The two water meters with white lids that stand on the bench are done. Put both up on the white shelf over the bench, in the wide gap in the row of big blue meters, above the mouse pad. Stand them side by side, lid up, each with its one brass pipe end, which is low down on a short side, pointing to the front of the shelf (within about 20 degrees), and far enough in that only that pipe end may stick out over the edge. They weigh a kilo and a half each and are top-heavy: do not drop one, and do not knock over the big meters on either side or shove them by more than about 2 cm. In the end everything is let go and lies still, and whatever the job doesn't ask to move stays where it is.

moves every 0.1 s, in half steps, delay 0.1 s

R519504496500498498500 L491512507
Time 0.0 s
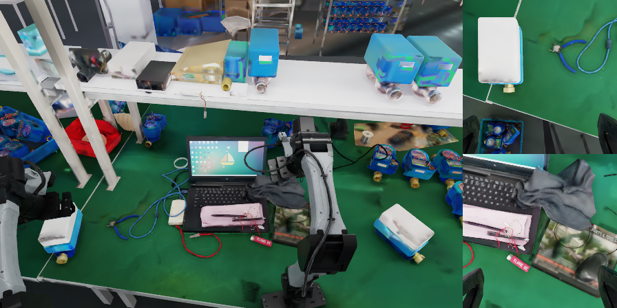C542 R542662401488588545598503521098 L370664369493589546598499518098

R537508494 L480526514496500500500
R576514484497494494500 L471540525
R601518477497488492500 L461548530494500499500
R626524471497480490500 L459552530494502499500
R638530471497472490500 L456552531494502499500
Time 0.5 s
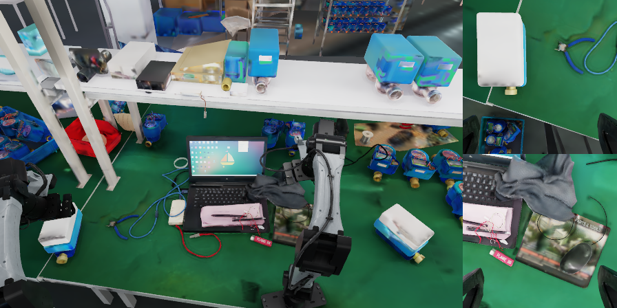C542 R557665399493590543599500516098 L366671373493590542598499519098

R642534473497466488500 L458550532
R642534475497462488500 L460550532496504500500
R644528475500462486500 L460550532494504497500
R647518478504464482500 L460552532494504497500
R651512478506464481500 L458554532496502498500
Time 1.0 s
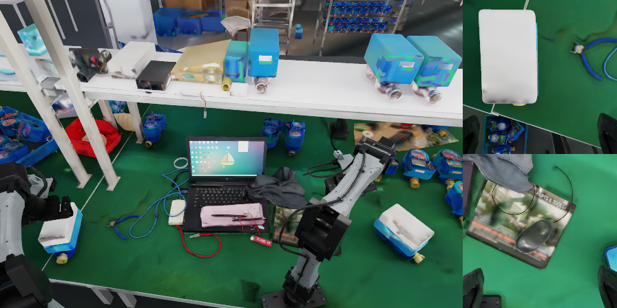C542 R591676391494594535597498523098 L357683379493593537598500519098

R651512478506466481500 L460552532496502498500
R653524479504468482500 L460552532496502498500
R649534476502472482500 L458552532496502498500
R646546472502474486500 L461544528496502500500
R644552469500476486500 L465536526
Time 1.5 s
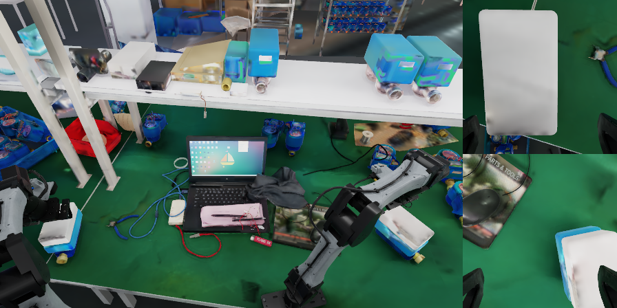C542 R624684385497594533593491536098 L350695385494595531598499520098

R630552472499478488500 L471520523
R613550474497480490500 L476508519504502502500
R583534479497484492500 L483498512
R564522483499488490500 L485492512
R544508487501492492500 L485488512506500503500
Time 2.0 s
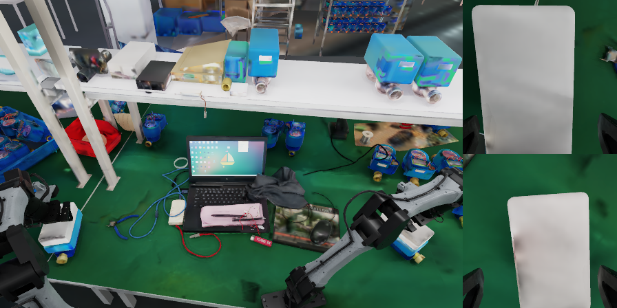C542 R647697380496595531589489545098 L347701387496596529598499519098

R531500489501494492500 L487488513506500503500
R519498492501496494500 L487488513506500503500
R513496493 L487486513506500503500
R511494495 L487486511506500503500
R511494495 L491488509
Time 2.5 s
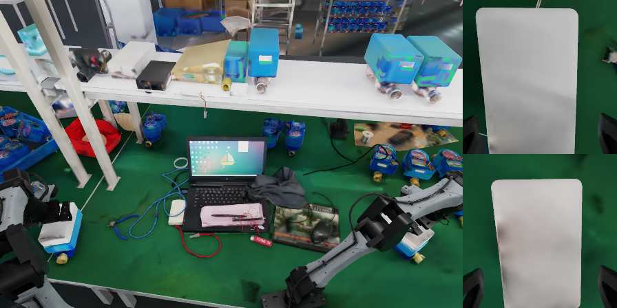C542 R651699379498595530587487547098 L346701387495596529598499519098

R511496495 L497494506
R511496495 L500498504
R509498495
R505498494
hold
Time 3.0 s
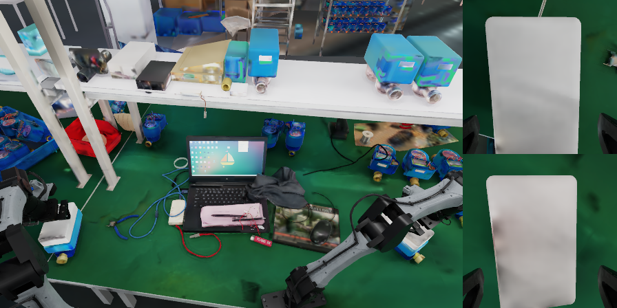C542 R652698379499595531587485548098 L345700388494595530598500519098

hold
hold
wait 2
R502508502500498502500 L500506500
R502514502498498504500 L498512500
R504520502498496504500 L498520496
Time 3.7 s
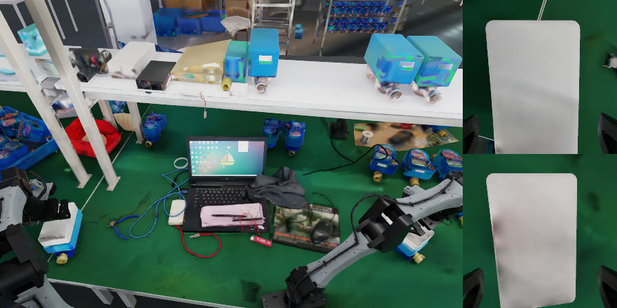C542 R652699378499595530587486548098 L345699389494595532598500519098

R504522502498496504500 L499528492
R502512502 L504530486494500497500
R500504502 L508530485492500495500
L510526485492500495500
L510524485492500495500
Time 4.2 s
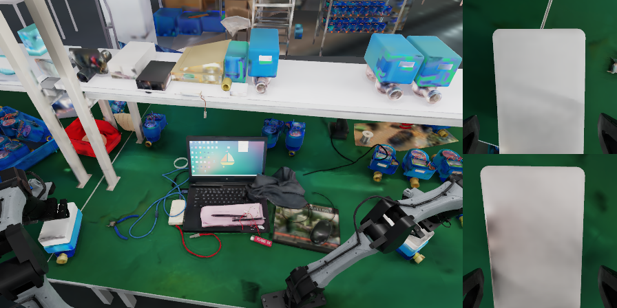C542 R653702379496595529586489549098 L343700390493594534598501519098

L510524485492500495500
L510524485492500495500
R500512502498498502500 L507530489494500497500
R500524502498498504500 L503534492
R500538502495500508500 L502538496
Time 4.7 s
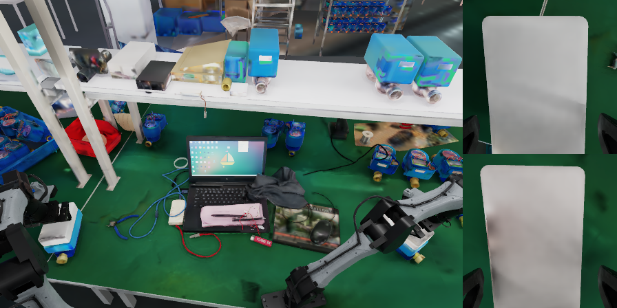C542 R653702378496596529586489550098 L344703389494595532598500519098

R498548502495500511500 L502540496
R496556502493500513500 L502540496
R496556502493500513500 L503540494
R496542504495500510500 L502532496
R496532504495500508500 L502524496
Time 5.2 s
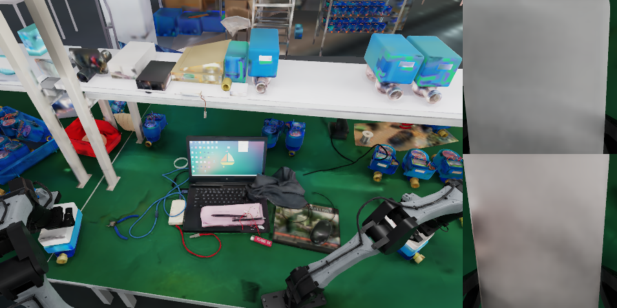C542 R653710378490596526586495550098 L344711388494595532598500519098

R496522504497500506500 L502514496
R496518504 L502506496
R497512506 L500504498
R497510506
R497510506
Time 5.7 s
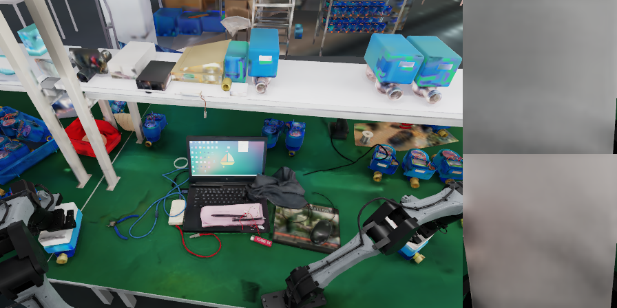C542 R653712378488596525587498550098 L345713388495595531598500519098

R497508506
R496508504
R496508504
R496508502
R496508502
R496506504
R498502504
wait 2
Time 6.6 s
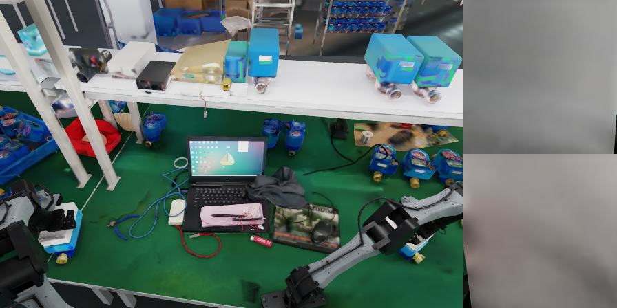C542 R652713378487596524587499550098 L345713388495595531598500519098

hold
hold
hold
R502498500500500498460 L500500500500500500460
R502498500500500498460 L500500498500500500460
R500498498500500500460 L502500500500500500460
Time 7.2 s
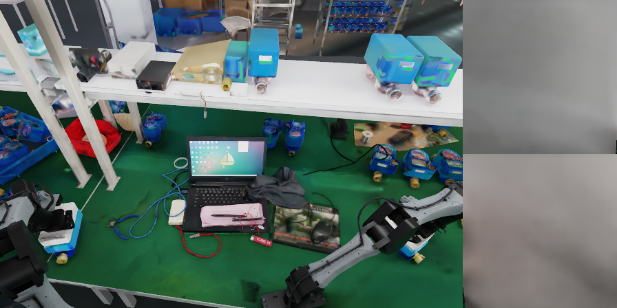C542 R653713378487596525587499550088 L344713388494595531598500519089

R498498498500500500460 L502500500500500500460
R500498498500500500460 L502500500500500500460
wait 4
R502484500504500496490 L500486500506500501490
R502472500511500493490 L500472500512500501490
R502444500517500488490 L502444500514500502490
R498416504522498484490 L502418500516500502490
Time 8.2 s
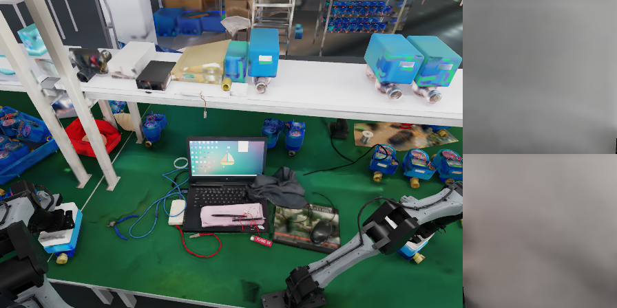C542 R653713378488596525587498550088 L344713388494595532598500519089

R498404504522498482490 L500404502516500502490
R499392506524498481490 L497392506518500504490
R501388506524498479490 L495388513521500506490
R503382506527498477490 L489384525527500509490
R503384508527498477490 L487386531529500511490
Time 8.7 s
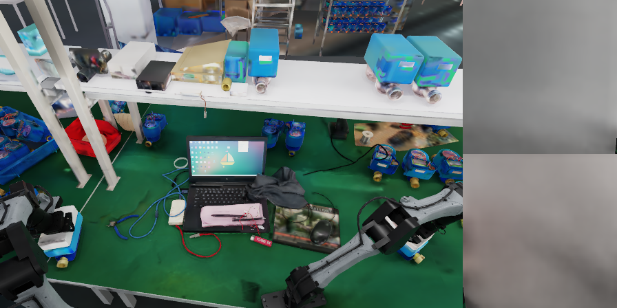C542 R652713378487596525586498550088 L346713384498597525598497519089

R505384513527498477490 L484386536531500511490
R504384515527500477490 L484388538533500512490
R504382517527500477490 L482388540535500514490
R506384519529500475490 L481388542535500514490
R506384519529500475490 L482388540535500514490
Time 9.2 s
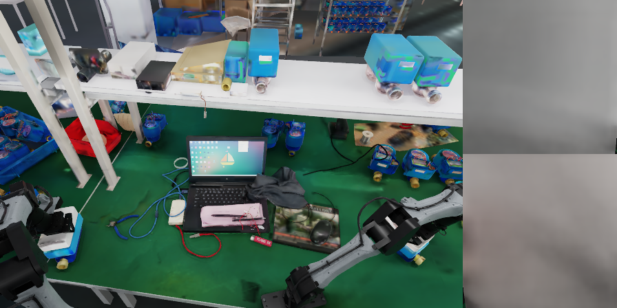C542 R652713376487596524586499551088 L347713383499597523598497519089

R506388521529500477490 L482390540535500514490
R504390523527498477490 L482396538533500514490
R499400524524498479490 L489408531529502511490
R491420523520498486490 L493428523523502509490
R490446519515498492490 L498456514513502505490
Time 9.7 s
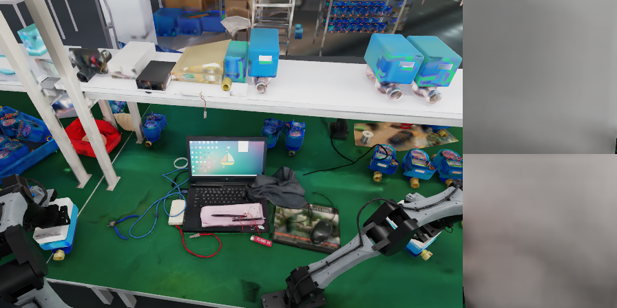C542 R654704377494595530586489550088 L345703387495594533598499519089

R493472513509500495490 L499486508
R497494508 L498504504
R496508504 L498510502
R498516502 L498510502
R498518502 L498510502
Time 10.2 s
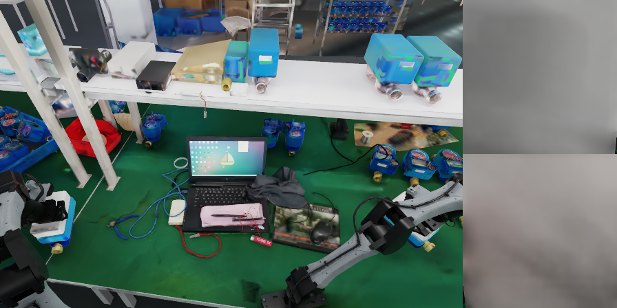C542 R653697378498593536585483550088 L345698388493592538598499518089

R500514500 L498510502
R500510500 L498510502
L498508502
L498508502
L498508502
L498508502
L498506500
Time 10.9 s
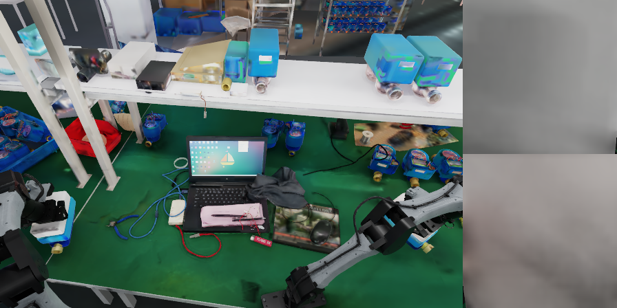C542 R653699378497594535586484549088 L345698388494592538598499518089

L500504500
hold
hold
hold
R502502502500508502490 L515500496500492500490
R504504504500516502490 L529498489500484500490
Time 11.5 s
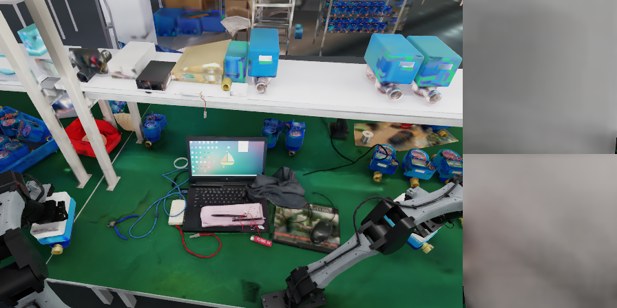C542 R653699378497594535586485549088 L344699388493593537598499519089

R507504509498534504490 L561498472498464498490
R507500513495548506490 L595496458496448498490
R506492517495566506490 L630492436494430495490
R508486521497578506490 L641486425496416496490
R510484521497588508490 L634488418496402498490
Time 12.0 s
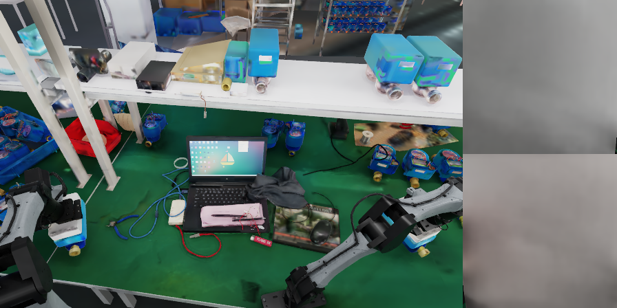C542 R655704380502595532596489526088 L361698385488594531593500537089

R512484519497592508490 L620496415496392500490
R516488516497594508490 L602504415493386505490
R523490513497596506490 L588508417493382511490
R525488509496598504490 L566502429496390516490
R529490507496598504490 L546494451502400520490
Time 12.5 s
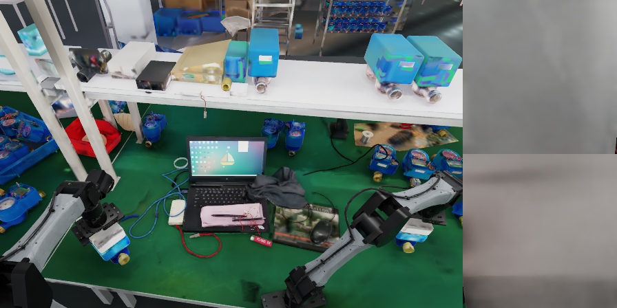C542 R656706386510596527596498473088 L396696370485598513564499577089

R533492508496598502490 L517496478507420525490
R539494508496596500490 L496502483503436528490
R546496507494588495490 L478510481499454532490
R550502505495580493490 L468512482494468534490
R549512497491564493490 L459512485494478534490
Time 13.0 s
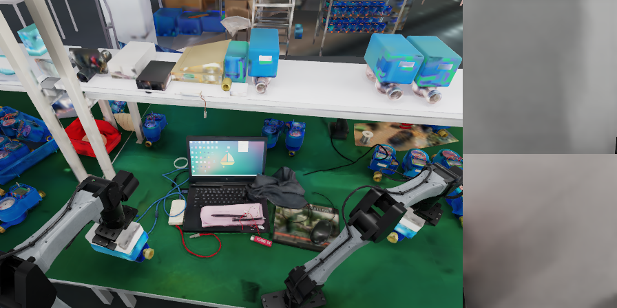C542 R656704390515596521568505427088 L409694367485598509530496595089

R545518493489550495490 L455510489494486534490
R542518486487536493490 L453510491494492534490
R542512486485526488490 L451510489494496534490
R542506486486516484490 L451512489492498533490
R542504488484510484490 L451512487492498533490
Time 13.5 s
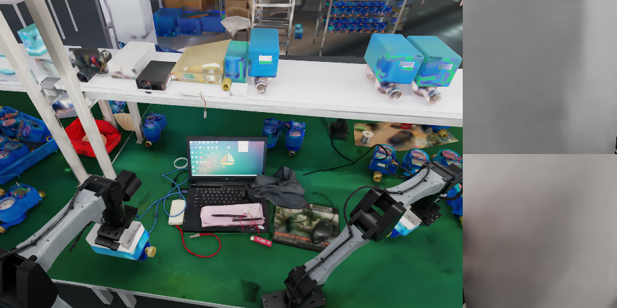C542 R657706392515597519548509413088 L410694367484598508524496597089

R540504488484506484490 L455512491495498532490
R540504488484506484490 L460508496497498528490
R534504486486504484490 L466508498500500522490
R528502483487504487490 L470506497498500520490
R520498482489504489490 L476506495498500516490
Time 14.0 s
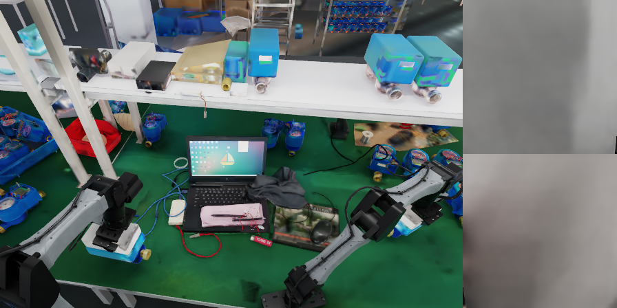C542 R660707392518597516546506412088 L406695366476597505523501597089

R512498483489502493490 L482502498501500512490
R507498489492502495490 L488502499501500508490
R507498495 L494500499
R502498496
hold
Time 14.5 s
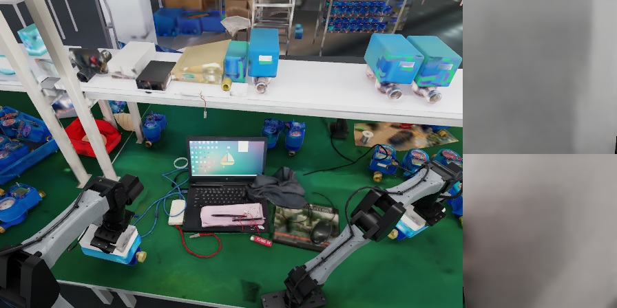C542 R662707390522597512545501411088 L404695365470595505523502597089

hold
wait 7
L500510500
L500522500
L500532500
L500534502
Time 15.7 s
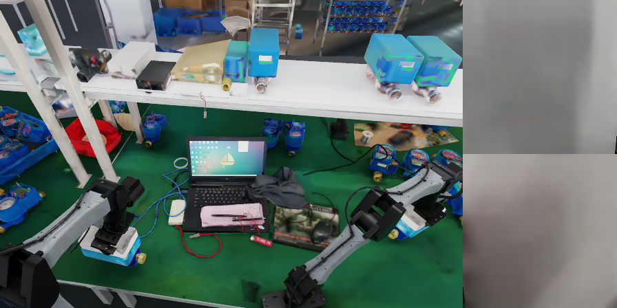C542 R662707390522597512545500411088 L404698365469595504523504597089

L502534502
L500532500
R500510500 L500532500
R500522500 L500532500
R496534498 L500530502
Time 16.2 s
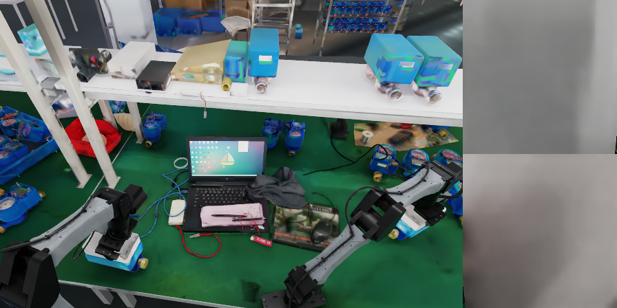C542 R663707391524596512545500411088 L404706365469595504523504597089

R487540493497500506490 L502532502
R479532490497500508490 L502530498498500496490
R485520492 L505528494496500496490
R483526492497500506490 L507524491493500493490
R483534492495500510490 L511526489491500491490
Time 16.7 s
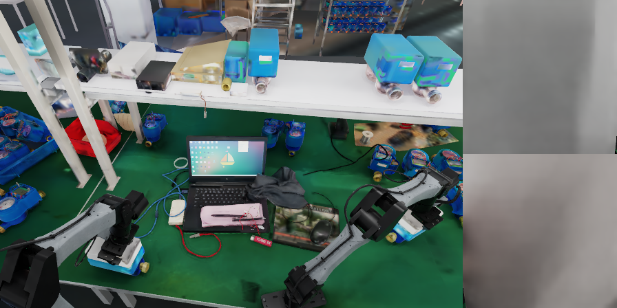C542 R663713391523596512545500411088 L403712364469595504523503597089

R483532492495500510490 L511524489491500491490
R483532492495500510490 L511524489491500493490
R483532492495500510490 L509524487491500493490
R483532492495500510490 L509524487489500493490
R483532492495500510490 L509524487489500493490
R485532492495500510490 L511522489491500493490
R485530492495500511490 L509522487491500493490
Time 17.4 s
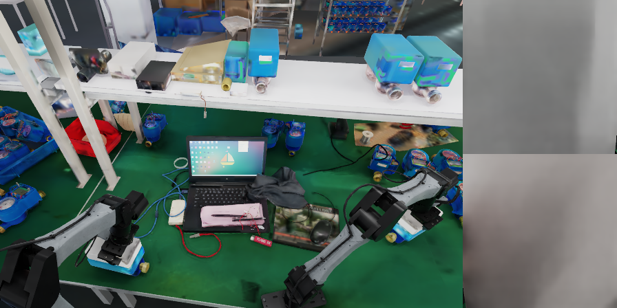C542 R663713391524596512545500411088 L403712364469595504523503597089

R485530492495500511490 L509522487491500493490
R487528493495500510490 L511520487489500491490
R487528493495500510490 L517518488489502491490
R487528493495500510490 L517516490491502491490
R487528493495500510490 L515516490491502491490
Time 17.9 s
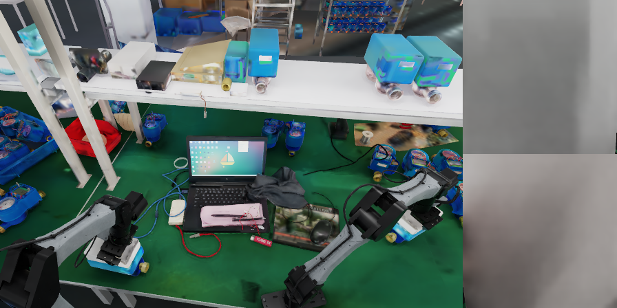C542 R663713391524596512545500411088 L402713364468595504522503598089

R489526493497500510490 L515514490491502491490
R490524495497500508490 L515516490491502491490
R492524495497500508490 L515514490491502491490
R492524495497500508490 L515514490491502491490
R492524495497500508490 L515514490491502491490
R492522497497500508490 L515514490491502491490
R492522495497500508490 L517514490491502493490
R492522497497500506490 L515514490491502493490
R492522497497500506490 L515514490491502493490
R492522497497500508490 L517514490491502493490
R494522497497500508490 L517514490493502493490
R494522497497500508490 L517514492493502491490
R494522497497500506490 L515514490491502493490
R494520497497500506490 L515514490491502493490
R494522497497500508490 L515514490491502493490
R496512498500500504514 L509508495496502496514
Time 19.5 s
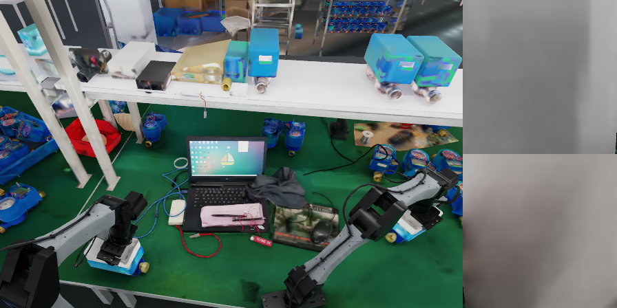C542 R663713391525596513545500411088 L402713364468595504522503598089

R500502500500500500511 L500502500500500500511
R500502500500500500510 L500502500500500500509
R519484510505500490500 L491490509506498505500
R521480510508500483500 L491470511509498507500
R521478510513500477500 L491454511509498507500
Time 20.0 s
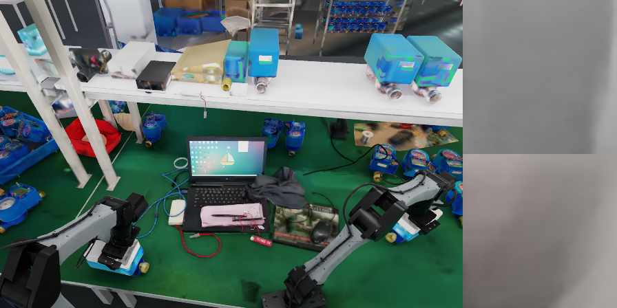C542 R659717389519598510545500411098 L404715362472596500522507597098

R517464508520500462500 L494418515511498507500
R519432510528500447500 L498386518513498505500
R509430507533500439500 L483372522517502506500
R506432505535500435500 L465372524519506506500
R504432504535498433500 L422392530521516508500
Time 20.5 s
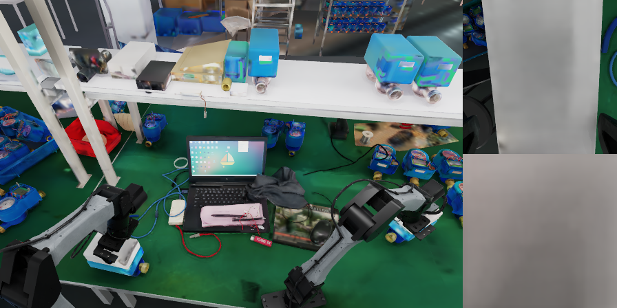C542 R660720389542588520545499411098 L405702362471596498525510596098

R506436505535498433500 L385406536523524511500
R507442507535498435500 L358420531521532514500
R506448505535498435500 L352424530518540518500
R507450507533498437500 L348424528516544522500
R509452507533498437500 L349424524514546524500
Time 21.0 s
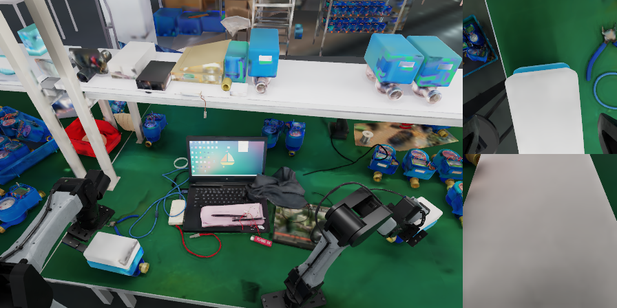C542 R659718388575555537545500411098 L385692366474596506536503593098

R517454510533500439500 L363426521514546522500
R517480510528500445500 L377428517512544521500
R517498510523498456500 L408434510510536519500
R517496510520498460500 L427440508510528517500
R517482510518498468500 L447450508508518515500
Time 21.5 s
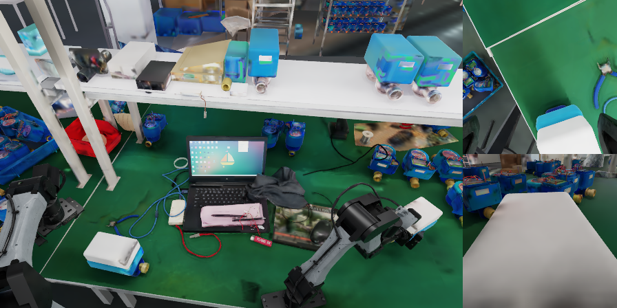C542 R661715389589512545545500411098 L363686370473595516556501583098

R517476510515500473500 L455456507509512513500
R517466510513500477500 L465460506509504513500
R519458510511500477500 L471462505509500513500
R519452512510498479500 L474462503509496513500
R521450512510498481500 L472462503511494513500
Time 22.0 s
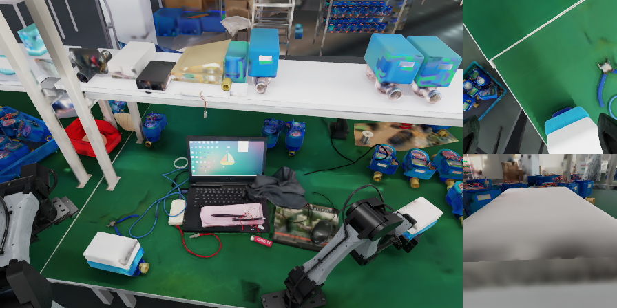C542 R660718389589504545545500411098 L360685370474595519564502577098

R521448512510498481500 L472462503511494513500
R521446512510500481500 L472462503511492513500
R515460510507500487500 L478468500507494511500
R508478505503500492500 L482478496505494511500
R504488502 L489486495501496508500
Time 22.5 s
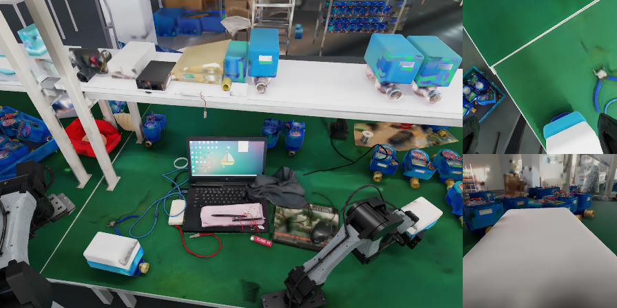C542 R663713391589496545545500411098 L358682372472593522563500578098

R502494500 L492492495
L496492496
L500494496
L500494498
L502496498
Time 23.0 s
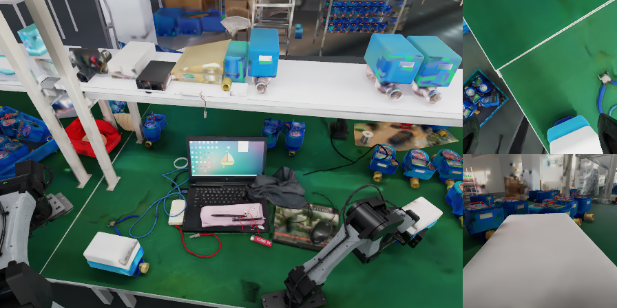C542 R663712391589494545545500411098 L356681371469592522562502578098

hold
hold
hold
R500500500500500500460
R500500500500500500460
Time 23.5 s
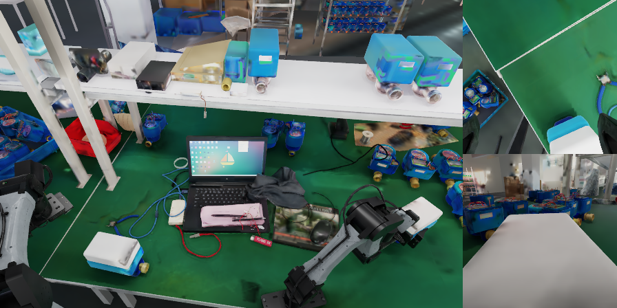C542 R663712391589494545546500411093 L356680371468592522562502579098

R500500500500500500460
R500500500500500502460
R500500500500500502460
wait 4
R502484500502500498490
R504468500505500494490
R504442502505500490490
R506414503507500489490
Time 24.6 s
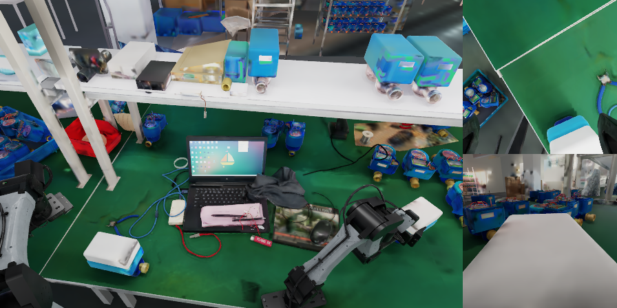C542 R663712391589494546546500411089 L356680371468592522562502579098

R504404502507500487490
R502396500510500481490
R498394500510500479490
R498390498511500477490
R498390500513500475490
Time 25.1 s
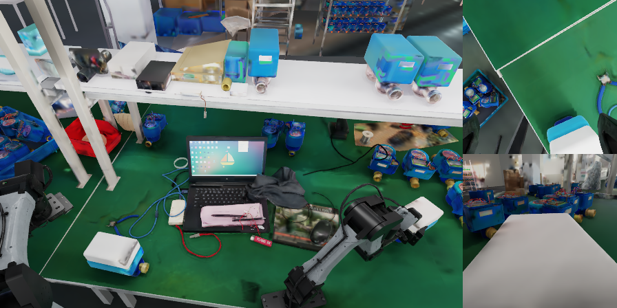C542 R664711391589500545545501411089 L356680371468592522562502579098

R498392500513500473490
R498394500513500473490
R498392498513500473490
R498394498513500473490
R498394500513500473490
R496396500513500475490
R498398500511500475490
R498400498511500475490
R500404500513500475490
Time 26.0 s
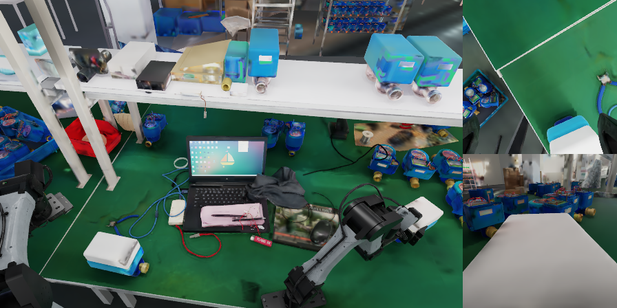C542 R664711391589500545545501411089 L356680371468592522562502579098

R500412500510500479490
R500432500510500483490
R502460500505500490490
R504490502
R506508503
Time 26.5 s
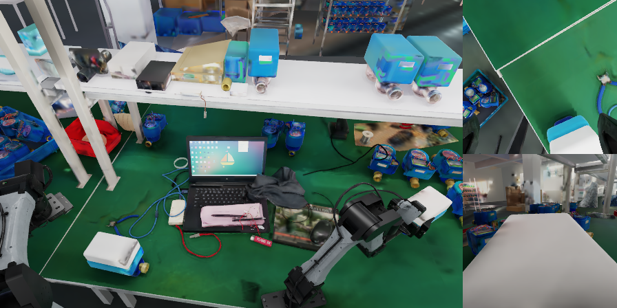C542 R663698391588488545545500411089 L356680371468592522562502579098

R508512503
R506508503
R506506505
R506504505
R506504503
R506504503
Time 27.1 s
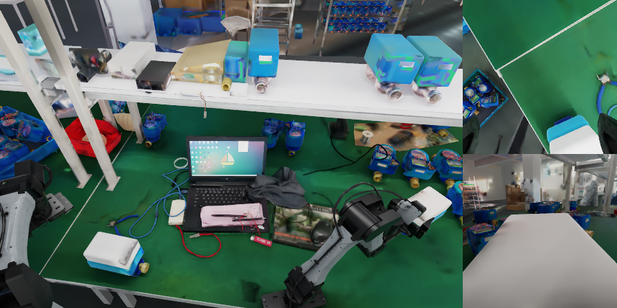C542 R663698391589489545545500411089 L356680371469592522562502579098

R506502503
R504504502
R502508502
R500512502
R500512500
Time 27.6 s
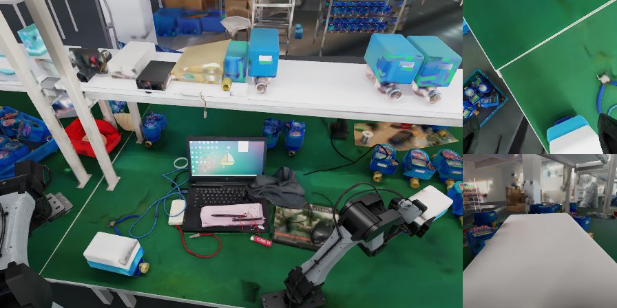C542 R664697391588488545545500411089 L356680371469592522562502579098

R502512500
R502510500
R500508500
hold
hold
hold
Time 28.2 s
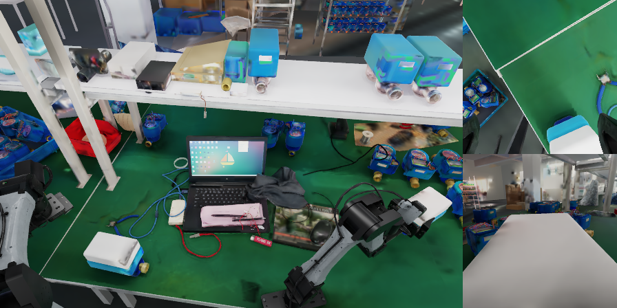C542 R664699391589489545545500411089 L356680371469592522562502579098

R490482497
R481466492
R462428482500498498490
R441386473502496496490
R417336465507494489490
R408308462510494483490
R403310463510492483490
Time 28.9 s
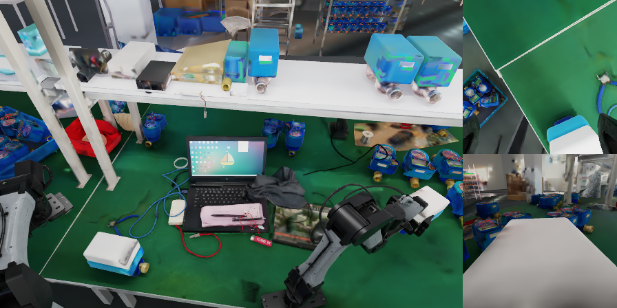C542 R658688389588495547547500412088 L356680371469592522562502579098

R405348466505492492490
R409360470505490494490
R410368474504488496490
R416362481505486494490
R419342487507484491490
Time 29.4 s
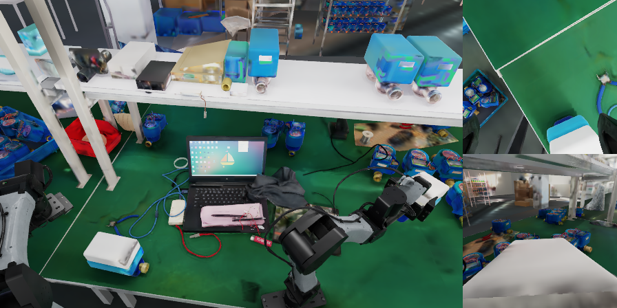C542 R642661384585495552552500414088 L356680371469592522562502579098

R418312491512482485490
R413288490516480480490
R406280492517478478490
R402288493516476480490
R402306497514474483490
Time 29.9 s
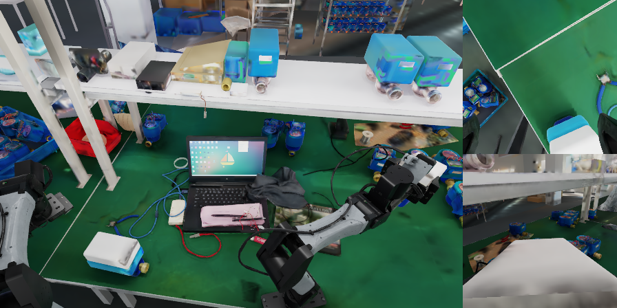C542 R630635383580497560560501420088 L356680371469592522562502579098

R403326502511474487490
R400344511509468491490
R397358521507464495490
R397374537506456497490
R402390552504448498490
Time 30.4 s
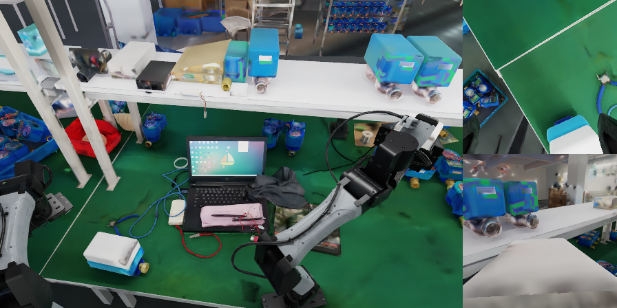C542 R611601383567489573574500432088 L356680371469592522562502579098

R410422567502444504490
R419448576497442508490
R439472600497446512490
R457484620495452511490
R491508640495470513490
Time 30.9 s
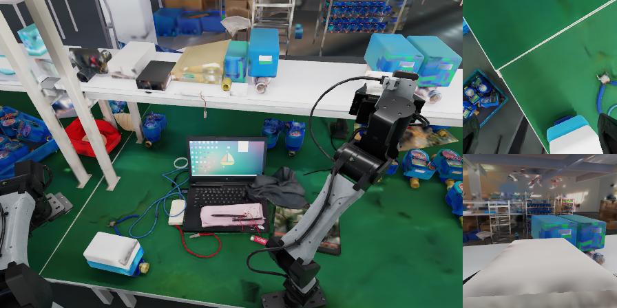C542 R587579395532482593594497467088 L356680371469592522562502579098

R522528649495486513490
R552544655495502513490
R568546654495512511490
R570544650497518512490
R561534643499516508490
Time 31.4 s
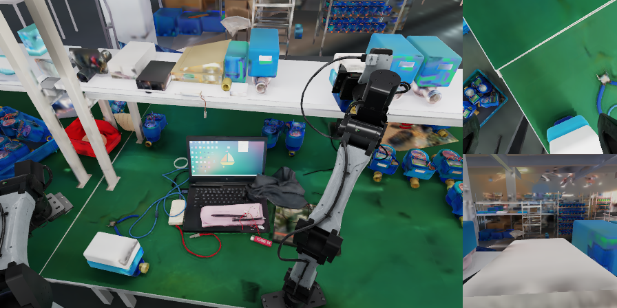C542 R584581425514483598599500486088 L356680371469592522562502579098

R546522628502514504490
R532512614504510500490
R525526599498506504490
R524524579498506504490
R519516548498508502490
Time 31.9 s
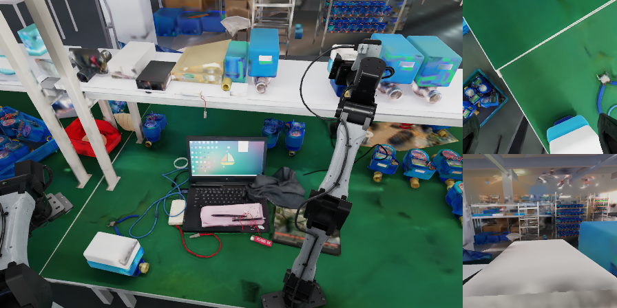C542 R590584449515481597599501484088 L356680371469592522562502579098

R514520538496506504490
R510516521496506504490
R507514513496506504490
R507514511496506504490
R507514511496506504490
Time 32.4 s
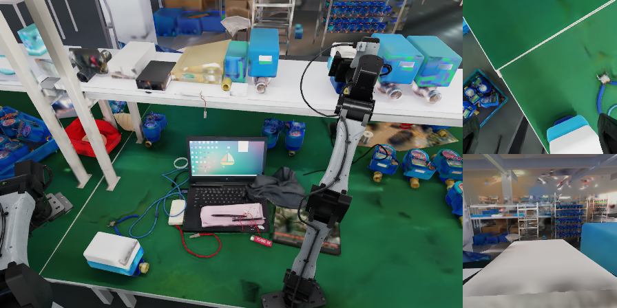C542 R591585454516480597599501484088 L356680371469592522562502579098

R507514511496506504490
R507514509496506504490
R507524509492506503490
R507532509488504503490
R507542509481502504490
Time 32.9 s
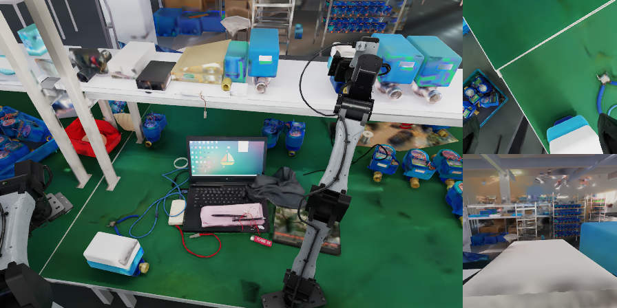C542 R591585454517481597598501483088 L356680371469592522562502579098

R507552509475502505490
R509560511473500505490
R512570521473500505490
R514580534473498507490
R516588536471498507490
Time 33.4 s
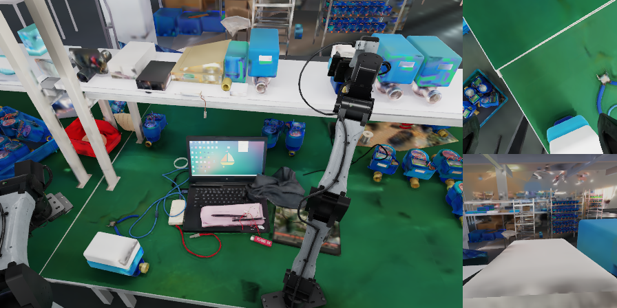C542 R590585452519484597598501481088 L356680371469592522562502579098

R516586536473498507490
R516588536473498507490
R516588536471498507490
R518588538471498507490
R516588536471498507490
R516586536473498507490
R516586536473498507490
R516584536473498507490
R514582536473498507490
R514576536477498508490
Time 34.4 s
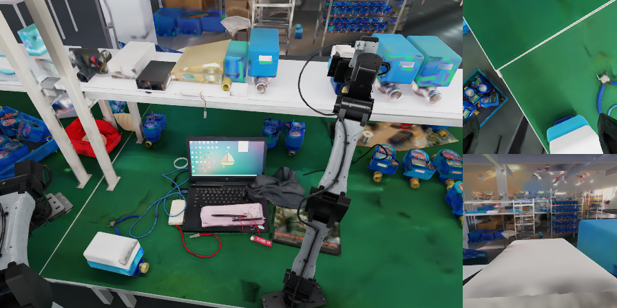C542 R590585451519484597598501481088 L356680371469592522562502579098

R516574536477498508490
R516572536479498508490
R516566540481498506490
R520562542485498506490
R520560542485498508490
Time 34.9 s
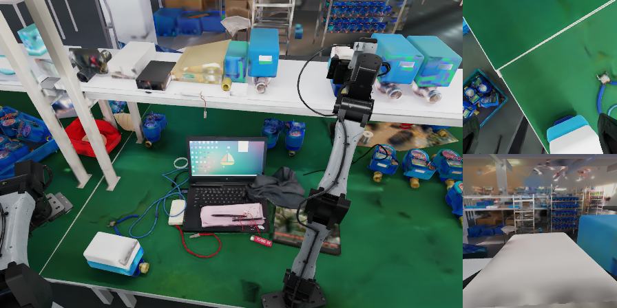C542 R589586450519487597598499481088 L356680371469592522562502579098

R520556542487500509490
R520558542487500509490
R518554540487500507490
R518552540487500507490
R518552540489500507490
R518554540487500507490
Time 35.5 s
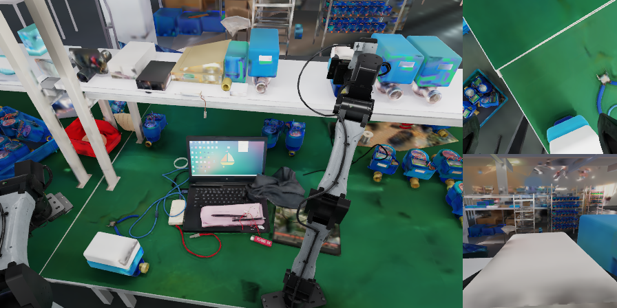C542 R589586450519487597598499481088 L356680371469592522562502579098

R518552540487500507490
R518552540489500507490
R518554540487500507490
R518552540489500507490
R518552540489500507490
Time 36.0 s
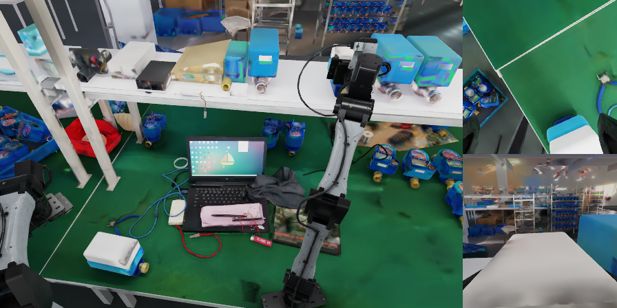C542 R589586450519487597598499481088 L356680371469592522562502579098

R518552540487500507490
R500500500500500500490
R500500500
R502506504
R502504504
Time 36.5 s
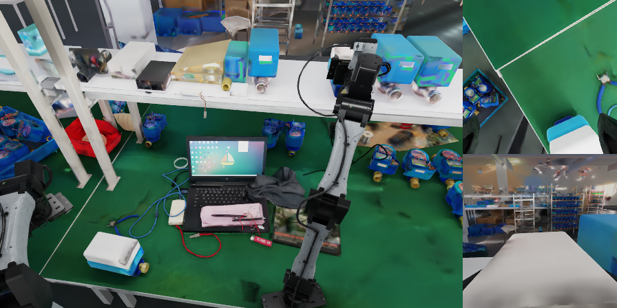C542 R589586450519488597598499481088 L356680371469592522562502579098

R503504506
R503504506
R503498506506500501490
R505492509510500501490
R509494511514500502490
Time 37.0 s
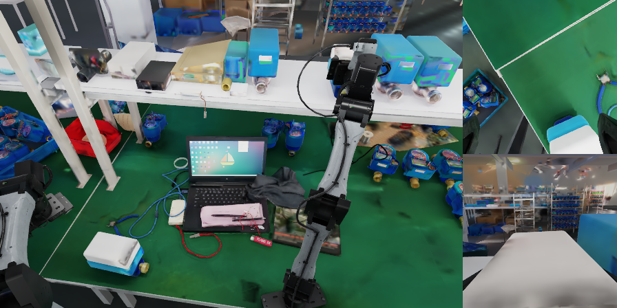C542 R589586449518488597598499481088 L356680371469592522562502579098

R511488513518500502490
R512488517520500504490
R514486516520502504490
R513486509516504504490
R500500500500500500490
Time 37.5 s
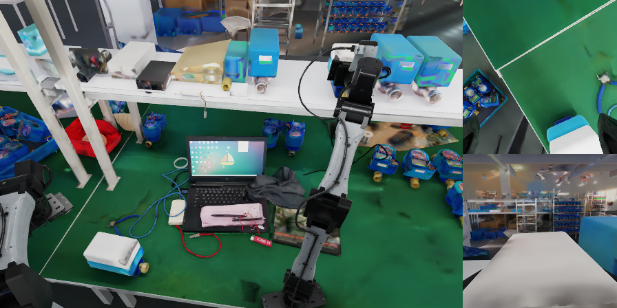C542 R590587450517483597599499483088 L356680371469592522562502579098

R500500500500500500490
R491492491
R493492493
R493494493
R496492496
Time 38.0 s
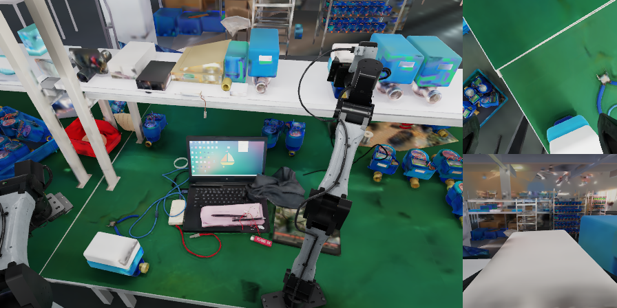C542 R590587450516483597599499483088 L356680371469592522562502579098

R496492496
R498490496
R498490498
R498490498
R498492498
R498494498
R498494498
R498494498
R500500502502500502490
R500506504502500504490
R501514508499500506490
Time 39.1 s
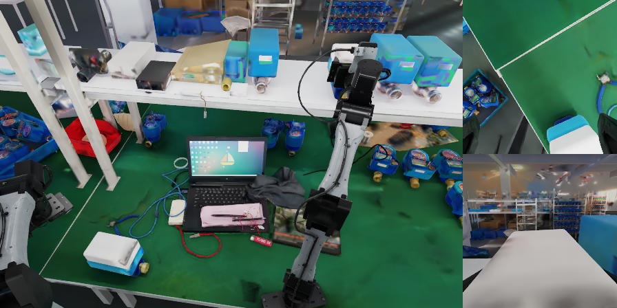C542 R590588450516483597599498483088 L356680371469592522562502579098

R505518513499500508490
R505518513499500508490
R503516512497500508490
R502516514497500508490
R502514514497500506490
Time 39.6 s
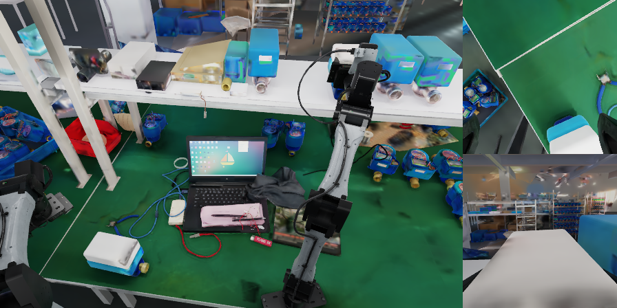C542 R590588449517482597598500483088 L356680371469592522562502579098

R503512512
R502514514
R500514514
R501512512
R501514512
R500514514
R500514514
R500514514
R500514514
R501512512
R500514514
R500514514
R500514514
R500514514
R500514514
R500514514
R501512512
R500512514
R500512514
R501512512
R501512512
R500514514
R499506506500500502514
R498498498502500500511
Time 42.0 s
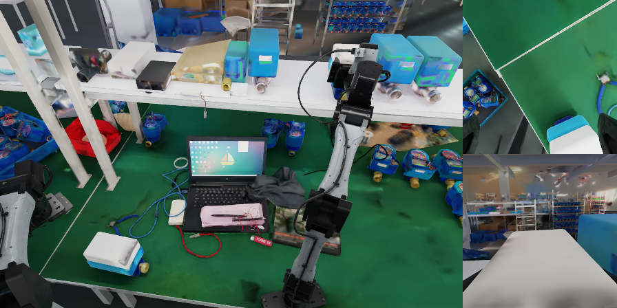C542 R590588449518482597598500482088 L356680371469592522562502579098

R498498498502500500510
R492470481508500497500
R481446450515500496500
R477444433513498495500
R472438390512500497500
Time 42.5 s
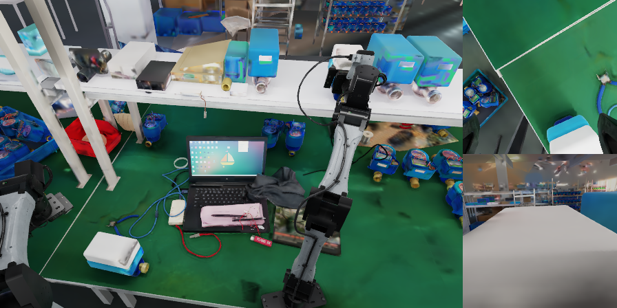C542 R591596453518490598598501482098 L356680371469592522562502579098

R466430351515500496500
R455428320514498498500
R449420307517496496500
R426424309517490496500
R401434316515484496500
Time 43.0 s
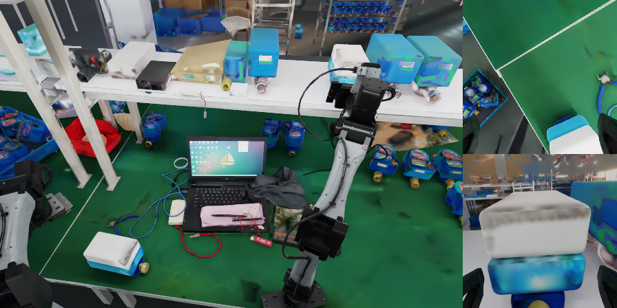C542 R588598431519496598598502481098 L356680371469592522562502579098

R361460358511472495500
R339478392508466497500
R327496429506460497500
R329506447504460496500
R338510454505464494500
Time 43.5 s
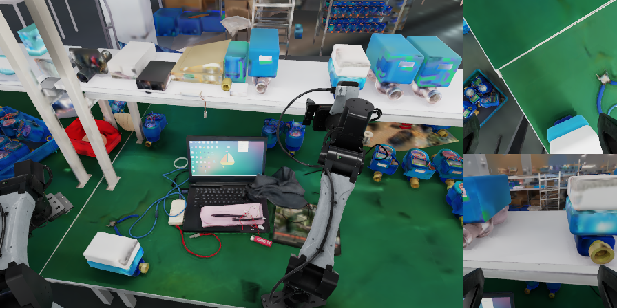C542 R560602413496502600600504503098 L356680371469592522562502579098

R352512454505470494500
R365512449507474495500
R377514446508478497500
R387518443508480499500
R395516444510482503500
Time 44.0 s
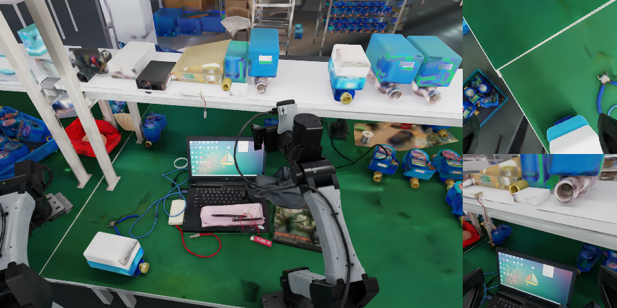C542 R521619410464514592593501537098 L356680371469592522562502579098

R404518443511482505500
R408522444511482507500
R414528442509480509500
R414530440507480511500
R416532441507480513500
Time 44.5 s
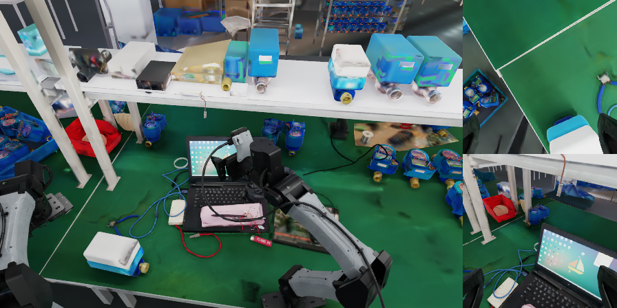C542 R491638400444522580581496558098 L356680371469592522562502579098

R416532441504478515500
R415538446502478514500
R409542448500478514500
R403544449498476514500
R401544449496474514500
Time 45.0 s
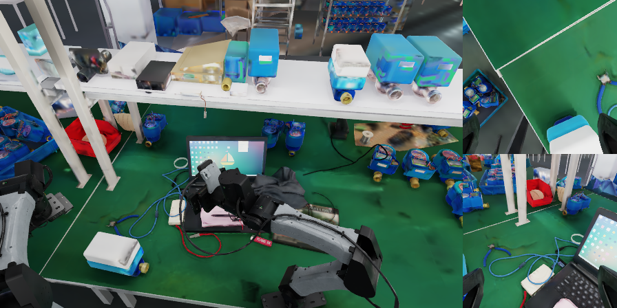C542 R468659388428526565566494575098 L356680371469592522562502579098

R399542451496474514500
R395542448495472513500
R391542446496470516500
R389542444496466516500
R388544439496466518500
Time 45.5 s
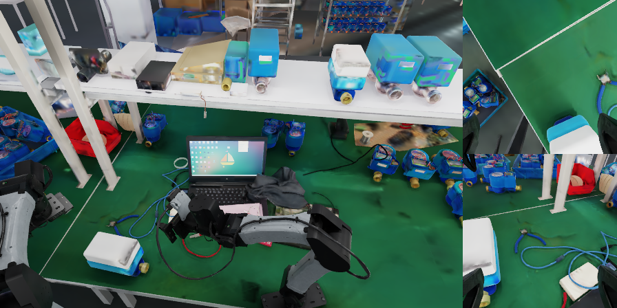C542 R445682377418531549549495587098 L356680371469592522562502579098

R386542437498464518500
R398532441498466518500
R407518448498470520500
R424480463501476524500
R432452475501482526500
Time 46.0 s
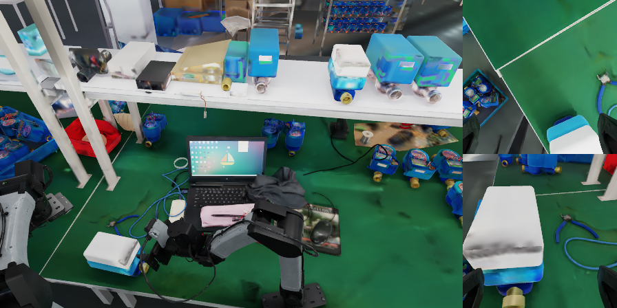C542 R426706366411534529530497595098 L356680371469592522562502579098

R443424486503488528500
R449412492503490530500
R458408495503494528500
R466410500503496528500
R468406502503496528500
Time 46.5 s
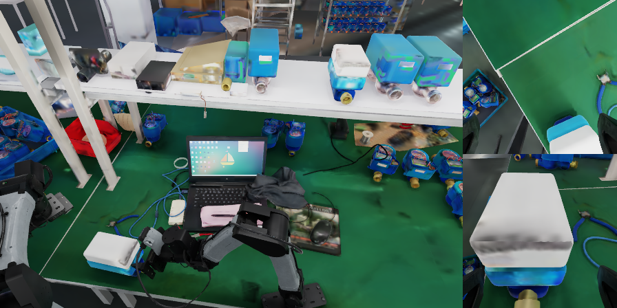C542 R422710362409534523524498597098 L356680371469592522562502579098

R469406505503498526500
R469410505501498526500
R469408505501498526500
R475420503502498522500
R488444503500500516500
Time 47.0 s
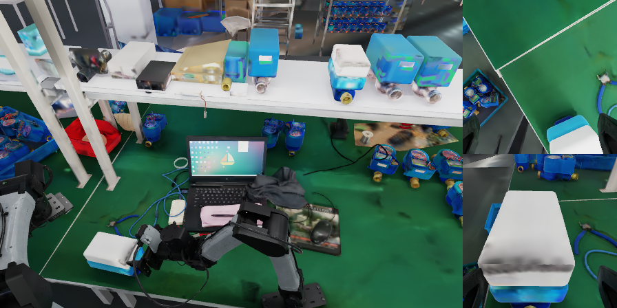C542 R419705362407529522523498597098 L356680371469592522562502579098

R496462504499500510500
R500470502499502508500
R500474502499502506500
R502486504
R500496504
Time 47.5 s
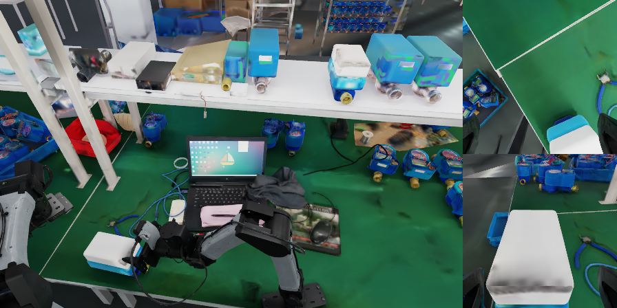C542 R418699362405524522523499597098 L356680371469592522562502579098

R502502502
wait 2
R497502494500498500500
R493502487
R493502487
R495502489
R497506494
R497506494
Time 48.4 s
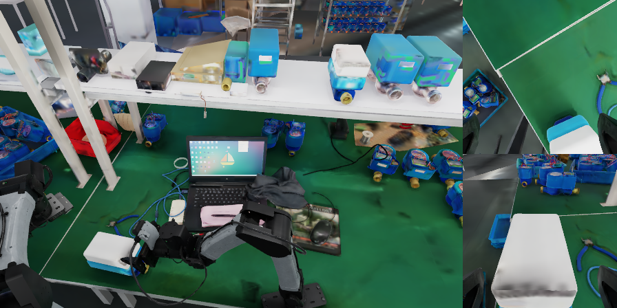C542 R417698362405523521522500598098 L356680371469592522562502579098

R497516494502500504500
R496526496503500512500
R500562496504500519500
R508616497504500515500
R496648500501500506500
R479644504500500502500
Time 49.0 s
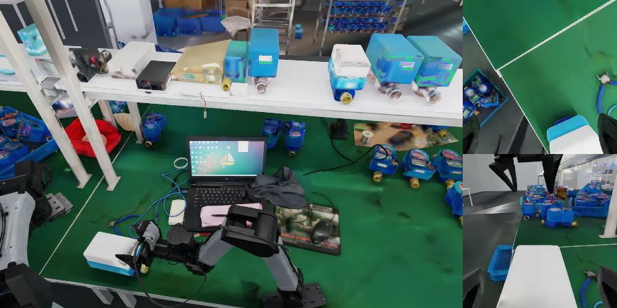C542 R415695362402495522522499598098 L356680371469592522562502579098

R459606508
R440562512500500496500
R445530510
R453534509
R469550505499500490500
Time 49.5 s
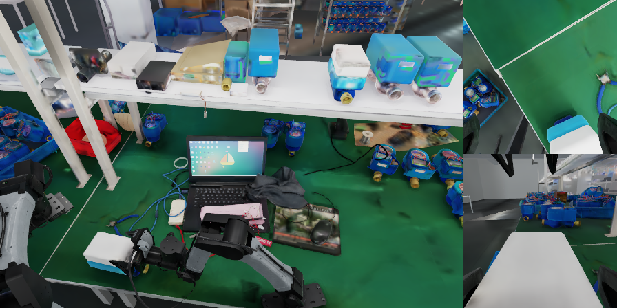C542 R405705364403490522522500598098 L356680371469592522562502579098

R478554502497500490500
R488554501497500490500
R494550499497500488500
R498550498497500488500
R500550498497500488500
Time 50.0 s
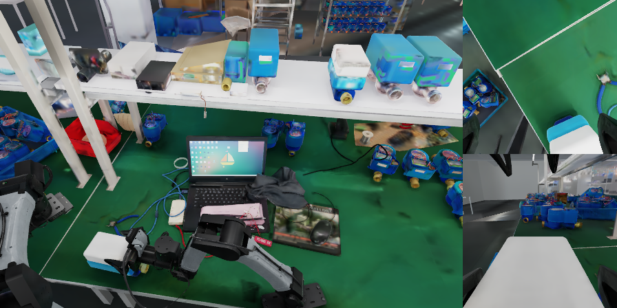C542 R402705365403490522522500598098 L356680371469592522562502579098

R500546498499500490500
R500548498499500490500
R500542498499500490500
R500528498499500494500
R500528498499500494500
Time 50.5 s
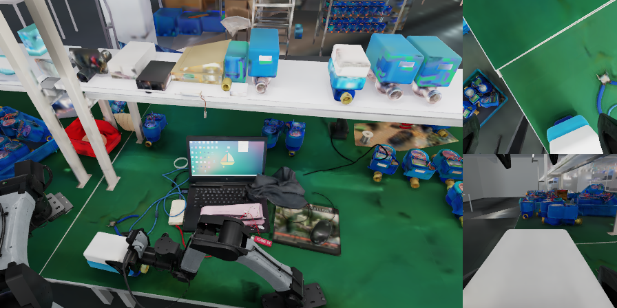C542 R402708365403491522522500598098 L356680371469592522562502579098

R500526498499500494500
R500526498499500494500
R500526498499500494500
R500526498499500494500
R500524498499498494500
R500524496499498494500
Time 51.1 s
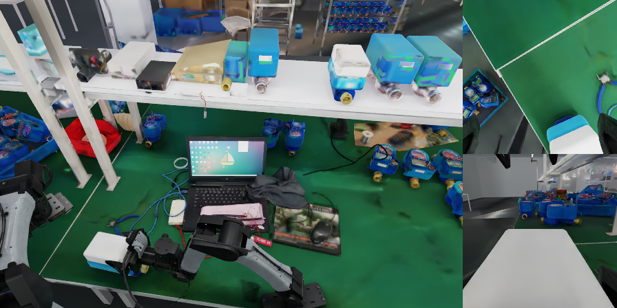C542 R401708365403491522522499597098 L356680371469592522562502579098

R500524496497498494500
R500524498497498494500
R500524498499498494500
R500524496499498494500
R500516496496498496500
R503508494
R501506490
R501502488
R501500488
R503500488
R503498488
R503498488
R503506490
R503514490
R503520492496496496500
R505530492497496494500
R505530492497496494500
R505532494497496494500
R505534494497496494500
R503532492497496494500
R503532492497496494500
R505532494497496494500
R505532494497496494500
R505532494497496494500
R505534492497496494500
R505532492497496494500
R505532494497496494500
R505534494497496494500
R503532492497496494500
R503532492497496494500
R505534494497496494500
R505516494497496494500
R507498495497496494500
R507488493497496494500
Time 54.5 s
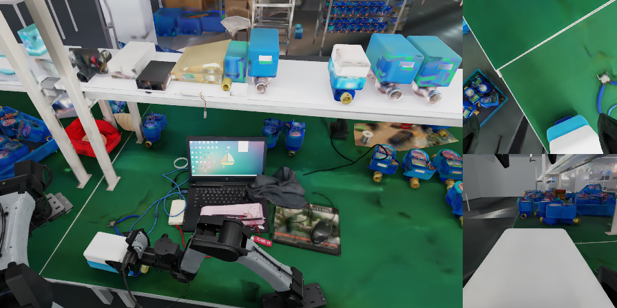C542 R401708365403492523523499597098 L356680371469592522562502579098

R509474491496494498500
R509464491498496504500
R509448493501496510500
R509444495503498510500
R508444497503498510500
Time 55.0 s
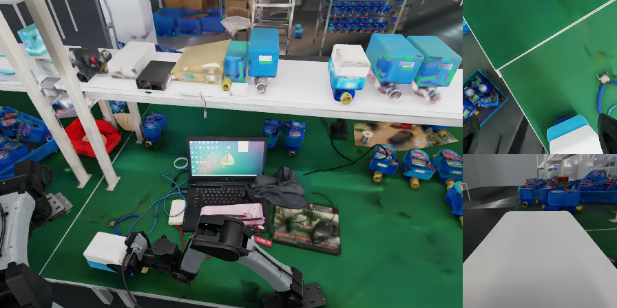C542 R401713364402500522522500598098 L356680371469592522562502579098

R508444499503498510500
R508444497503498510500
R506450499503498510500
R504470500501500506500
R504490502
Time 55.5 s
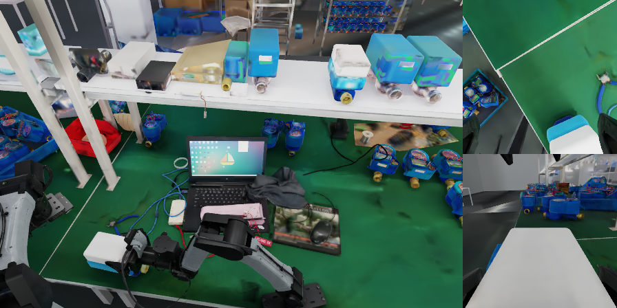C542 R402706363402496521521500598098 L356680371469592522562502579098

R504500502
hold
R502496502
R500496502
R500496502
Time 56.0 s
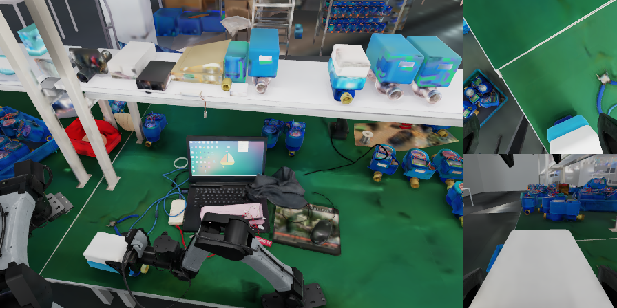C542 R402706363402496521521500598098 L356680371469592522562502579098

R500496502
R500496502
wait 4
R500510502
R498520502
R498534502
R498550502
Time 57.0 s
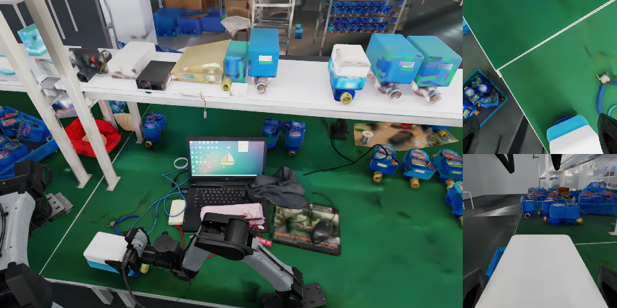C542 R403704363402493521521500598098 L356680371469592522562502579098

R496562504499500494500
R496570504499500490500
R496562504499500490500
R496548502499500492500
R496544502499500494500
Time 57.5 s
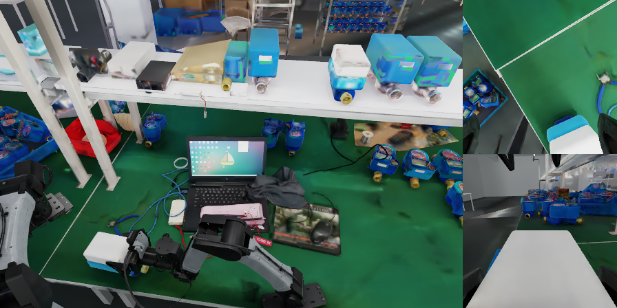C542 R403706363403492521521500598098 L356680371469592522562502579098

R496544502499500494500
R496546504499500492500
R494546503499500492500
R494534501499500494500
R494516499
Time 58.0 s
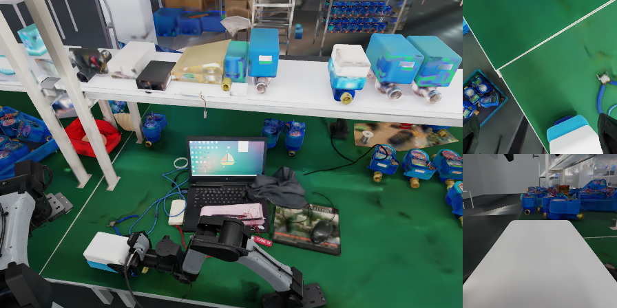C542 R403711363402495521521500598098 L356680371469592522562502579098

R496498502
R496494502
hold
hold
hold
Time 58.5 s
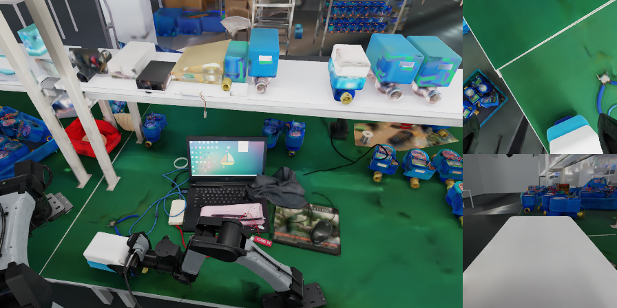C542 R402711363402495521521500598098 L356680371469592522562502579098

hold
R500502500500500498460
R500502500500500500460
R500502500500500500460
R500502500500500500460
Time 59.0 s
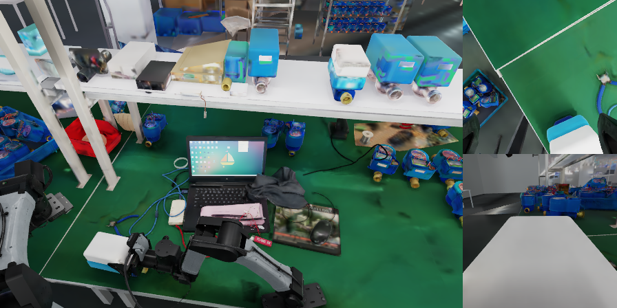C542 R402712363402495521521500598089 L356680371469592522562502579098

R500502500500500500460
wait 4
R500488500502500504490
R500474500503500510490
R500446500502500514490
R500420500504500515490
R500408500504500515490
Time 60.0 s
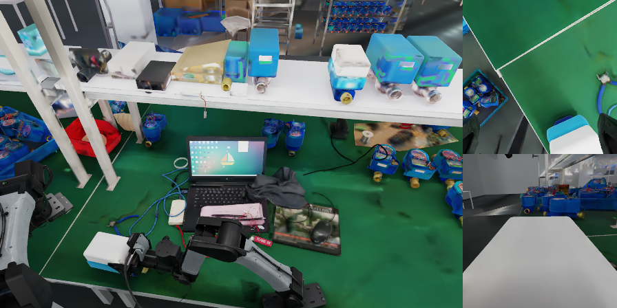C542 R402711363402494521521501598089 L356680371469592522562502579098

R500396500504500515490
R500392498504498517490
R502386498504498519490
R502388496506498521490
R504390496506498523490
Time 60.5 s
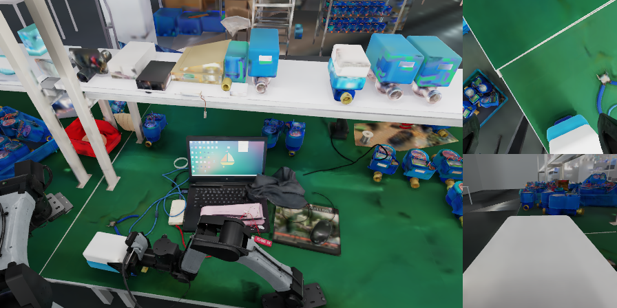C542 R402711364402498522522501598089 L356680371469592522562502579098

R505390494506498523490
R505390494506498523490
R504390496506498523490
R504390496506498523490
R504392496506498523490
R505396494506498523490
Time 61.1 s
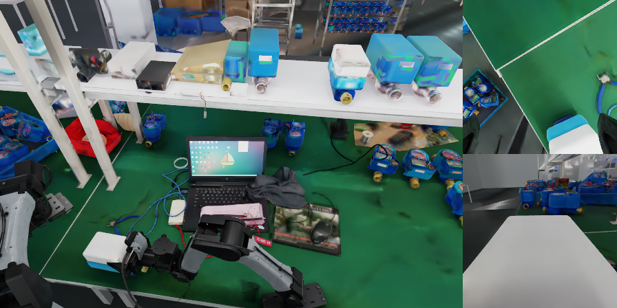C542 R402711364402499521521501598089 L356680371469592522562502579098

R504398496506498523490
R502400498506498523490
R500402498505500525490
R498406500505500525490
R500412504506502523490
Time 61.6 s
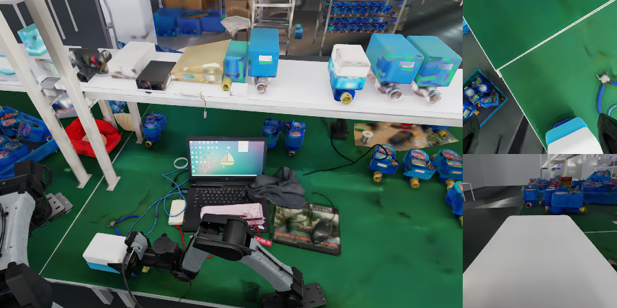C542 R402709363402499520520501598089 L356680371469592522562502579098

R499426506504504519490
R498450504503502512490
R495480506501502506490
R493504505
R492512503
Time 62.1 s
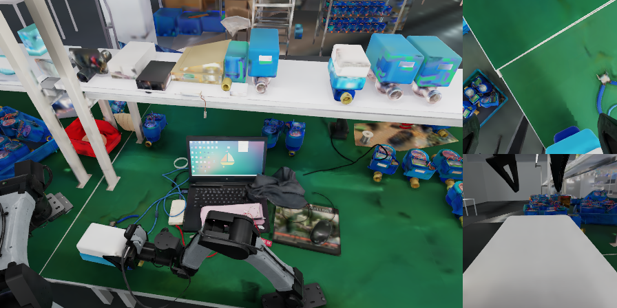C542 R403697363403489519519500598089 L356680371469592522562502579098

R492512503
R492512503
R493512505
R493512505
R496514504
R496518502
R498522502
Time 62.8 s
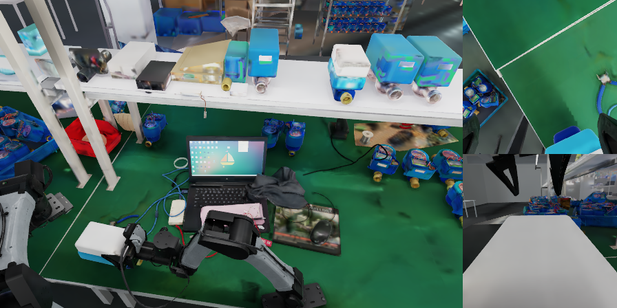C542 R402696363403488519520500598089 L356680371469592522562502579098

R498522502
R498518500
R500512500
hold
hold
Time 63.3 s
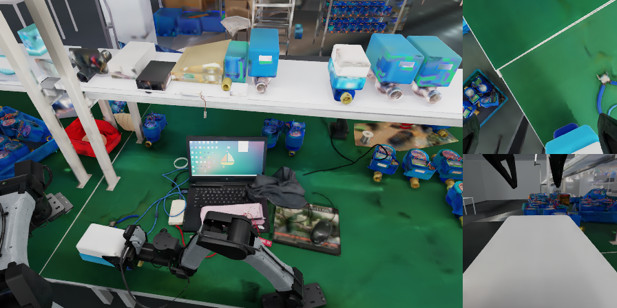C542 R402699363403490520520500598089 L356680371469592522562502579098

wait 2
R512482503500502500490
R521468508500504500490
R544434521500508500490
R567398529500512502490
R594352540501518508490
R605316548504522515490
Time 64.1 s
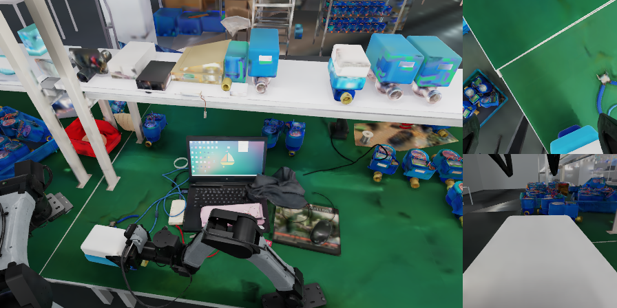C542 R405699365402499522522501598089 L356680371469592522562502579098

R613306551506524519490
R618320545506524517490
R622350540503524508490
R621382535502524502490
R623404532500524498490
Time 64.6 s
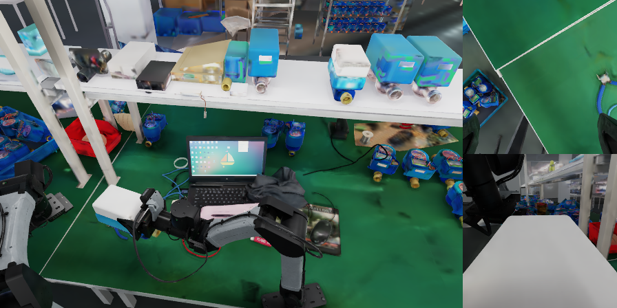C542 R423663374407491536536501593089 L356680371469592522562502579098

R623412532502524498490
R627412532502526500490
R629406530504528502490
R631400530504530504490
R630394528503530506490
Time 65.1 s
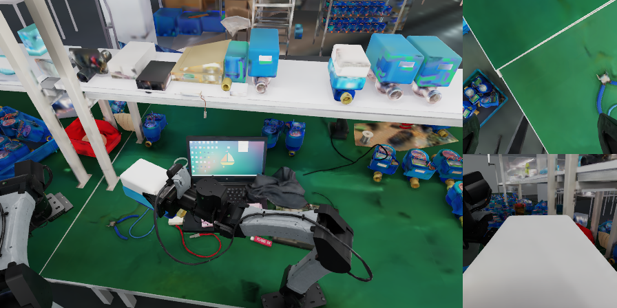C542 R445646381414495551551500586089 L356680371469592522562502579098

R627380530505530509490
R630360528509530513490
R632346524512530515490
R637342521512528515490
R637348521512528515490
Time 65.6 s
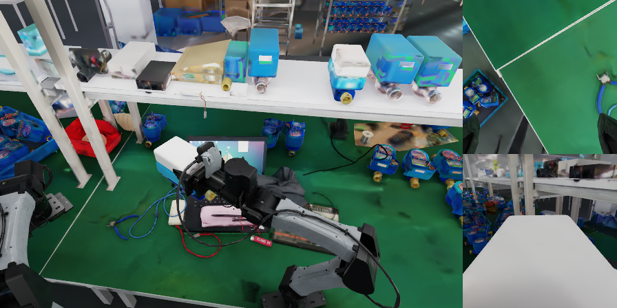C542 R469630388426498567567499574089 L356680371469592522562502579098

R631360520511528511490
R623378517507528507490
R617394519506526505490
R612408520506528503490
R610416522504532502490
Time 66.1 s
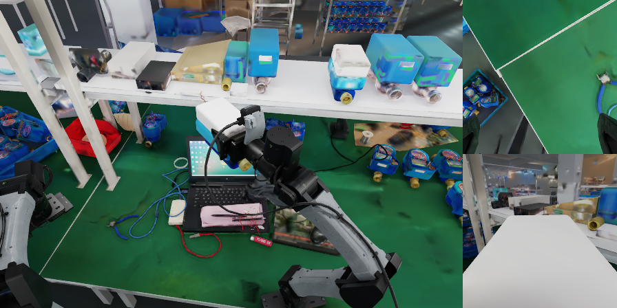C542 R498604394446491583584500555089 L356680371469592522562502579098

R608428528502536500490
R603440537500540498490
R597460549494544497490
R592480560490546495490
R591494570489548495490
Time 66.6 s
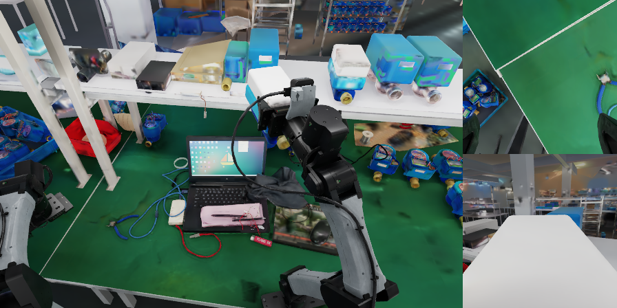C542 R527584394476484596597501524089 L356680371469592522562502579098

R596498579486550496490
R591506603486548496490
R589510624488542497490
R562524654490526497490
R540536671490514497490
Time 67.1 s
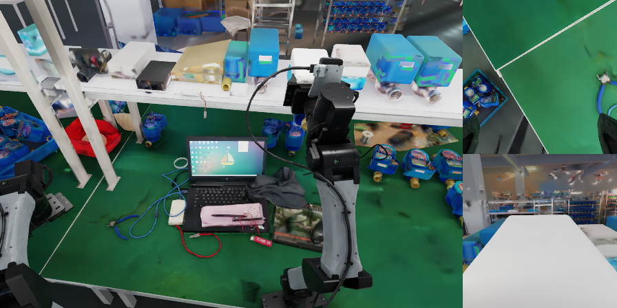C542 R549577405511483598599501489089 L356680371469592522562502579098

R519548679488502499490
R511552676488496499490
R510546668490494497490
R511534656496494498490
R511522636
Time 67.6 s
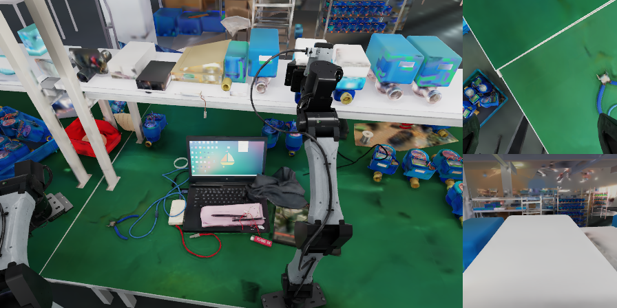C542 R555583437517486598599500483089 L356680371469592522562502579098

R513510618504496498490
R511502586504496498490
R508496559506496499490
R504490533506496499490
R504488517504496498490
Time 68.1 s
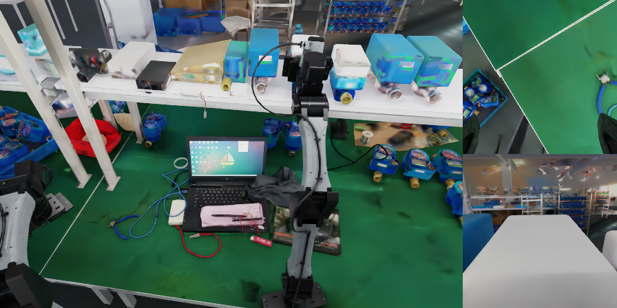C542 R558588460517486598599500483089 L356680371469592522562502579098

R501488506
R502492502
hold
R501508508
R501514512
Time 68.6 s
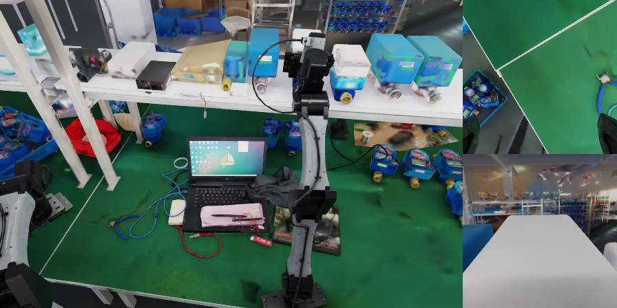C542 R558584459516483597599500483089 L356680371469592522562502579098

R500516514
R500524514492498501490
R501532512488498501490
R499534508484498502490
R500534504484498502490
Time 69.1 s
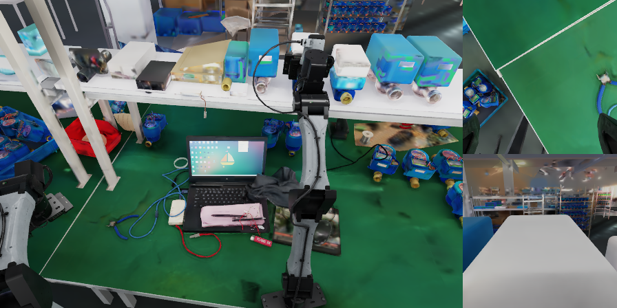C542 R558588461515488598599499485089 L356680371469592522562502579098

R502530504486500502490
R502522504490500503490
R501530508488500503490
R502538516488500503490
R500536516490500503490
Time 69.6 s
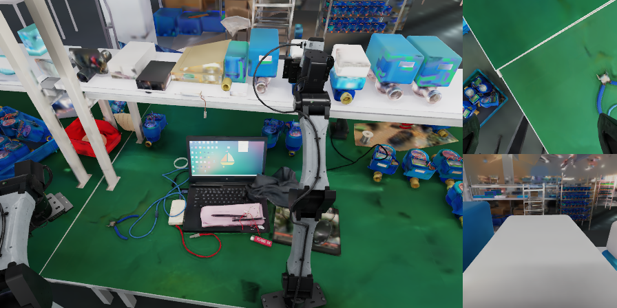C542 R558591460515494599599499485089 L356680371469592522562502579098

R500538516488500503490
R500538518488500503490
R500536516490500503490
R500536516490500503490
R500538518488500503490
R500538518488500503490
R500534516490500501490
R500534516490500501490
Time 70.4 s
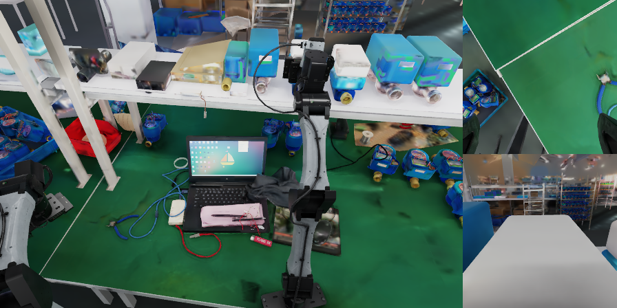C542 R558591460515494599599500485089 L356680371469592522562502579098

R500534516490500501490
R500532516488500501490
R498532516488500499490
R498528516490500499490
R498528516490500497490
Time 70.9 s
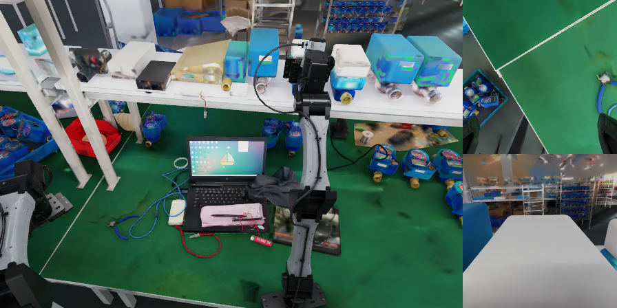C542 R558591460516494599599501484089 L356680371469592522562502579098

R498528516490500497490
R498528516490500499490
R500528514490500497490
R500526514490500497490
R500528516490500499490
R500526516490500497490
R500526514492500497490
R498526514492500497490
R498528516490500499490
R500528516490500497490
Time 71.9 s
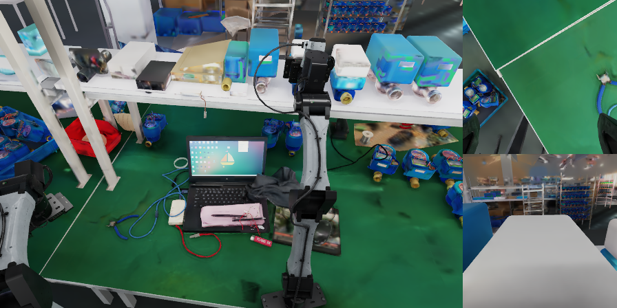C542 R558591460516494599599501484089 L356680371469592522562502579098

R500524514492500497490
R500526514492500497490
R500526514492500497490
R499514510496500500514
R495504508500500500510
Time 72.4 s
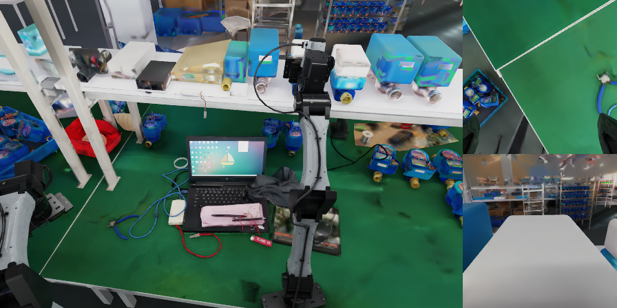C542 R559591460516494599599501484089 L356680371469592522562502579098

R495502506500500500509
R497504506
R495502491
R492502477
R488504446
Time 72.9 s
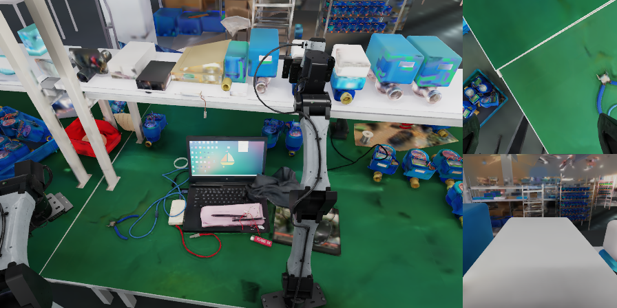C542 R558590459516494599599500484097 L356680371469592522562502579098

R482508426
R478512409
R478512405496500502500
R485516420
R489524438494502501500
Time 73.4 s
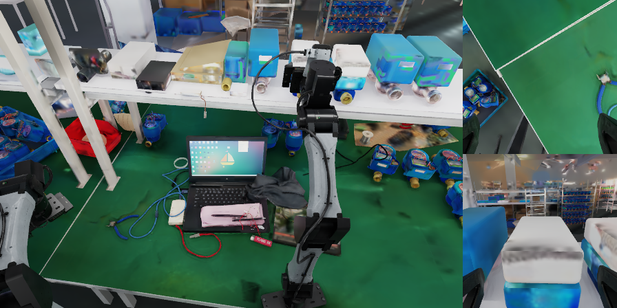C542 R554586437513490599599500486097 L356680371469592522562502579098

R493536469490504501500
R497544494486504502500
R499546512486504502500
R500546520486504502500
R499542524488502503500
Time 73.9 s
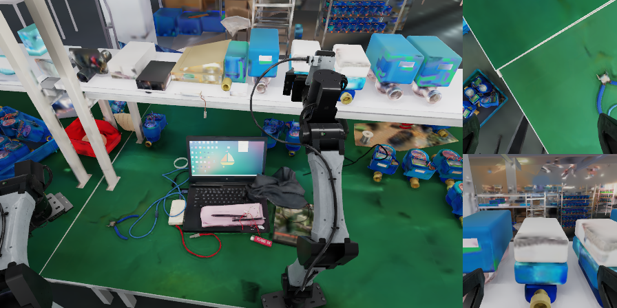C542 R553584424514488598599500486097 L356680371469592522562502579098

R501538526490502503500
R501536528490502503500
R501536530490502503500
R501534530490502503500
R501534530490502503500
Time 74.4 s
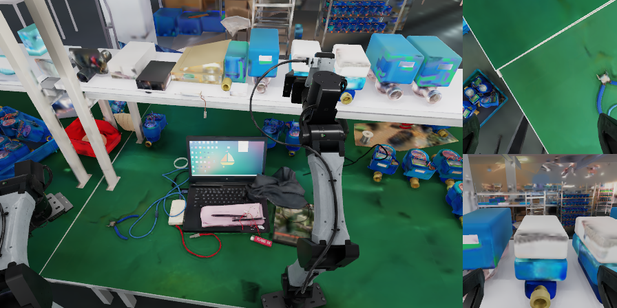C542 R553585424514489598599499486097 L356680371469592522562502579098

R501530526492502503500
R501526524492502503500
R500520520494502501500
R499510510
hold
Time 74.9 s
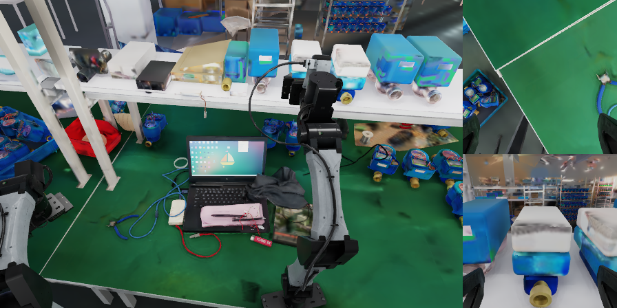C542 R553589427515494599599499485097 L356680371469592522562502579098

hold
hold
hold
hold
hold
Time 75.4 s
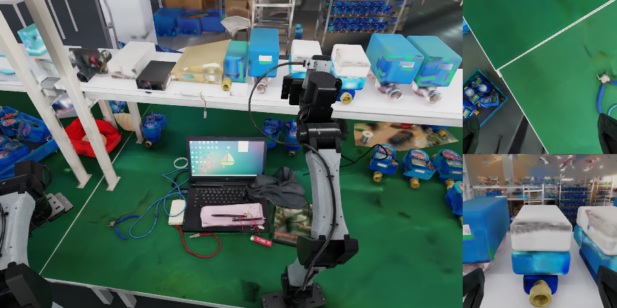C542 R553589427515494599599499485097 L356680371469592522562502579098

hold
hold
hold
hold
hold
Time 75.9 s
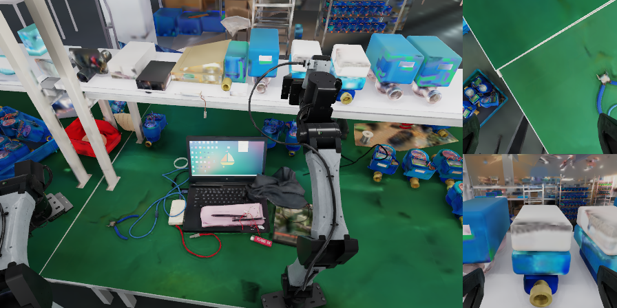C542 R553589427515494599599499485097 L356680371469592522562502579098

hold
hold
hold
hold
hold
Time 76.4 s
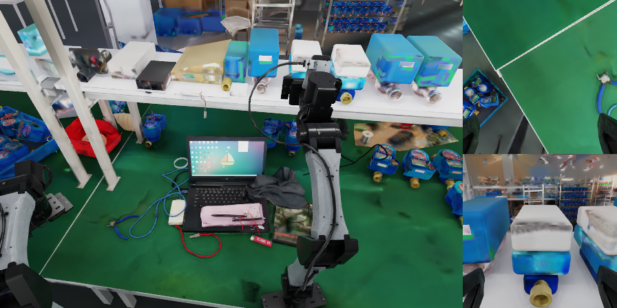C542 R553589427515494599599499485097 L356680371469592522562502579098

done
